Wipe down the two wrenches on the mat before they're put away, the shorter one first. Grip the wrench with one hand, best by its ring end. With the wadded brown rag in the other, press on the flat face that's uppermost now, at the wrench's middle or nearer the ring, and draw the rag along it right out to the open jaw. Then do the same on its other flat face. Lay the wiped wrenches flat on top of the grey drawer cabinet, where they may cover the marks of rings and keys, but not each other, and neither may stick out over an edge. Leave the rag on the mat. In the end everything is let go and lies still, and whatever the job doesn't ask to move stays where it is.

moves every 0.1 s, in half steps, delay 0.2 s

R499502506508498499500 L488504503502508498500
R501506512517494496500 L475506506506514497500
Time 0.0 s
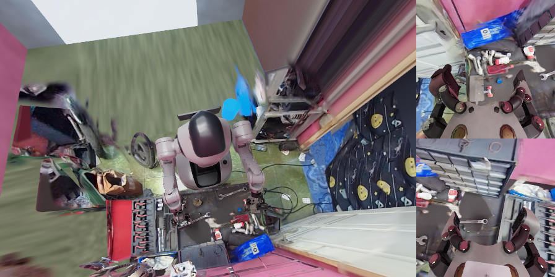C567 R458853239529557423407499464121e421850356 L574851265504557418400498493121e558845388

R498502516527490493493 L459512508511524493500
R496506522537488494493 L445512508513532491500
R494502521541486492489e460486423 L436514512515536489495
R495504526545486491493e361448409 L430516513517540488495
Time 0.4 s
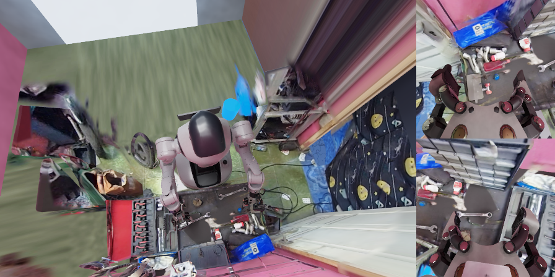C567 R459856244537570439410512458116e416848349 L566853267494563423401502510121e561845387

R485506525549486493490 L426518513517540488494
R475514526550484501493 L424518512519538488500
R479510524548488499489e396400421 L424518514519534488500e549488455
R483510524551488497493 L424516512520532486500e551484449
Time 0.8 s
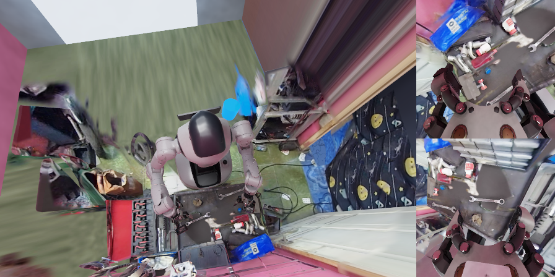C567 R460857252551582473417537457104e397837333 L551858271479574436408506538114e567844381

R484510522551492497489 L426520515522528484495
R490506521553496497492 L422518512522524486495
R492504523552500499488e474412435 L420516512522520486494e598440406
R490502519552502501492 L432520513522520482500e600418388
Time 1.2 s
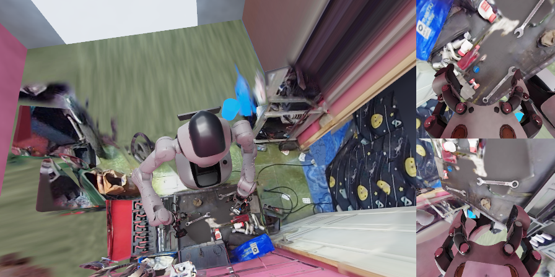C567 R461858260557581514423558473090e385819317 L532862275474586456418505557109e578838366

R492500515552506503488 L434520511522518480495
R499498514552510505492 L435518509522512478500
R499498512551514509488 L433518511520510480495e501410373
R499498510549518511491 L433518509520512480500
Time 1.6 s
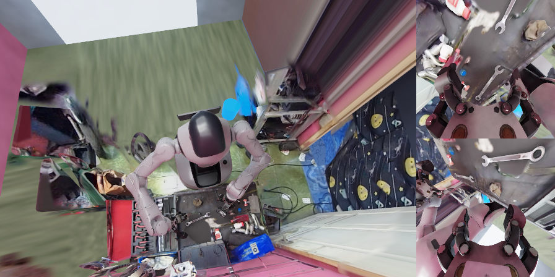C567 R461858265558570541423563501076e385805306 L517867278481595474424503565104e586824344

R504506504547522513488 L431518509518518484500
R504516502545524515491 L427520511515520487500
R501540492538530520489 L429526511513526493500e441470444
R500558482532536523492 L429528511510534497500e442474454
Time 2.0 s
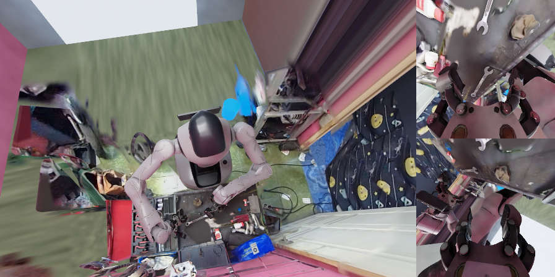C567 R462859267561559553421553531063e388798300 L504870281488598487431501573101e580814328

R499572474519540526492 L439528508506540501495
R495580469511540531495e504508500 L443528510503544506495
R495566467504540535500e498500502 L453526509501542512500
R489558469502538540500 L459524508499542514500e491478485
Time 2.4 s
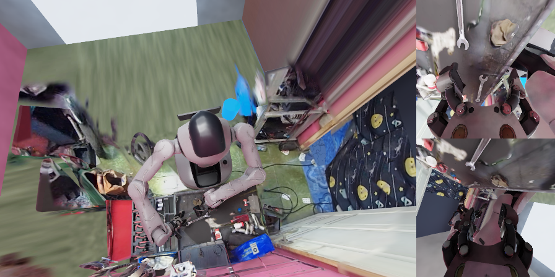C567 R461875260563566542428528564053e391799298 L489877284483598497459496591097e571810321

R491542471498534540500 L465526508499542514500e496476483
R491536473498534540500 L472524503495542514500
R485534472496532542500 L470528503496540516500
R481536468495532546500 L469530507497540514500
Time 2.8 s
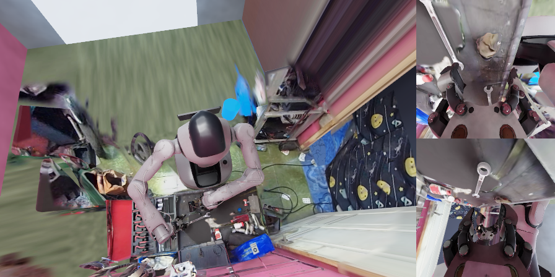C567 R460883254553580527441512580053e391797297 L482881285472596502487494599097e568809319

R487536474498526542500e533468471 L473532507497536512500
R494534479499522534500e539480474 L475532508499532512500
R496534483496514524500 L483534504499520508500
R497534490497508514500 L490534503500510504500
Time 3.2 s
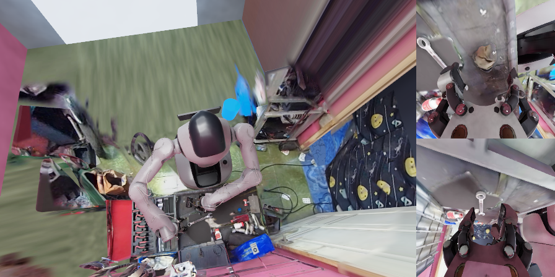C567 R456892248531594515459499591053e396790292 L476887286463593509516497599097e565810319

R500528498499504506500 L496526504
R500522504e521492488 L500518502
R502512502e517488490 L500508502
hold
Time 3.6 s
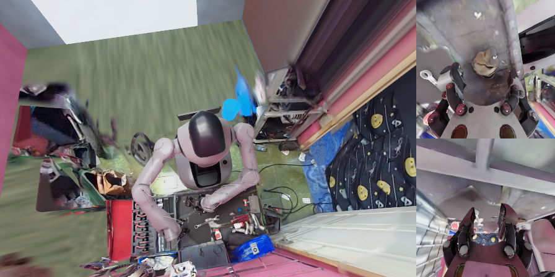C567 R456897247528595514462497593053e400790290 L475892287462592510519497598097e563812319

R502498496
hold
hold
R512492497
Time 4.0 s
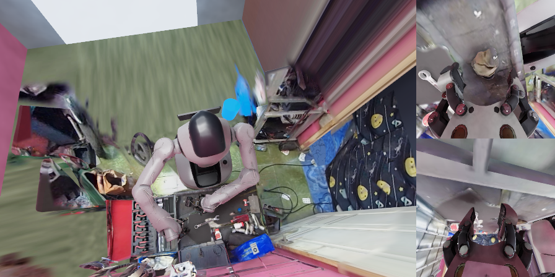C567 R456897247527595514462497592053e401789289 L475892287462592510519497598097e563812320

R521486494500504500500
R539484488500506500500
R554482483500508500500e538484482
R558492482500508500500e548488481
R548504483498506502500
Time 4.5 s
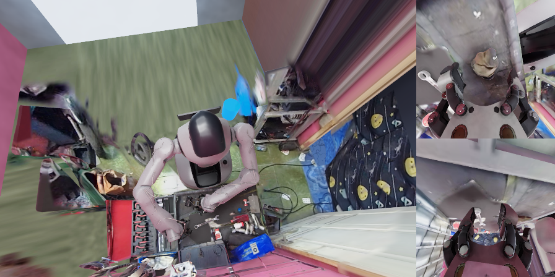C567 R463894245529595513467497594053e405788288 L475892287462592510519497598097e563812320

R537514490
R530518497502502500500
R522514498
R514510499500502500500
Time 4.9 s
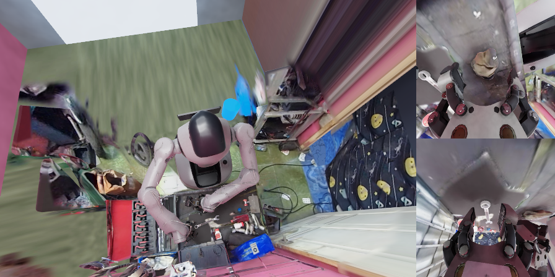C567 R471895242528595512470497595053e412788285 L475892287463592510519497598097e563812320

R508506501e513494495
R504502500e510492497
hold
hold
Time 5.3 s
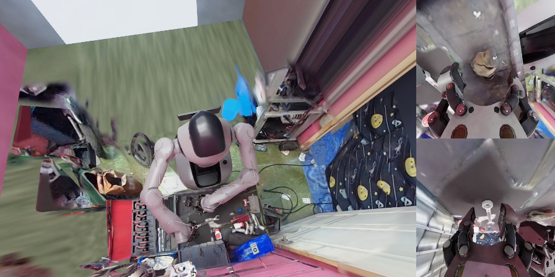C567 R473897242529595511471497596053e415789284 L475892287463592510519497598097e563812320

hold
hold
R500504502500500500493 L500506500
R500510504500500500493 L498512502
R502510504 L500510502
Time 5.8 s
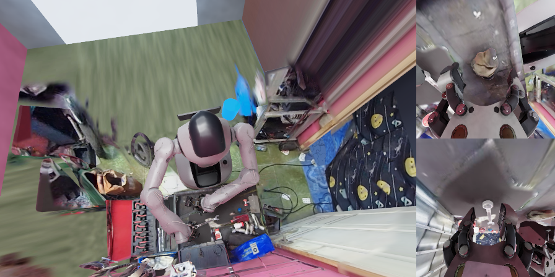C567 R473897242529595511471497596050e415789284 L475892287462592510520497598097e563812320

R501512506502500500495 L498510502
R502512504500500500495 L498514500
R500510504e512494497 L500512502e495492493
R500508504e515492495 L500510502e495490491
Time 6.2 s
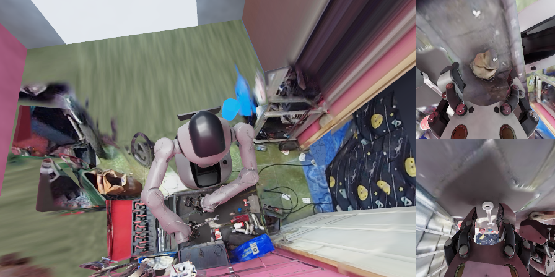C567 R473899243529595511472497596042e416789284 L474895288462592510519497598097e562813320

R498506502 L502510498
L500508498
R500504500 L500504498
R500508500
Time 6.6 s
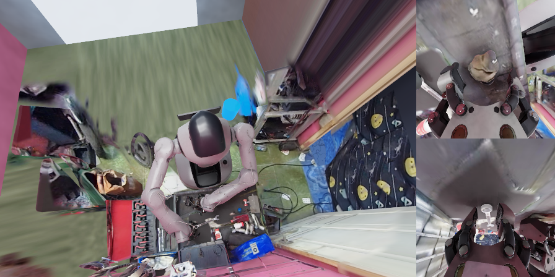C567 R473900243529595511471497596042e417789284 L474897288463592510520497598097e561812319

R500510502
R500510502
R500510502e514496497 Le497486492
R498510502e514496497 Le497484490
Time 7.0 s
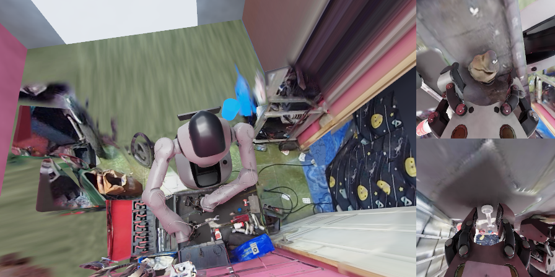C567 R473900243529595511471498596042e418789284 L474897288462592510520497598097e561812319

R500500500500500500500 L500500500
R500500500 L500500500
hold
hold
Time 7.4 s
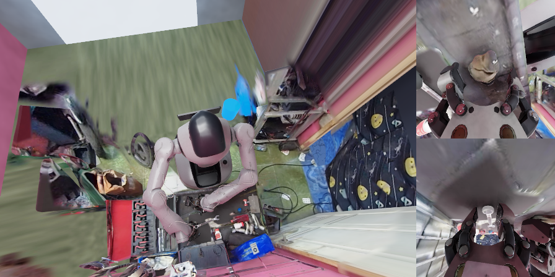C567 R474901242530595511472498596041e420788283 L474897288463592510519497598097e561811318

hold
hold
hold
hold
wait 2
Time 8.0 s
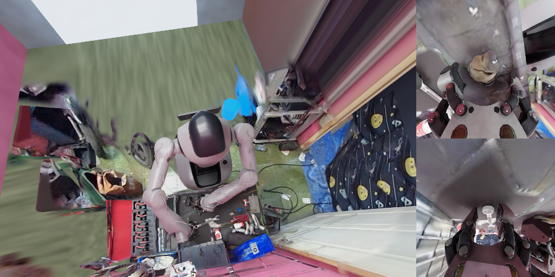C567 R474901242530595511472498596041e420788283 L474897288463592510520497598097e561810318

L502504498
L502510498
L504510498
L500508502
R500500500500500500460 L498504504502502500460
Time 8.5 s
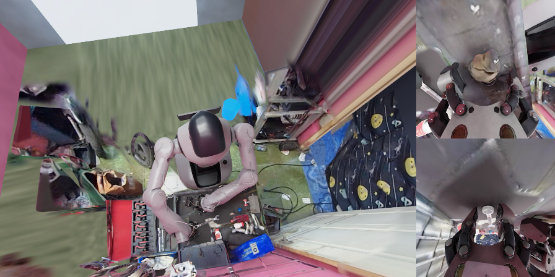C567 R474901242530595511472498596041e420788283 L475898287462592510519498598097e561810318

R500500500500500500460 L500504504502502500460
R500500502500500500473 L500502502500500500460
R500500500500500500476 L500502502500500498460
R500500500500500500476 L500502502500500498460
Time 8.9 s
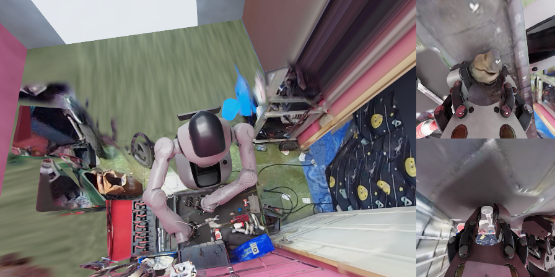C567 R474901242530595511472498596025e420788283 L475898287462592510520497598065e560811318

R500500500500500500476 L500502500500500500460
L500502500500500500460
R491498509 L500484502
R482494516500504502490 L500466502
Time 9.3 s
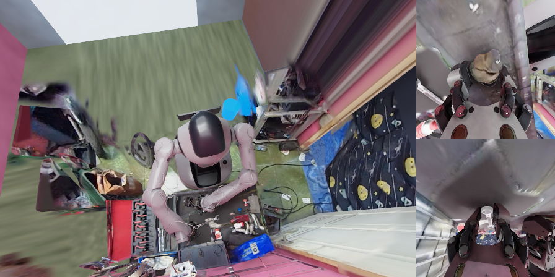C567 R474901242530595511472498596025e419788283 L475899287463592510520497598064e561810318

R471486527500510502490e463466504 L501436492
R465478531500516498490e447460511 L502416484498496502490
R460472536500518496490 L503426448497478506490
R460470540500520496490 L507444416499462508490
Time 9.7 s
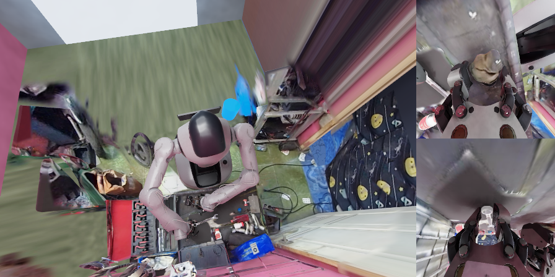C567 R468899249530595509479498598025e411783285 L475887287462592510516496599064e563807317

R464470541501520494490 L515472393499452508490
R468470535499518494490 L514488387499448510490
R477478524498514496490 L509516412501458508490
R486484517500510498490e457502524 L502534440501470506490
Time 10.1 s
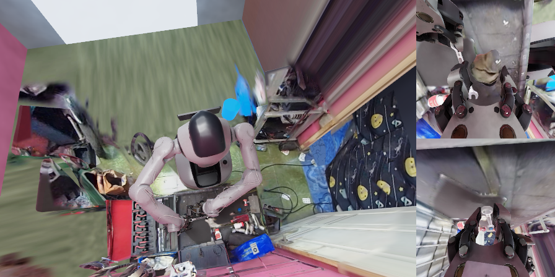C567 R462895256533594505491498600025e400779289 L477882268456590497487497599064e564806316

R495490506e472508517 L499544470500484502490
R504492498 L499542488500494502490
R504496498 L496532500
R504496498 L498522502
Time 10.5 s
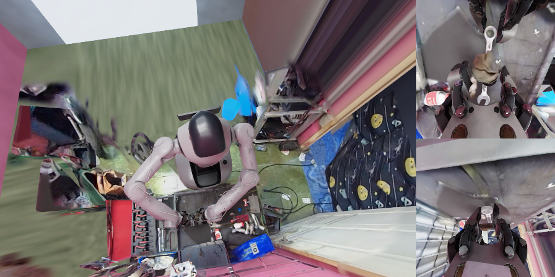C567 R459893258533594504495498600025e394778292 L477889260454588491473496596064e560808317

R504496496 L498510500
R504496496
R504496496
R502496498
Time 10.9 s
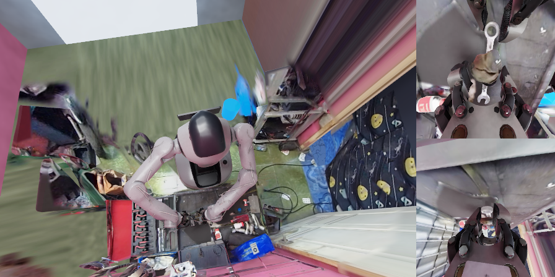C567 R460893258534594504495498600025e394778292 L477892260454588491473496596064e559810317

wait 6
L500504500
L500506500
L500506500
L500504502
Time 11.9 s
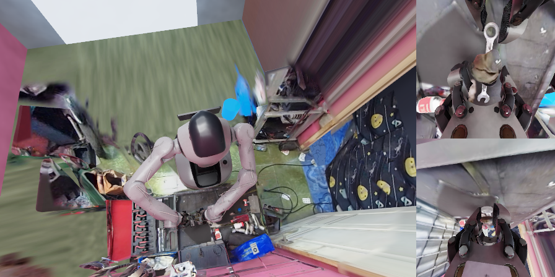C567 R460892258534594503495498600025e394778292 L477892260454588491473496596064e558810317

L506504503
L512506503
L519508506
L527510507500498498490
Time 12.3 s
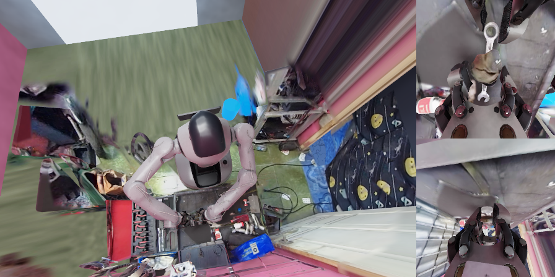C567 R460892258534594504495498600025e394778292 L477892260453588491473496596064e559810318

L537514508
L541516508500496496490
L546516507
L545516509
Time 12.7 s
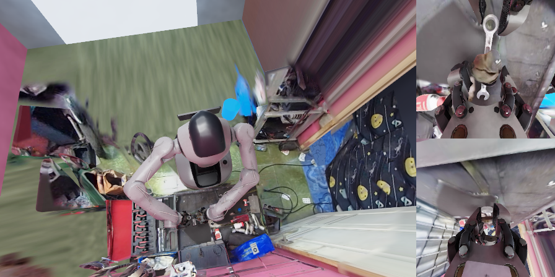C567 R460892258534594504495498600025e394778292 L481893262453588490473496596064e563810319

L547516509
L545516509502496496490
L545516509503496494490
L545516509501498494490
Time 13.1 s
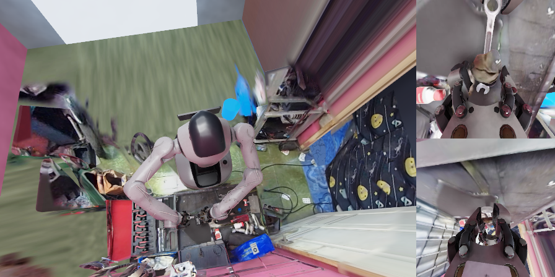C567 R460892258534594504495498600025e394778292 L487894263453588490472496596064e569810320

L548516507501498494490
L548516507503498494490
L547516509503498494490e524510517
L547516509501498494490e526510517
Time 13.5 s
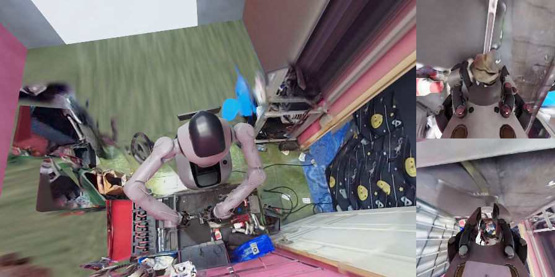C567 R460892258534594504495498600025e394778292 L493895264454588490471496596064e574811322

L547516509501496492490
L548514507503498492490
L536514506503498494490
L536514504501498494490
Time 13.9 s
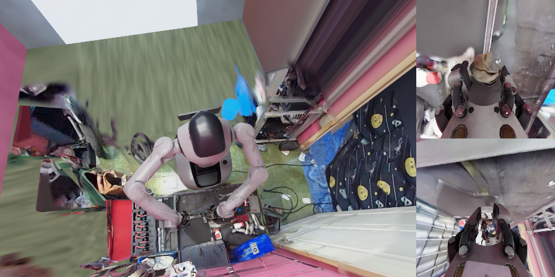C567 R460892258534594504495498600025e394778292 L499896265456589490470496595064e578811324

L536514506501498492490
L536514506501498492490
L532512505503500494490
L534512503503500494490
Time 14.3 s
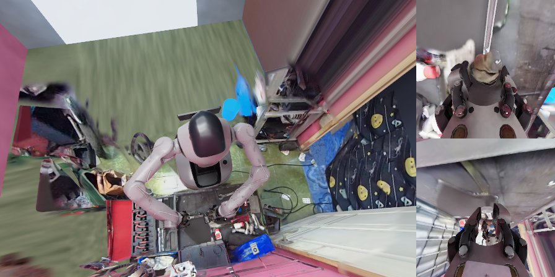C567 R460892258534594504495498600025e394778292 L503897266457590490470497595064e580811325

L534512503501498492490
L534512503501498492490
L532512503501498492490
L526510501501498494490
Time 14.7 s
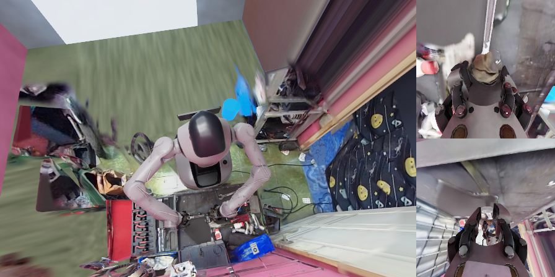C567 R460892258534594504495498600025e394778292 L505897267458590490470497595064e581810326

L522510500
L520508500
L518508502
L500500500500500500490
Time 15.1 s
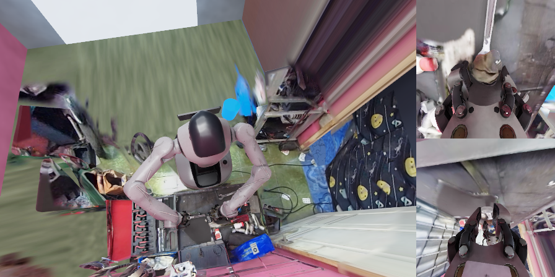C567 R460892258534594504495498600025e393778293 L506897267459591490470497595064e582810326

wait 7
R500496500498500496490 L506496499500500496490
R500492502497500492490 L508490497501498494490
R504482502498500482490 L506490497
R510472505501500472490 L500492496
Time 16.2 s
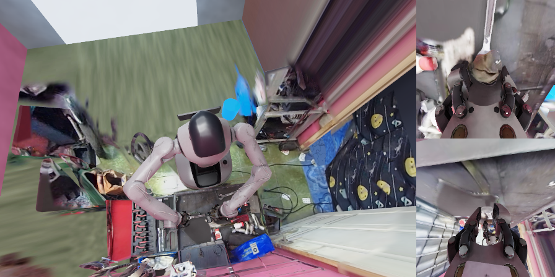C567 R460891258538593502495500600025e391778294 L507897267461592491470497595064e582810326

R512462505502500464490 L502494496
R516456504500500460490 L502494496500500502490
R516456506496500461490 L502494496
R515456508492500461490 L500496498500500504490
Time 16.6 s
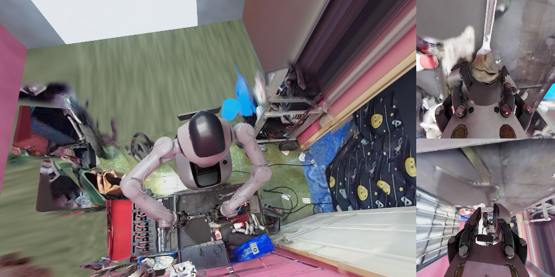C567 R462885258557582502493502600025e385780299 L507896267461592491470497595064e582810326

R513466511484494462490e462526540 L506488499
R507478515476488463490 L512482501500502504490
R502484518457478467490 L522472500499506506490
R496486520442472474490 L528466499499508506490
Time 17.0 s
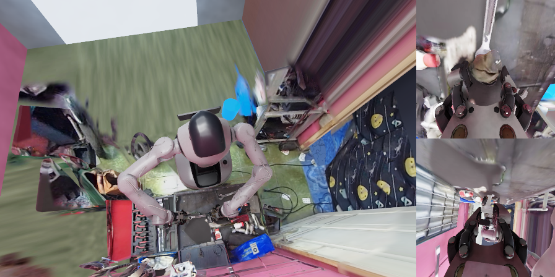C567 R465877259576564496490518598025e378783305 L508894267459591491470496595064e584808326

R498484524434468481490 L527464495497508506490
R497488526427468486490 L519464496497508508490
R497492528421468488490 L507470495499510508490
R495496530417466489490e487526525 L495474493499510508490
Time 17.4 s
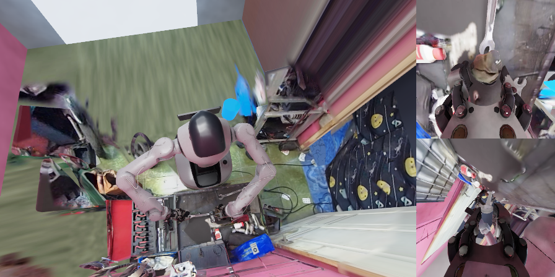C567 R464874260587548486475566571025e374786311 L513888267455589493477496597064e588806327

R493502529414466491490e494530516 L477474492499510508490
R492506521413468489490 L464472494499512508490
R494514521412468493490 L456474496499512508490
R500518522410468497490 L456478498499512508490
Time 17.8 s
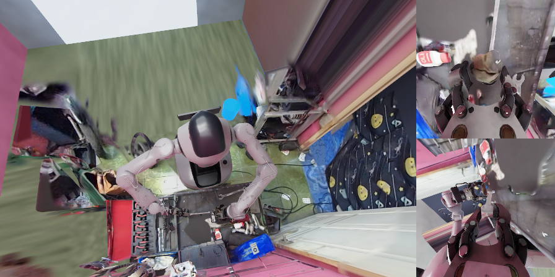C567 R463872264594530482471596506025e373791313 L510883266450587497484495599064e588804326

R500516522408468499490e509548507 L448484501499510506490
R502514520400464498490e506558519 L444488500500506504490
R500514518394464497490e508560519 L435492503500506504490
R498516520386462496490e513560513 L431496505500506502490
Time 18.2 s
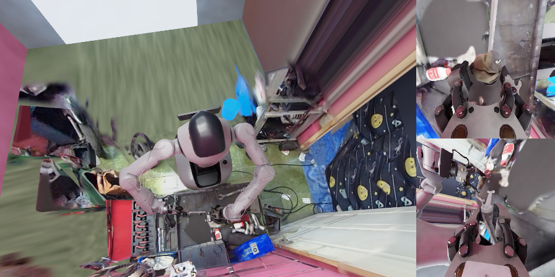C567 R462875267597520488477578441025e376797313 L499880266447585500491495599064e581804322

R498522522390458497490e519556506 L431500509
R498526522392456499490e524550496 L435504509502504502490
R498536522407456509490e521534492 L443512508
R498544520424458518490e517518492 L447520509
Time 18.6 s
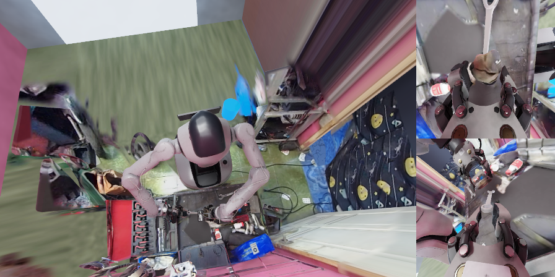C567 R461878267598518494486542410025e377803313 L487879267446584501494495600064e574805320

R499540514453472523490 L453526509
R502524504484490518490 L459530510
R500516502494496519490 L471530509
R498514500496498522490 L479526508
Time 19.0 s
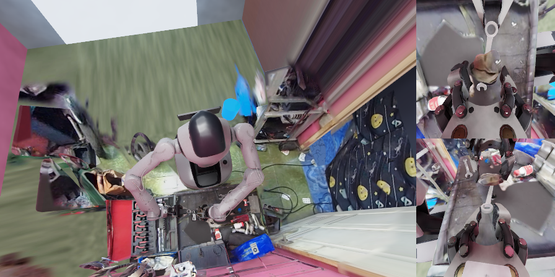C567 R461885270595531505503508400025e379805313 L478884268446584501494495600064e567808318

R500504500497500512490 L489518505
L494514503
L498508502
L498504504
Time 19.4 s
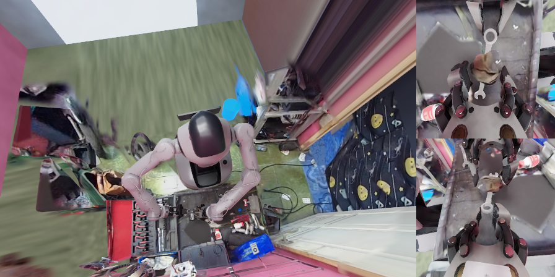C567 R460888270592540505503506400025e377803313 L475888268446584501494495600064e563809318

L498500504
L498500504
L498500504
L498500504
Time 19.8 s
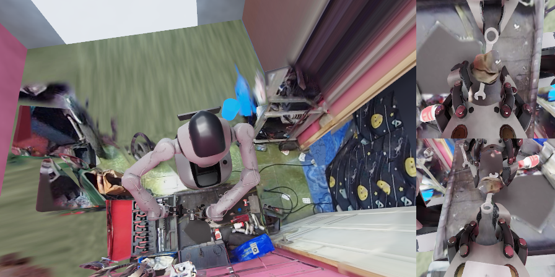C567 R460887270592540505503506400025e377803313 L475888268446584502494494600064e563810318

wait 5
L500504500
L500504500
hold
hold
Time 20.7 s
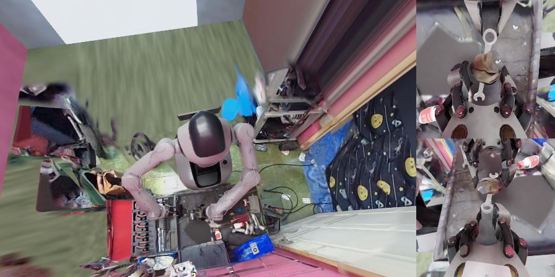C567 R461887270592540505503506400025e377803313 L475888269446584502494494600064e563810318

L496512500
L496516500
L498514502
L500508502
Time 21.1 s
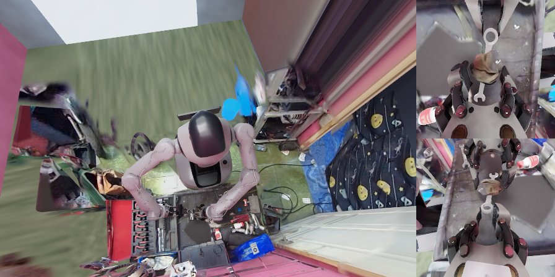C567 R460888270591540505503506400025e377803313 L474890268445584502494494600064e562810318

L506506503
R502496500 L512506501
L520510500
L528512499500502498490
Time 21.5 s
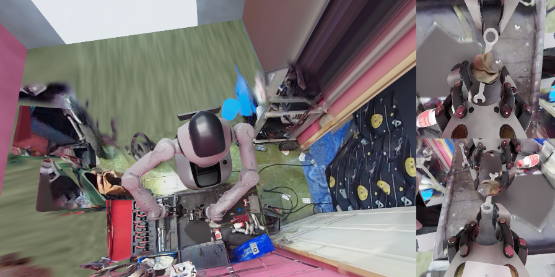C567 R460888270591540505503506400025e377803313 L474890269445583502495494600064e562811319

L537516496
L543518494
L547520493
L549520493499500494490
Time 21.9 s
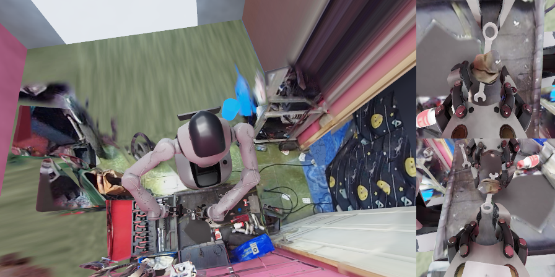C567 R460887270592540505503506400025e377803313 L478890268444583503496494600064e564811319

L547520495499502494490
L547520495501502494490
L551520493501500492490e517486496
L553520489499498492490e519482496
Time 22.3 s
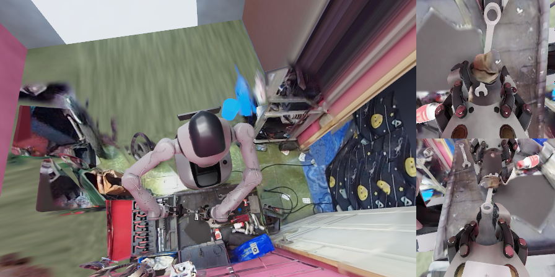C567 R460887270592540505503506400025e377803313 L483892268444583504498494600064e567810319

L555520490499500490490
L553518491499500490490
L551518491499500490490
L551518493499498490490
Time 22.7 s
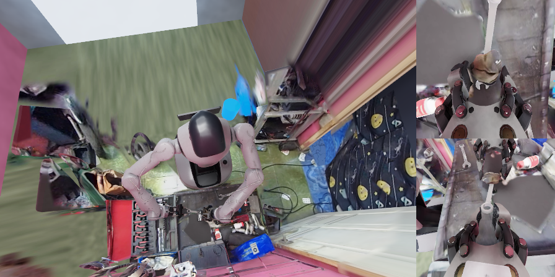C567 R461887270592540505503506400025e377803313 L491894267446584504499494600064e570808319

L549516493499498490490
L551516493497500490490
L549514493497500488490e513482495
L549516495499500488490e509480493
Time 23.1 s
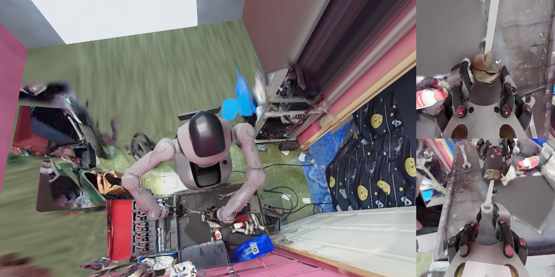C567 R461887270592539505503506400025e377803313 L496895266449586503498495600064e572807319

L539514496499500490490
L535514496499500490490
L537512496499498490490
L539512496499498490490
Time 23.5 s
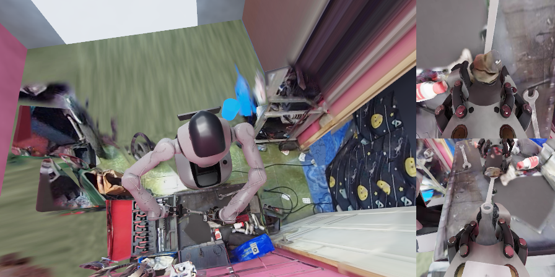C567 R461887270592539505503506400025e377803313 L500896265452588503499496600064e573804318

L533510495499500492490
L526510497499500492490e501484492
L526510497499498492490e501482492
L529508495499500490490
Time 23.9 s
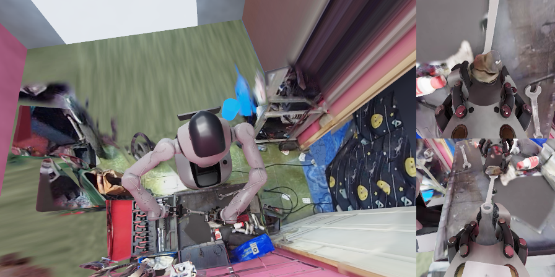C567 R461887270592539505503506400025e377803313 L505897265456590502498496600064e574803318

L524508496499500492490
L518506498
L512504497
L512504497
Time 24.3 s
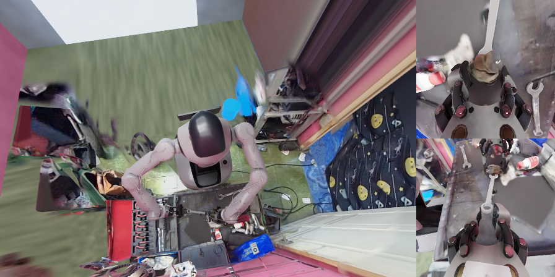C567 R461887270592539505503506400025e377803313 L507898265458591502498497600064e574801317

L512506497
L500500500500500500490
L500500500
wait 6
R500504500 L504494500
R500506502502500504490 L506488499
R498514502501498514490 L510478497
R498518504498496520490 L510470497
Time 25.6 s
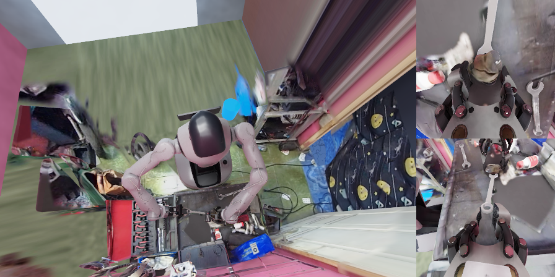C567 R460889269590543505502506400025e377802313 L508897265459591502498496600064e576800318

R498520504497496526490 L518468500
R497524506497498530490 L524468502500498500490
R501518506497498526490 L529474507e532470505
R501514506498496522490 L529480511498498498490e533470507
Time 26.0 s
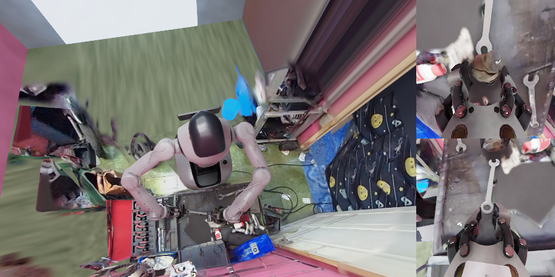C567 R458893269581558505503505400025e376800313 L512893266459591503498496600064e580798318

R503512506498496520490 L533490515
R503512506498498518490 L532494519498496498490
R505504507499498510521 L532496517
R507498507500498502521 L532496521500498498490
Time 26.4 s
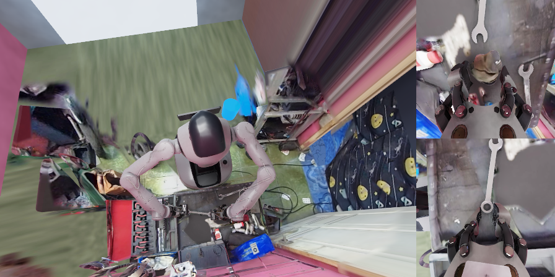C567 R457897269570571504503503400025e376799313 L519891269460592501495497600064e587794321

R516492506503504512517 L532498517500496498490
R522488502503508528500 L532500517
R556482500502510540500 L530508517
R583486494501514548500 L525514515498498498490
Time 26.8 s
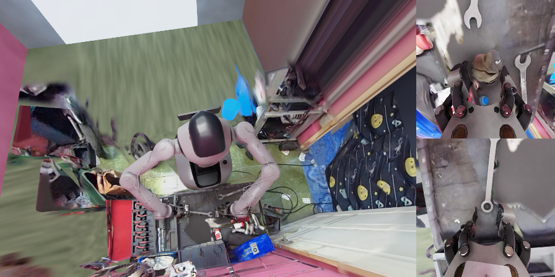C567 R458898269556583501495505400043e379799309 L526891273462592500493497600064e593793325

R604492503501506534500 L515522512
R604502503500502520500 L505524509
R574508502501500510500 L500520504
R554506504 L496516502
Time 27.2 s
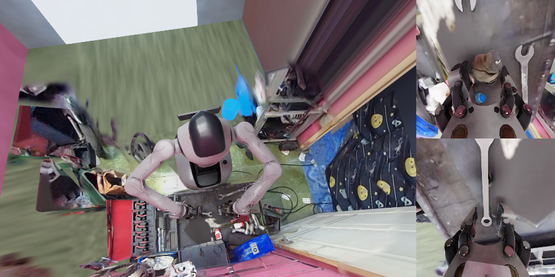C567 R473898268535594498486503401043e387800302 L530896275463593499492498600064e594794326

R526508501500498498491 L494510499
R514508505500498498491 L496508500
R507504507500498498460 L494502499500500502525
R507500507500498498464 L494500499500500502525
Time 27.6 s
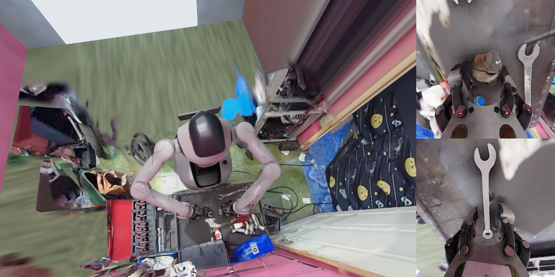C567 R477899267534594498487503401029e392803298 L530898275463593499492498600065e594795327

R507500507500498500478 L494500499500500502521
R507500507502498500490 L496498500500500500506
R507500507502498498490 L496498500
R506500505500498498490e500508504 L494498499
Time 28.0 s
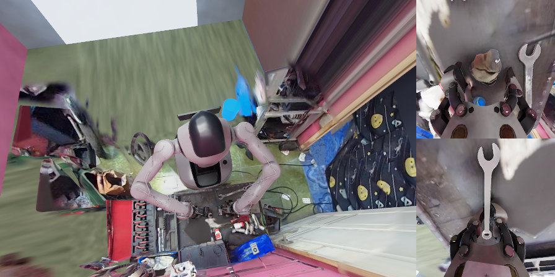C567 R478899267534594498487503401011e393803298 L530898275463593499492498600088e594796326

R504500504 L496498500
R502500504
R502500504
hold
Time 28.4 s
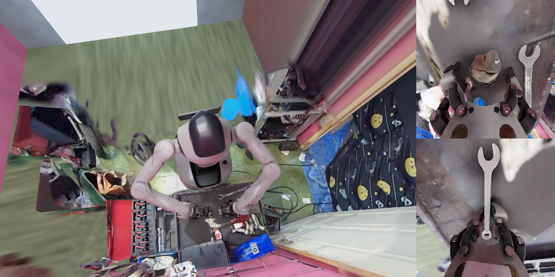C567 R478899267535594498488503401011e393804298 L529898276463593499492497600088e594796326

hold
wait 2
R502484498 L500476500
R503466494 L500454500502498502500
R502438478496500500490 L519430514513482513492
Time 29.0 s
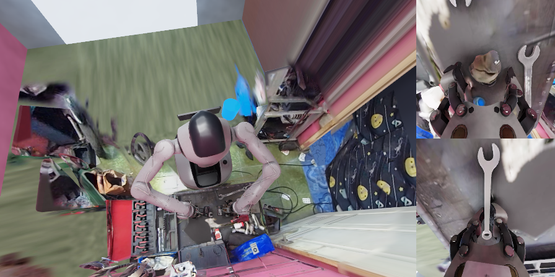C567 R478898269535594500488504401011e392802298 L529895276462593500492497600088e596793328

R501418468492498499490 L537420530524466523492
R503406454484496498490 L554436538533448528485
R502402446478494500490 L554456544539436530489
R500400438472492499490 L554476542542430524486
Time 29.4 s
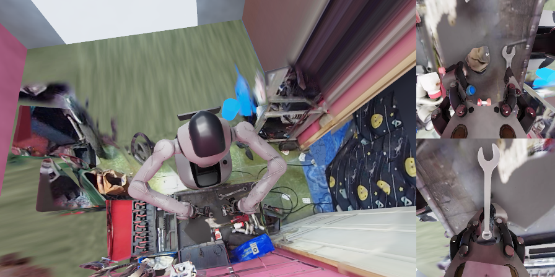C567 R479886265535594496490500400011e390798299 L534882281448586504471478593077e604789335

R499402434468490499490e481480510 L546486541542428518491
R497404431468490499490e483484510 L538492538543428516490e539506574
R499406434468490497490 L535494536545428515494e532508576
R497406433466490499490 L533496534545426513492
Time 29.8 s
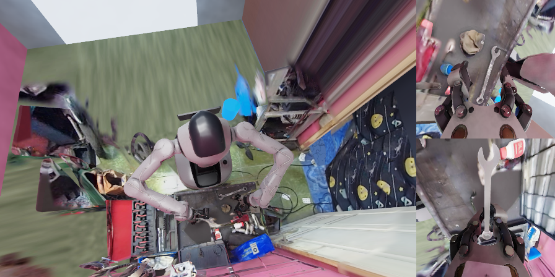C567 R479865252536591478499477403011e386792299 L544877289435575496433444549061e614787350

R497404431466490499490 L531498533543426510495
R499406428466490497490 L533502534543426508494
R498408423468490497490 L533504534544428506500
R499422415472492499490 L531508533544428504500
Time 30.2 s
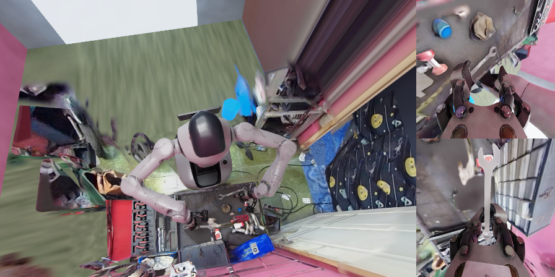C567 R478848239540583462507456411011e385789300 L551877294435574484427433488053e619786364

R502430406474494499490e516500486 L531510531544428502500
R508450400482496498490e531508475 L529512531544428501500
R515468397488498497490 L529512531544428499500e503498547
R515492393494500499490 L529514533546428499500e502502538
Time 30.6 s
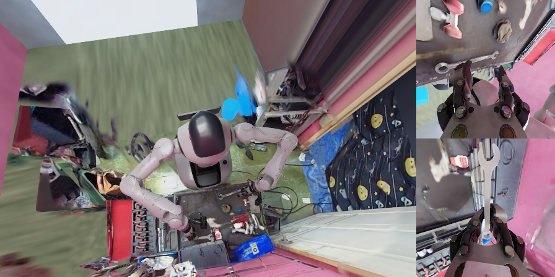C567 R479837220542577452511443419011e389788297 L558879300446581477450447432052e621784373

R519500393 L529516531546428499500
R518506405 L531520531547430497500
R514510419 L533522532547430495500
R510518445 L529524529543440492500
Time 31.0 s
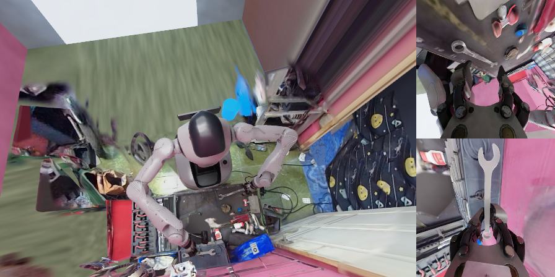C567 R481837203543576451511442420011e398789291 L563883305457588480490473404052e621784377

R508520463 L523526527539452494500
R506520483 L516534518529466495500
R503518494 L515540512519474496500
R502508498 L507536509510486497500
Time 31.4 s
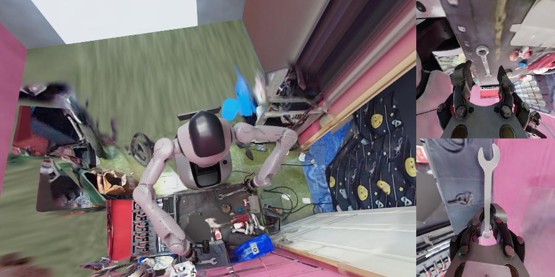C567 R482842195542576451511441420011e405789287 L569889310467594491528501404052e621786376

L503530506
R500496496 L502516502
R500496496 L502508504
R500498496 L502504502
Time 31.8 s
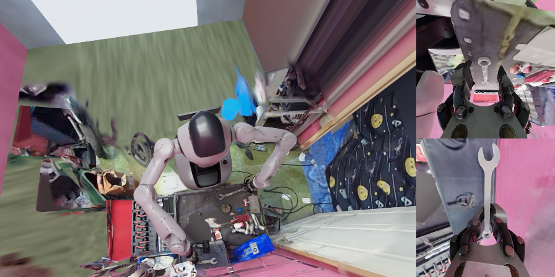C567 R483843195542576451511442420011e406790287 L569893311469595493531504405052e620788374

L502502502
hold
L502502502
hold
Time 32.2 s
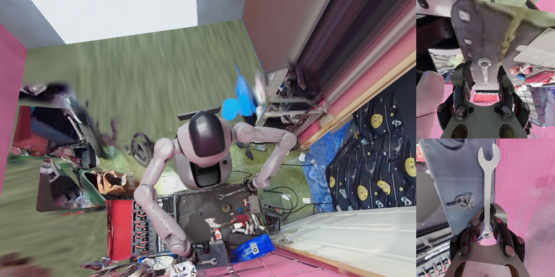C567 R483843194542576450511441420011e406790287 L569893311469595493531504405052e620788374

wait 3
R502504502
R502508502
R504512504
R504514504
R504514504
R502514502
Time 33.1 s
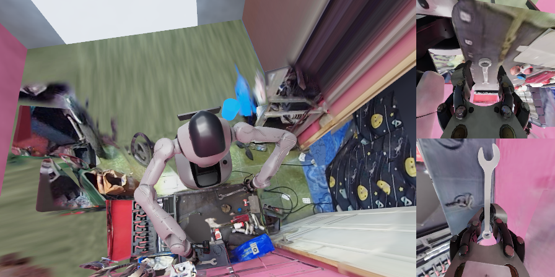C567 R483844194542575450511441420011e406790287 L569893311469595493531504405052e620788374

R500516502
R500516502
R500514502
R500516504
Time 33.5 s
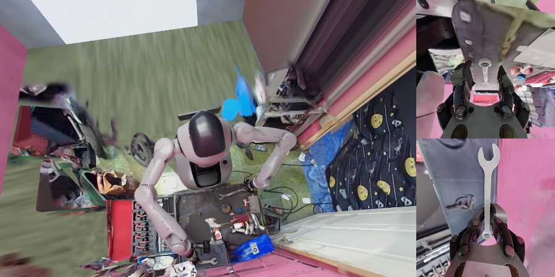C567 R483845194543575450511441420011e407791287 L569893311469595493531504405052e620788374

R500500500
R500500500500500500490
hold
hold
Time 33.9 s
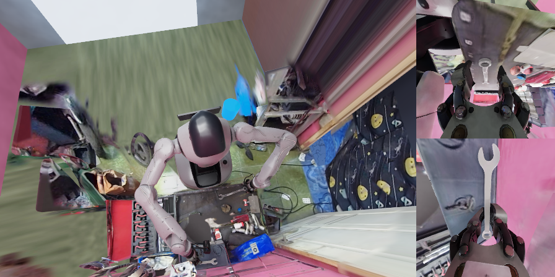C567 R483845194543575450511440420011e407791287 L569893311469595493531504405052e620788374

R498504502500500500523
R498504502500500500523
R498504502500500500518
R498504502
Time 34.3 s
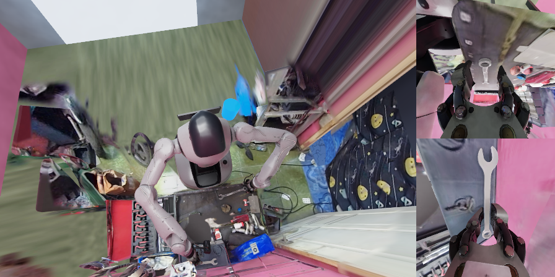C567 R484845194543575449510440421030e407791287 L569893311469595493531504405052e620788374

R498504502
R498504502
R498504502
R498504502
R498504502
R498504502
R498504500
R500504500
R500504500
R498504500
R498504500
R497488514
R495472528
R498462558506502499509
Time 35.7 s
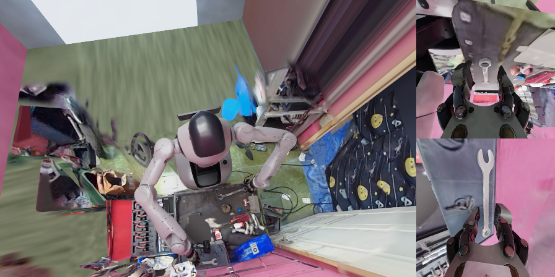C567 R483845196542575450511441420032e404791288 L569893311469595493531504405052e620788374

R502454581510506497509
R511466604512506497517
R516478618514508497513
R532502620520508498518
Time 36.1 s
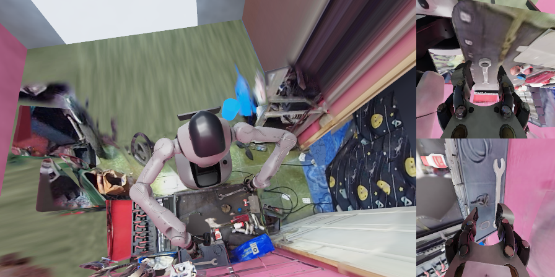C567 R484840215541580455507449414048e398790291 L569893311469595493531504405052e620788374

R546520615524508498512
R564536603524510498516e529534491
R579544597524510496510e546542485
R589554594529510495513
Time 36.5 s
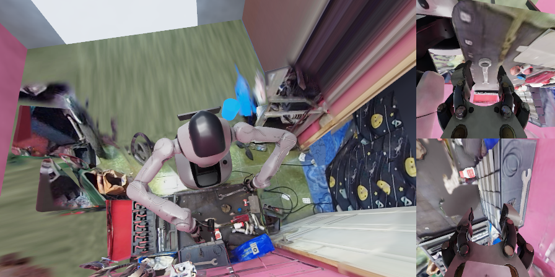C567 R492846236537586466498465407067e399793292 L569893311469595493531504405052e620788374

R590556588528508497509
R590560584526508499513
R588562583526510499509
R588566583528510499511
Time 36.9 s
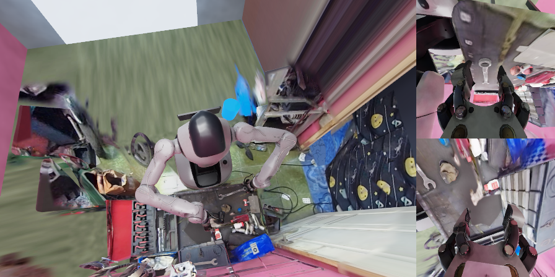C567 R507856252537591479491481402081e409800289 L569893311469595493531504405052e620788374

R586568581526510499507
R581578577522508498509
R575586572518506498506
R553588552510504499500
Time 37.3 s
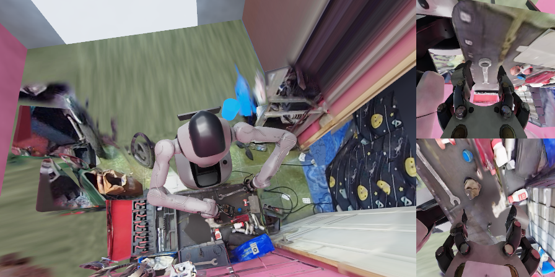C567 R523871267537593493483499401093e422808289 L569893311469595493531504405052e620788374

R537584536
R520568520
R515554514
R510534503
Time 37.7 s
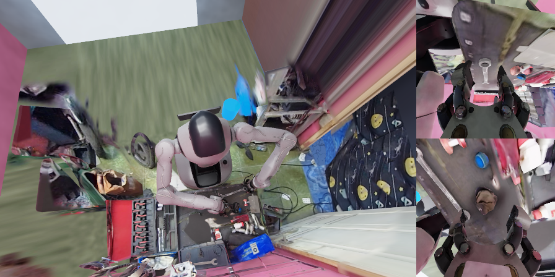C567 R530888275537593497481504402096e430816292 L569893311469595493531504405052e620788374

R506524501
R504508498e505512509
Re503508506
R506494499
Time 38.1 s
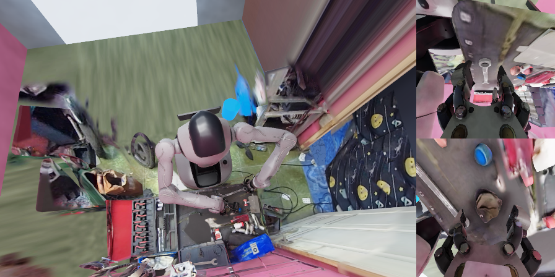C567 R531894276537593497482504402096e432819294 L569893311469595493531504405052e620788374

R506494497
R506494497
R506492497
R504494498
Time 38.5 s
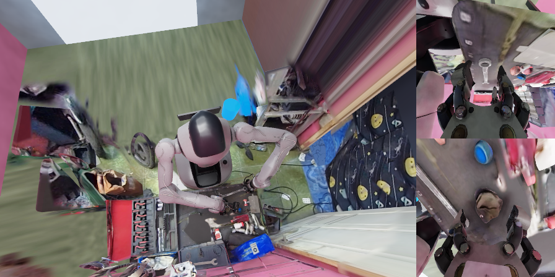C567 R531894276537593497482504402096e432820294 L569893311469595493531504405052e620788374

R502496498
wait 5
R502506500 L502506500500500500494
R502512500 L504510500500500500494
R502512502 L502508502
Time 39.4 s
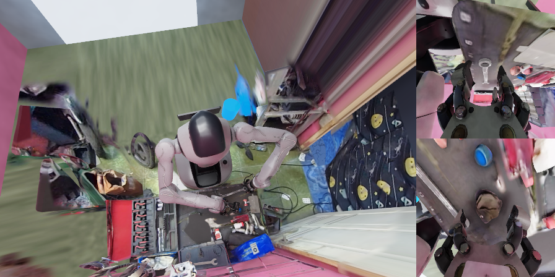C567 R532893276537593497481504402096e433820294 L570894311469595493531503405050e620788374

R499516506 L500508502500500502494
R501518506 L500510502500500502495
R500516504 L500510502
R500516504 L496506502
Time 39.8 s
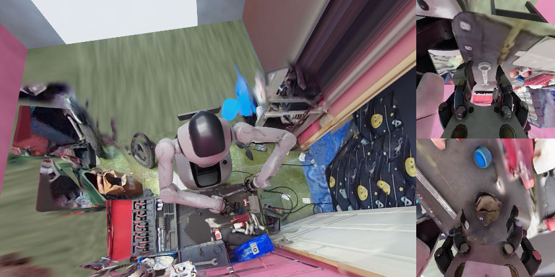C567 R533895276538593496481504402096e434820295 L571896312469595493532504405043e620789374

R500518504 L496506500
R499516506 L496504500
R497510506 L496504500
R498506504 L494504499
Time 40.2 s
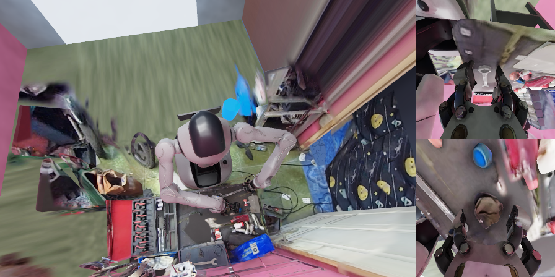C567 R533897276538593496481504402096e434821295 L571897312469595493532504405043e620789373

R498506504 L494506499
R498506504 L496508500
R500500500 L500500500
R500500500 L500500500
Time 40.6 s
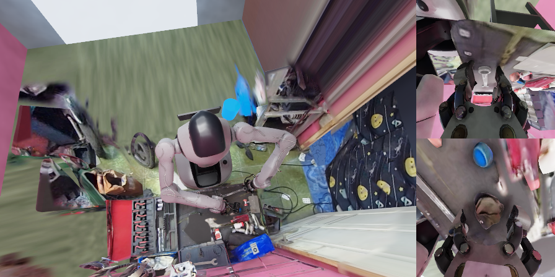C567 R533898276537593496481504402096e434821295 L571897312468595493532504405043e620789373

hold
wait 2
R500504500 L496500500
R500510500 L492500501
R500512502 L492500501
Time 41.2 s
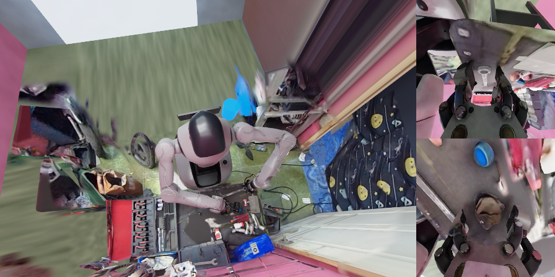C567 R533898276537593496481504402096e435821295 L571897311469595493532504405042e620789373

R498510504 L492500499
R500506504498500500460 L494500499500500502460
R500504502498500500460 L494500501500500502460
R500502502500500500460 L496500500500500500472
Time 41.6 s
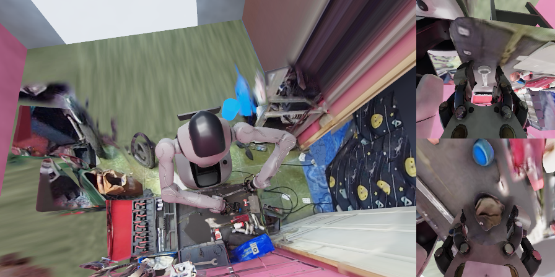C567 R533899276537593496481503402075e435821296 L570897312469595493532504405028e620790373

R498502502500500500460 L496500500500500500474
R498502502500500500460 L496500500500500500474
R500502502500500500460 L496500500500500500474
R498502500500500500460
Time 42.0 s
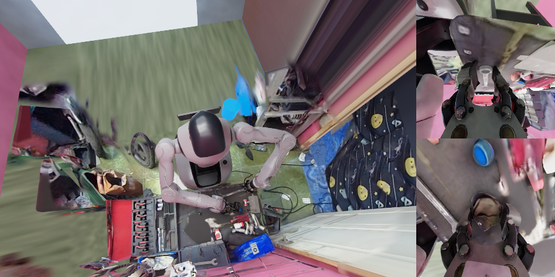C567 R533899276538593496481503402064e435821296 L570897312469595493532504405027e620790373

R498484498 L496498500
R498466498 L494494497
R506438503500496498490 L494484495500496500490
R513420507500494496490 L495476491500494500490
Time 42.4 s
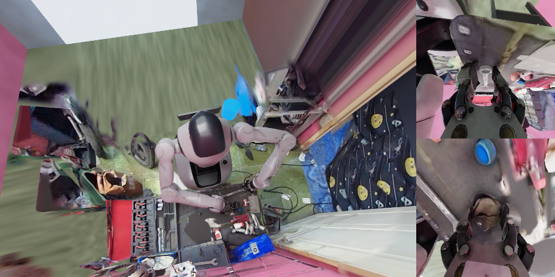C567 R533896277537593497482504402064e434820295 L570897312469595494533504406027e620789373

R535430534499478492490 L495470487498492502490
R552448560499464490490 L495468485496492502490
R562468581501456488490e536506506 L495468487498492500490
R568476585501454488490e543510510 L495470487498492500490
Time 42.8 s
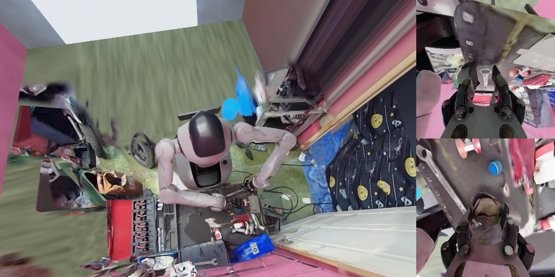C567 R539884286542591504501504400064e436818294 L569892311470595492538504407027e620788374

R559496574503464488490 L495476489
R550508563501470490490 L497482492
R526528539500482496490 L499490494
R514536520500492498490 L499494494
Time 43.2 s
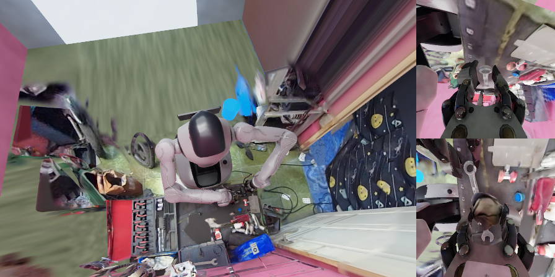C567 R550884299546588516526504403064e442820295 L568889310470595491540504409027e621787375

R503532506 L498494496
R501522506 L498494496
R502508504 L498496496
L500496496
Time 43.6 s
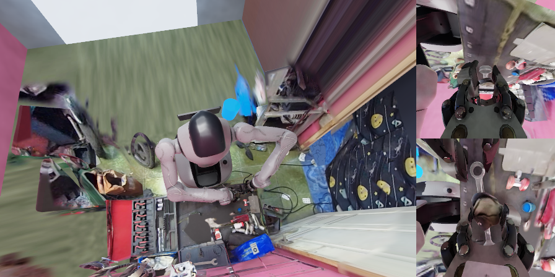C567 R551889301546587517527504404064e444821296 L568888310470595491540504408028e621786375

L500496496
hold
hold
hold
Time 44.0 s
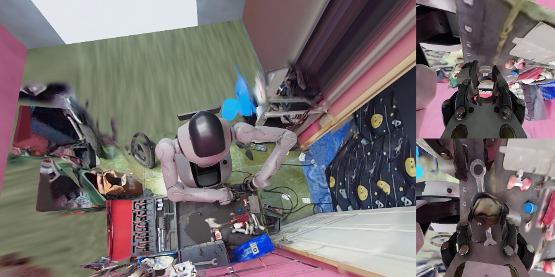C567 R551890301546587517528504404064e444821297 L569888309470595490540503409027e621786375

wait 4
R502504500
hold
hold
hold
R502514500
R502516502
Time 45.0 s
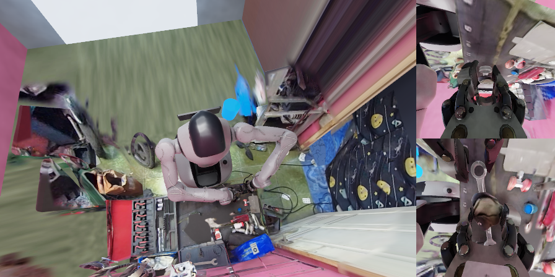C567 R551890301546587517528504404064e445821297 L569888309470595490540503409027e621786375

R500512502
R498506502
R492506499
R488506499
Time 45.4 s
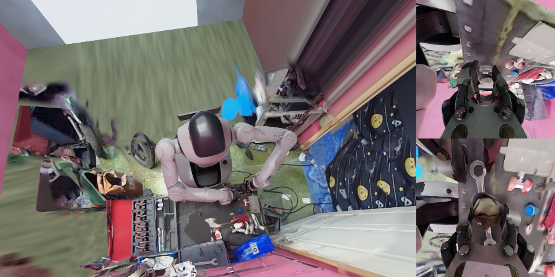C567 R552891301546587517528504404064e445822297 L569888309470595490540503409027e621786375

R479508494
R471512491
R465514486
R461516486500502504490
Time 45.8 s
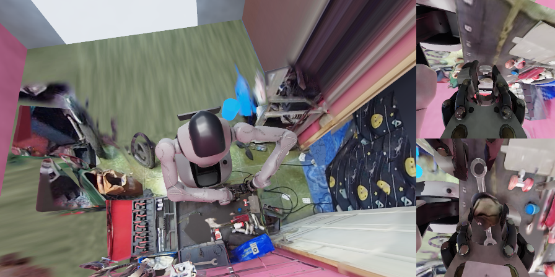C567 R549892301547587517528504404064e442822297 L568888309470595490540503409027e621786375

R459516484
R459518484
R459518484500504502490
R457520484
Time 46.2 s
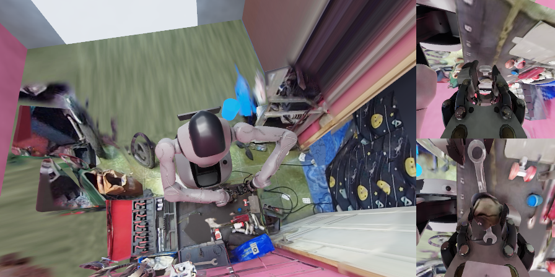C567 R544893299547587517528504404064e437822296 L568888309470595490540503409027e621786375

R456520481
R454520481499502506490
R452518481499502506490
R452518481499502506490e467508507
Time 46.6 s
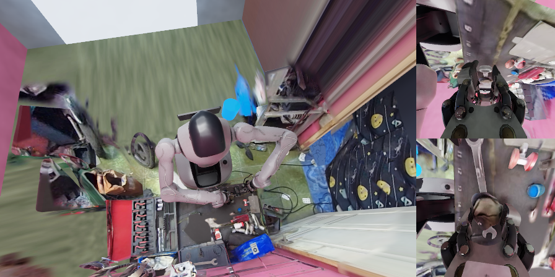C567 R538894296548586517527504404064e431822296 L568888309470595490540503409027e621786375

R454518481499502506490e469508507
R458516482499504506490
R456516481497504506490
R454518481497502506490
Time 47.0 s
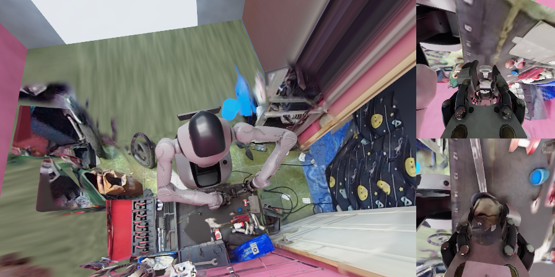C567 R533895294547587517527504404064e427822297 L568888309470595490540503408027e621786375

R454518481499502506490
R454518481499502508490
R452518479497502510490
R452516479497502510490
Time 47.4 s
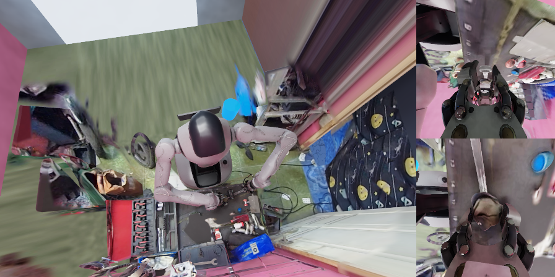C567 R527896292546587516527504404064e423822297 L568888309469595490540503408027e621786375

R463514484497502508490
R467514487497502506490
R467514487497502506490
R467514487499502506490
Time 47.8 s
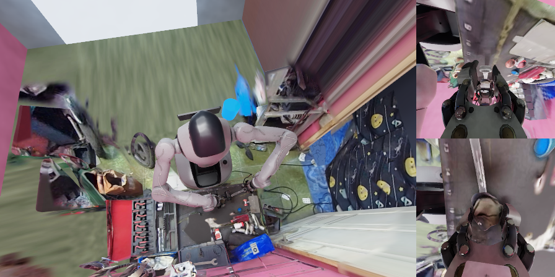C567 R522897290544589515526503404064e419821296 L568888309469595490540503408027e621786375

R473512489499500506490
R473512489499502506490
R473512487497502506490
R471512487497502506490
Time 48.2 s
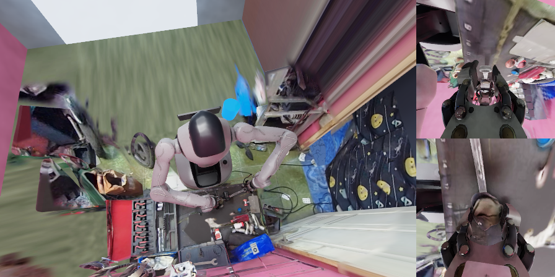C567 R519897289543589515526504404064e418820297 L568888309469595490540503408027e621786375

R475510489499500506490
R481510492
R487508493e495506506
R488508495
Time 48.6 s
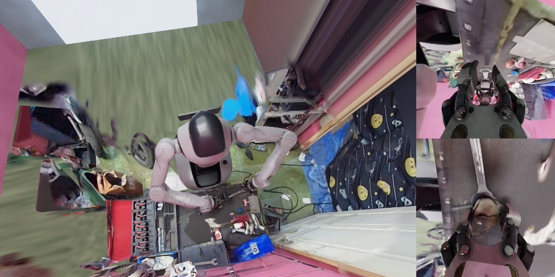C567 R517898288542590515526504404064e416820297 L568888309469595490540503408027e621786375

R490508495
R500500500500500500490
hold
hold
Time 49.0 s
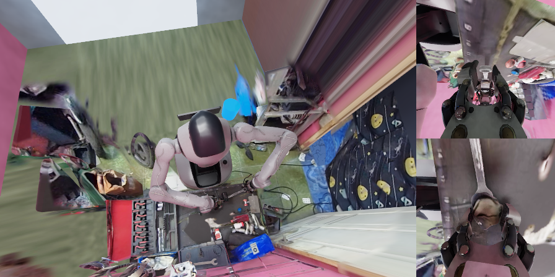C567 R516898288541590515526504404064e416821297 L568888309470595490540503408027e621786376

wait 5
R496496498500502502490 L498496500498498504490
R494490497 L496490500495498508490
R496490498 L492478497492498515490
R500492496 L484468496489500525490
R503492494 L480458496487502531490
R503492494 L480452496486500535490
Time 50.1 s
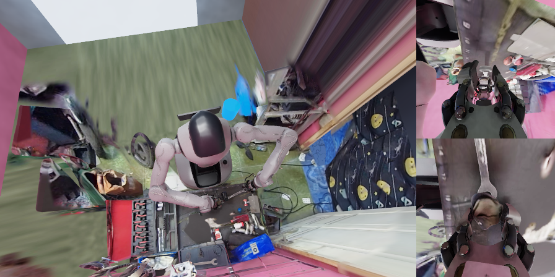C567 R515898288540591515526504404064e416821297 L568883308458589483541502409027e621783380

R503492494 L479450494480502534490
R502494496500502496490 L479450492477504530490
R496488496 L480464498471512525490
R490484495500500496490 L486476501464518520490
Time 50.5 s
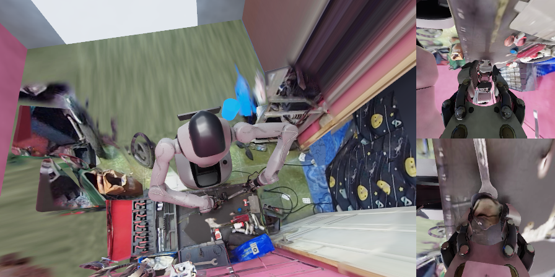C567 R515896287541590514525504403064e414820297 L564873306439574472538496408026e622780385

R483472492502500496490 L491486507451530505490
R479464488503500494490 L493486507438540494490
R479464486 L491484511433544485490
R483468490501500494490 L495488512432542477490
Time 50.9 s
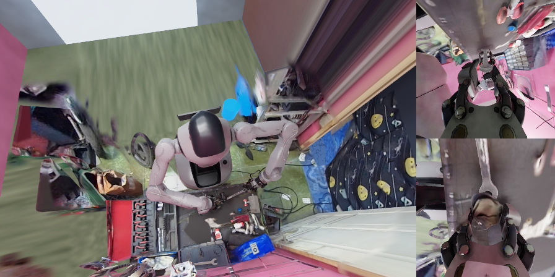C567 R512891286544589516525505403064e411818297 L564869305431560460515458411026e621778388

R494470495503500492490 L493490513424544474490
R504474498503502492490 L491492513418548476490
R519474506503500492490 L495502514418546474490
R529472511503500492490 L497508512418544474490
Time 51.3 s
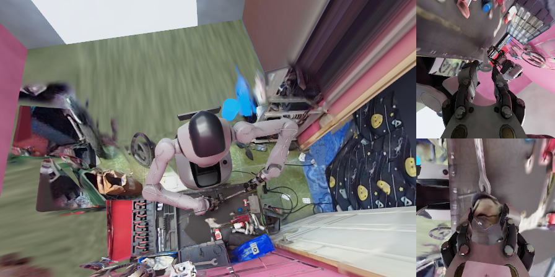C567 R511886285547586517525505403064e408816297 L565866306428548450477415453026e621779389

R541472514503500492490 L495514512418544472490
R547476517501498494490 L497518508417544469490
R556480522 L495516506413544471490
R564482527500500496490e546522501 L496516504409544471490e489562485
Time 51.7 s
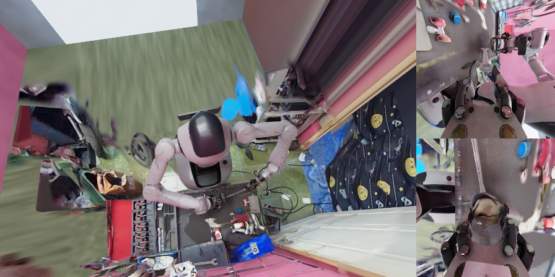C567 R519881288550584518525505403064e412818296 L565868307421533449452415520026e621784386

R575486534e558528502 L496516504405546470490e485570490
R584490539 L495518506399548470490e483574486
R582494541502498496490 L495524512401548470490e480572482
R577496538 L494528516403550468490e478568476
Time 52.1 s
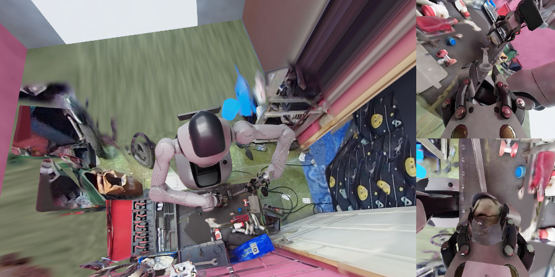C567 R533879293552584517524505403064e422821296 L567871306416525453447445565026e620792382

R563510533 L492538519419548466490e484552476
R555518530 L492546519438544461490e488534481
R546526527 L494544516467530466490e495514489
R540528524 L496528504494510477490
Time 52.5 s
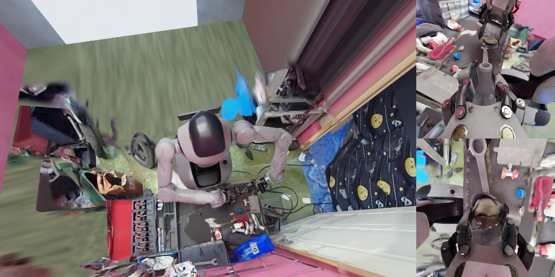C567 R545881298553583518525505403064e433823297 L567878309411528464461491592026e618798380

R526528519 L496518500502504480490
R518524516e520516516 L496512500504502482490
R511518511e513514513 L494504499501502490490
R507512511 L492498499
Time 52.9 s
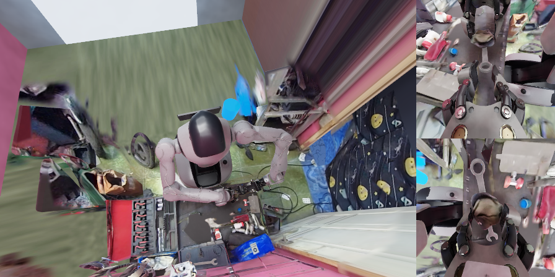C567 R549886301552583518525505403064e438825298 L567883309415541467463496593026e618797380

R504504504 L494498499
R504502504 L494498497
R504500504 L494498497
R504500504 L494498499
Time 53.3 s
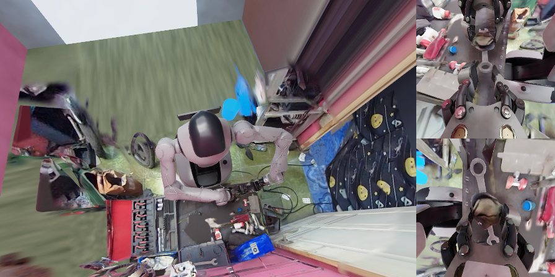C567 R550887301552583518525505403064e439826300 L567883309415542468463497593026e618797380

R502500504 L494498499
R502500504
hold
hold
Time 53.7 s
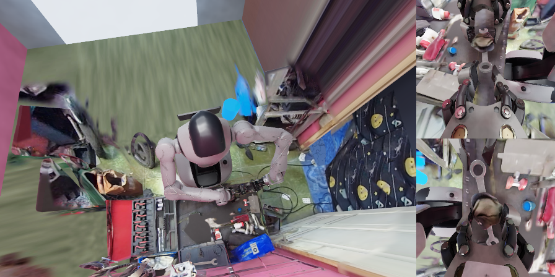C567 R550887301553583518525505403064e439826300 L567882309415541468463497593026e618797380

hold
hold
R502502502
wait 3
R502514500
R504518502
R502512502
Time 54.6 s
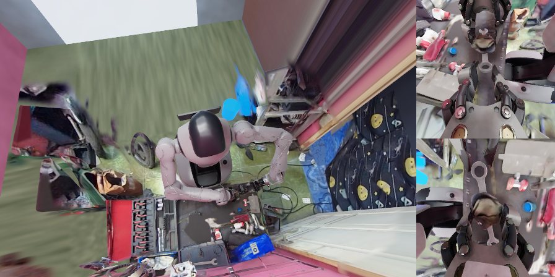C567 R551888301553583519526505403064e439826300 L567883309415542468463497593026e618797380

R498508502 L498496500
R492506499 L496496500
R486506497 L496496500
R477506494 L496496500
R471512489
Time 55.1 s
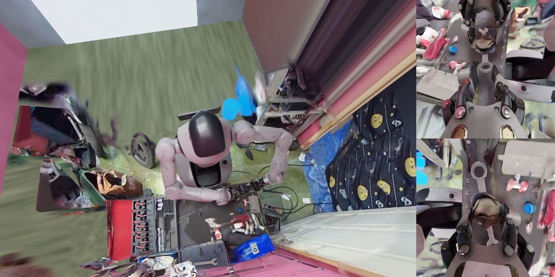C567 R551888301553582519526505403063e439826300 L567883309415542468463497593026e618797380

R465516484
R462518482 L504502500
R460520480 L504502500
R460520480500500504490
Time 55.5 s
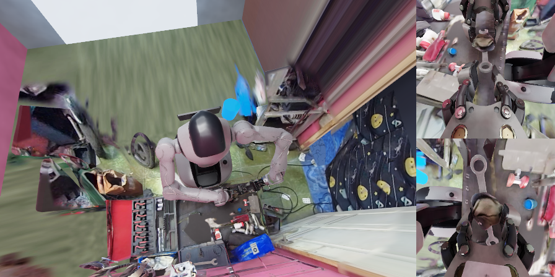C567 R546888300554582519526505404063e434826299 L566882309415541468464497593026e618797380

R460520480
R458520480
R458520480
R460518482
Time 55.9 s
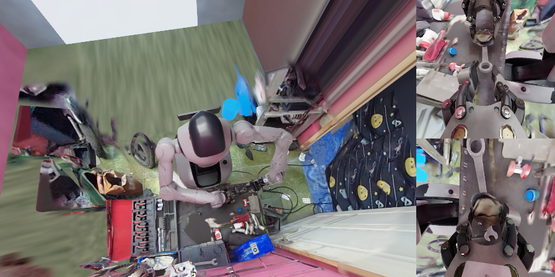C567 R541890297553582520527505404063e430826299 L566882309415541468464497593026e618797380

R460518482499500506490
R460518482497500506490
R460516480497500506490e477504508
R462516482497500506490e477504508
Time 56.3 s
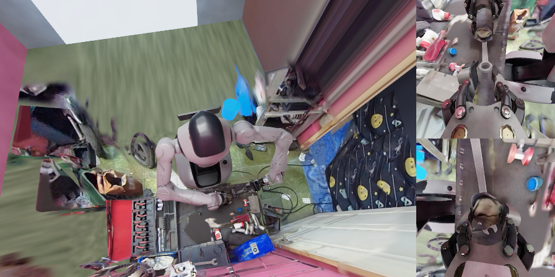C567 R534892295552583520527505404063e426826299 L566882309415541468463497593026e618797380

R466514482499502506490
R464514482497502506490
R462514480497502508490
R464514482497500508490
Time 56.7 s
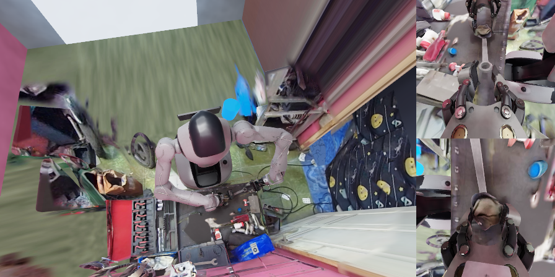C567 R527895292549585518527505404063e422826300 L567882309415541468463497593026e618797380

R463514484497500508490
R464514482495500510490
R473512487497500508490
R477510490497500506490
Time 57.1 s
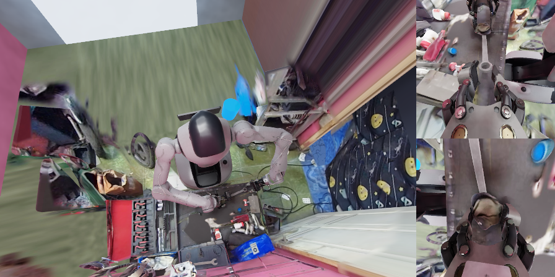C567 R522896290546587517528505404063e419825300 L567882309415541468463497593026e618797380

R475510489497502508490
R473512487497502508490
R479510490497500506490
R479510490497500506490
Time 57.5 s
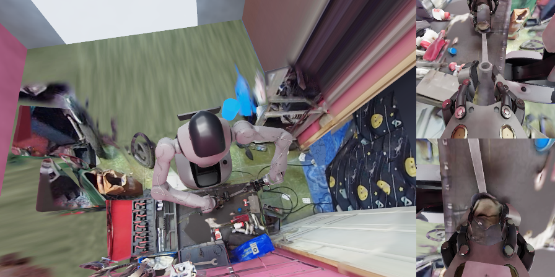C567 R520897288544588516527504404063e418824299 L567882309415541468463497593026e618797380

R477510490497500508490
R475512489497502508490
R479510490497502506490
R483508492
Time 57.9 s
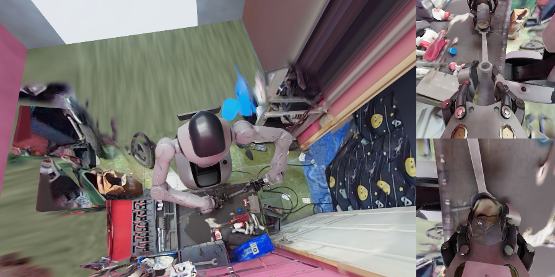C567 R517898287542590515527504404063e417824299 L567882309415541468463497593026e618797380

R488508495
R490508497
R492506497
R500500500500500500490
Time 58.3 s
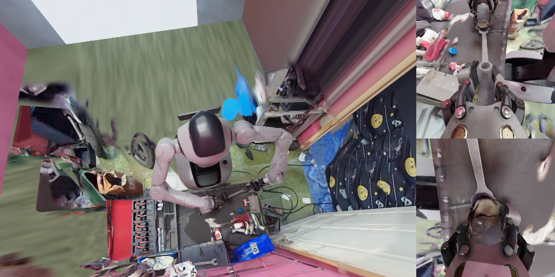C567 R516898287541590515527504404063e416823299 L567882309415542468463497593026e618797380

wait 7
R492488497 L500502500502500498490
R486478495 L500504500504500496490
R470470483498502502490 L504514502505500488490
R457468471498504502490 L506522503506500481490
R449484469498506504490 L506528503509502475490
R449500469495506506490 L506528503511502471490
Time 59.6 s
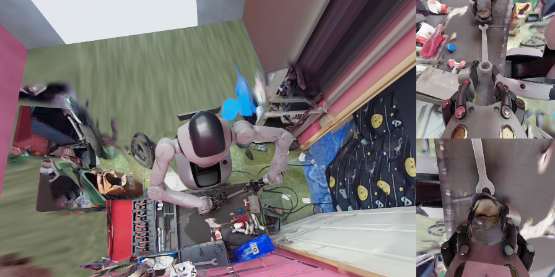C567 R509894284539591514526504404063e411821299 L568887310420552470463496593026e619795381

R468514481 L502524502511502473490
R485522488 L500518500509502475490
R496520500 L498514500509502475490
R500516502 L498512498508502477490
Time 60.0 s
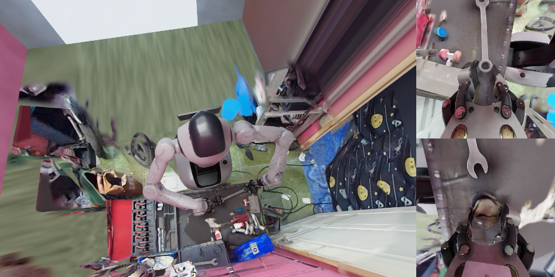C567 R503897280537592511524502403063e407820300 L569892310431568475463496593026e619794381

R504506500502500500524 L496504498503500488522
R504500502502500500524 L494498497500500498522
R504498502500500498520e501508506 L496498500500500500518
R506496501500500498505
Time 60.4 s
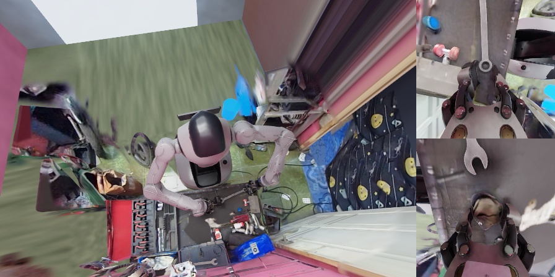C567 R502899281536592512524503403083e407821300 L569893310438575478463497593044e620793381

R506496501
R506496499
R506496499
R512478501 L506482503
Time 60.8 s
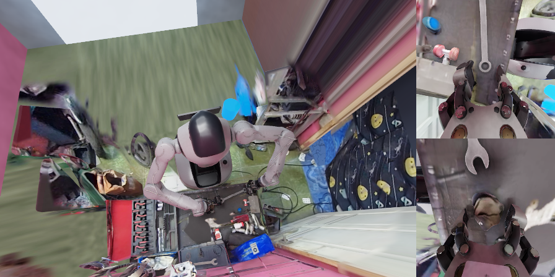C567 R502899281536592513524504403085e408821300 L569893310438575478463497593045e620792382

R517460506 L515464508
R543446516498496498495 L533442511500500496500
R564442525498494500495 L545426517503498492500
R594458540498490500482 L551426517503496488510
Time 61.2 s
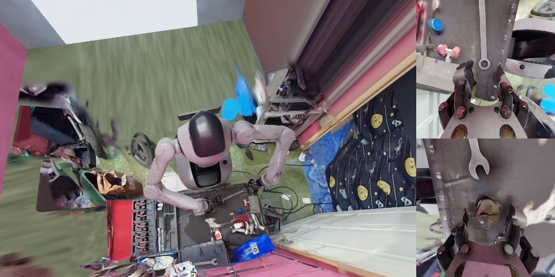C567 R505893282536592512524504403084e411821299 L572887312439576478463496593045e620787384

R614476546498486500485 L552432517503496486510
R619492556500482500477 L543446516503498488510
R621496557500482502484 L535458512501498490505
R606504549498486502481 L521472508501498494500
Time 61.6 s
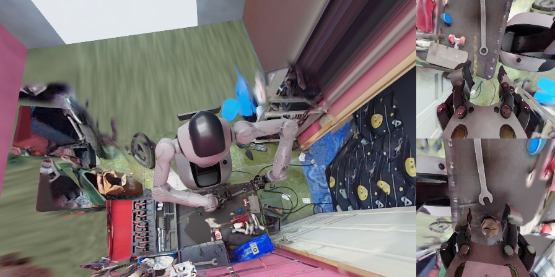C567 R528888292534593515533503406059e429822297 L583873316446582479460497592057e621775391

R590508543498488500488 L514482505500498496500
R559524530500492500489 L506492503
R536534520500494502494
R513534511
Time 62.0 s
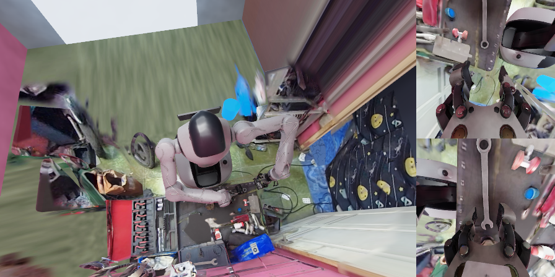C567 R543889298533593516539502408042e443823298 L585870317449583479459498591058e621771394

R505526509
R500514504
R500506504
R500502504
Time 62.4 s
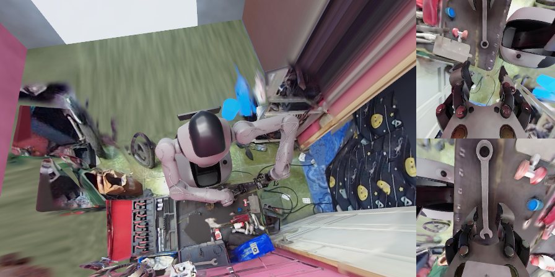C567 R545894299532593516540502408040e447823299 L585869317449583479459498591058e620771394

R500502504
R500502504
R500502504
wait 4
R500506502
R500512502
R500510502
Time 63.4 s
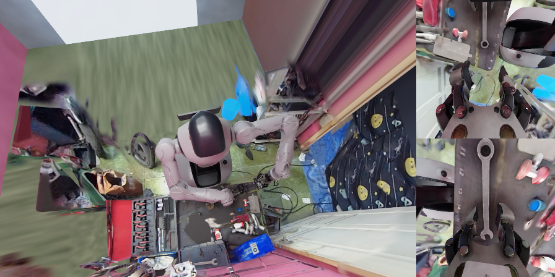C567 R545895299532593516540503408040e448824299 L585869317449583479459498591058e620771394

R498510502500500500493
R500512504500500498493
R498512502502500500495
R496512500
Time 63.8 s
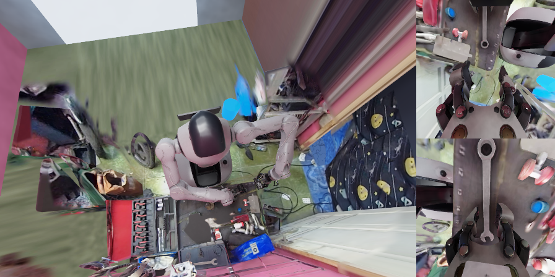C567 R545897300532593517541502409034e448824300 L585869317449583479459498591058e620771394

R498510498
R500508500
R500508500
R500500500
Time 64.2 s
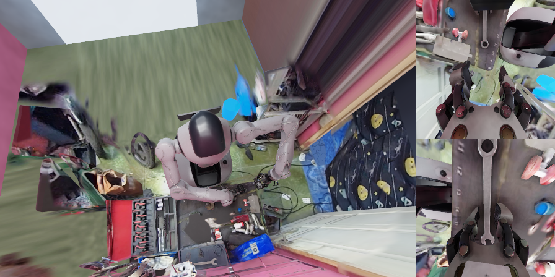C567 R545899300532593517541503409033e448825300 L585869317449583479459498591058e620771394

R500500500
hold
hold
hold
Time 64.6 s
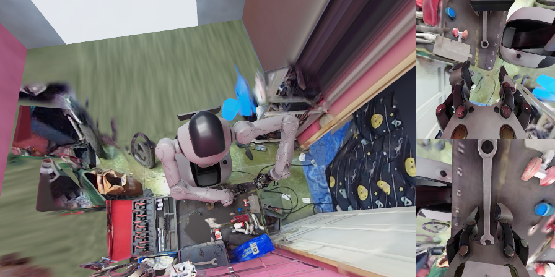C567 R545899300532593517541503409033e448825300 L585869317449583479459498591058e620771394

R498498500
R498498500500500500468
R500498498500500498468
R500500498500500500481
R500500498500500500488
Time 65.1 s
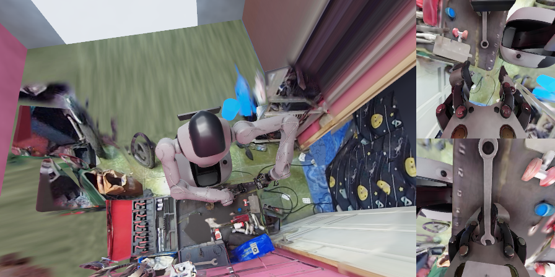C567 R545899300532593517541503409014e448825300 L585869317449583479459498591058e620771394

R498500498500500500488
R498500498500500500488
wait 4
R498480496
R499458494
R496426479496502498490
R487406467494502495490
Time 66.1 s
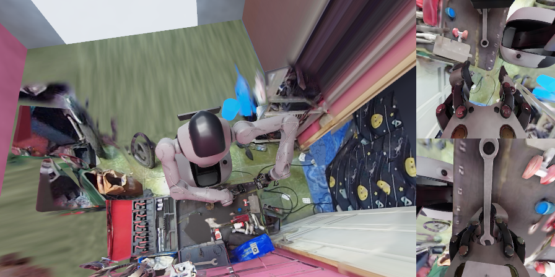C567 R544896300531593518541504409014e446823299 L585869317449583479459498591058e620771394

R470402443488506495490
R455404425484508494490
R442414416481510494490
R437420409479512492490
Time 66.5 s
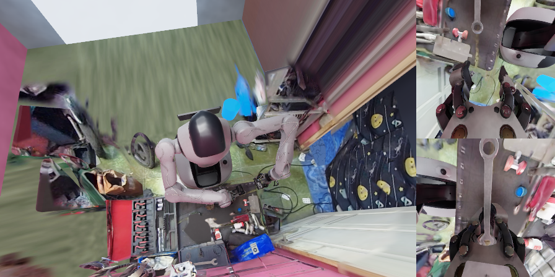C567 R536876288534594509537495407014e436817293 L585869317449583479459498591058e620771394

R433426409479512494490e422450474
R433426407479512494490e426444478
R433426405479512494490
R433428407479512494490
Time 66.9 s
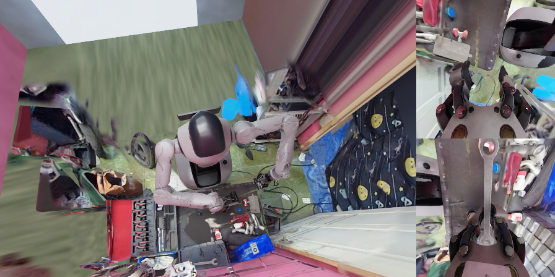C567 R525863272538593494530482406014e424810290 L585869317449583479459498591058e620771394

R435424407479512494490
R435424409479512494490
R433426407479512494490e439456504
R433428407479510494490e445458508
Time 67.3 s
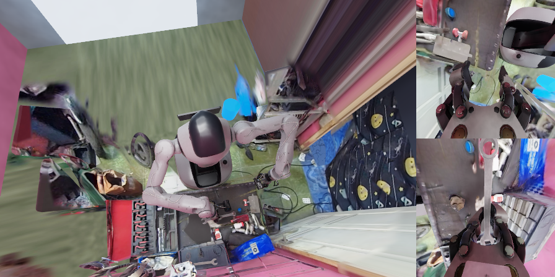C567 R510847252540588476520466408014e410801289 L585869317449583479459498591058e620771394

R434438399481510494490
R439448393484510494490
R444470382490508497490
R452484378494506497490
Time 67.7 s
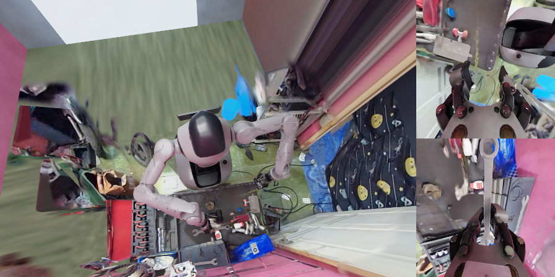C567 R498838234541584464514455412014e403796290 L585869317449583479459498591058e620771394

R463500392
R477508407
R489518434
R493524455
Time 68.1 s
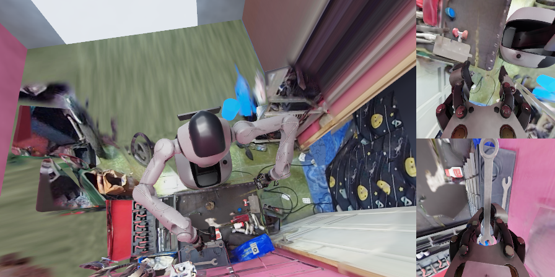C567 R489838210540583461512453413014e405795289 L585869317449583479459498591058e620771394

R502524482
R506524499
R510514505
R508504503e500492498
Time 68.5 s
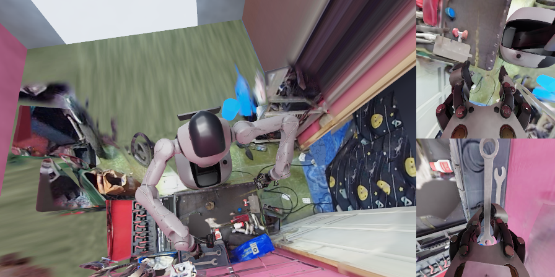C567 R487842206540582460511452413014e407795288 L585869317449583479459498591058e620771394

R508500501e500490498
R504496498
R502496498
R504496500
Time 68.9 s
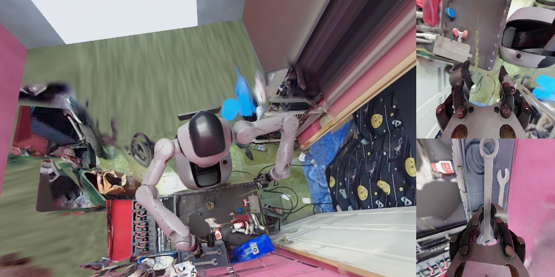C567 R488843206541583461512453413014e407794288 L585869317449583479459498591058e620771394

R504498500
R504498500
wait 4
R502504502
R502508502
R500512502
R498514502
R498514502
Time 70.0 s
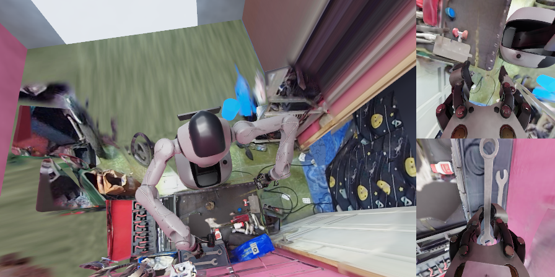C567 R489843206541582460511452413014e407794288 L585869317449583479459498591058e620771394

R498514500e496488498
R498516500e496486498
R500500500500500500490
R500500500
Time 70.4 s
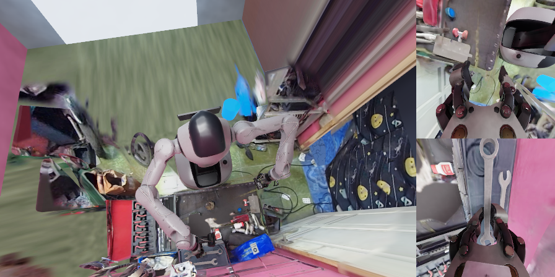C567 R490845207542582461512452413014e407794287 L585869317449583479459498591058e620771394

hold
hold
R496502498500500502521
R496502498500500502521
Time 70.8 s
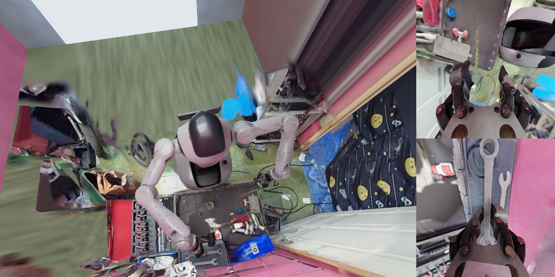C567 R490845207542582461511453413015e407793287 L585869317449583479459498591058e620771394

R498500500500500500517
hold
hold
hold
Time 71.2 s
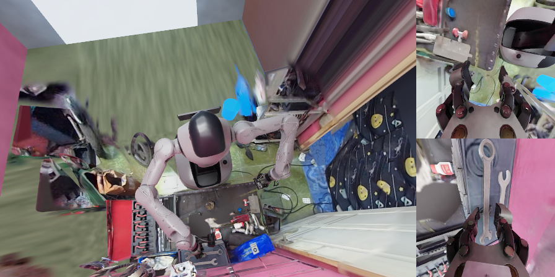C567 R489845206542582461512452413033e407792287 L585869317449583479459498591058e620771394

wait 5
R499484506
R497468512
R487450533498500500506
R476446554498500500506
R464460577498500500513
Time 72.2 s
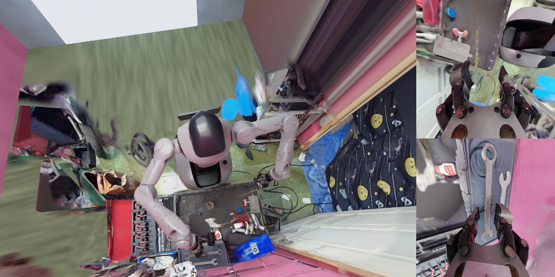C567 R488839212542582462512453412036e401791290 L585869317449583479459498591058e620771394

R455476590498500500510
R455488586498500500513
R460494574500500502509
R470494557500502502509
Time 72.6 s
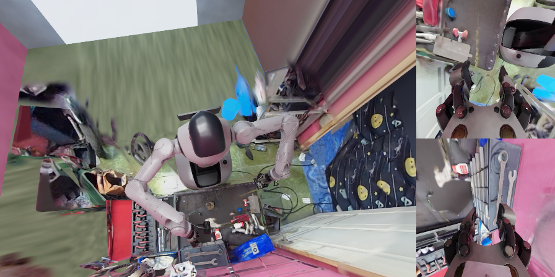C567 R482835227542582461512452413050e391790295 L585869317449583479459498591058e620771394

R475494544498502500505
R483496530500500500505
R488498519
R495498508
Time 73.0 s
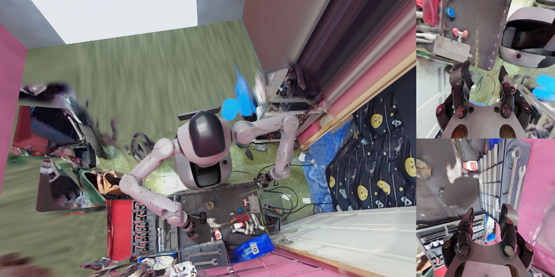C567 R477834238542582461512453413059e383789301 L585869317449583479459498591058e620771394

hold
hold
hold
hold
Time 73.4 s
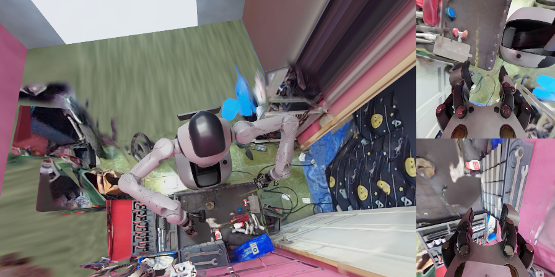C567 R476834238541582461512453413060e382789302 L585869317449583479459498591058e620771394

hold
hold
hold
hold
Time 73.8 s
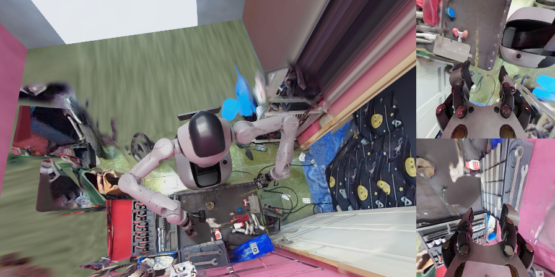C567 R476834238541582461512453413060e382789302 L585869317449583479459498591058e620771394

hold
hold
hold
hold
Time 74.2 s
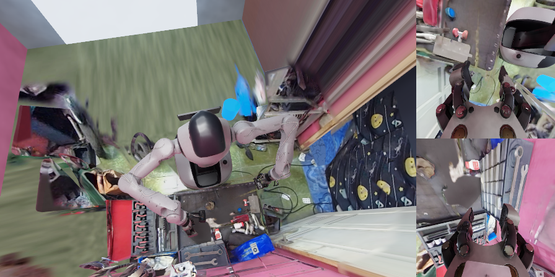C567 R476834238541582461512453413060e382789302 L585869317449583479459498591058e620771394

hold
hold
hold
hold
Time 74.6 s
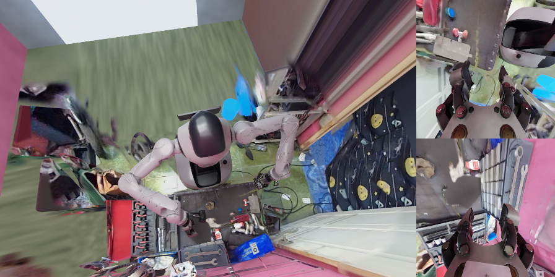C567 R476834238541582461512453413060e382789302 L585869317449583479459498591058e620771394

done
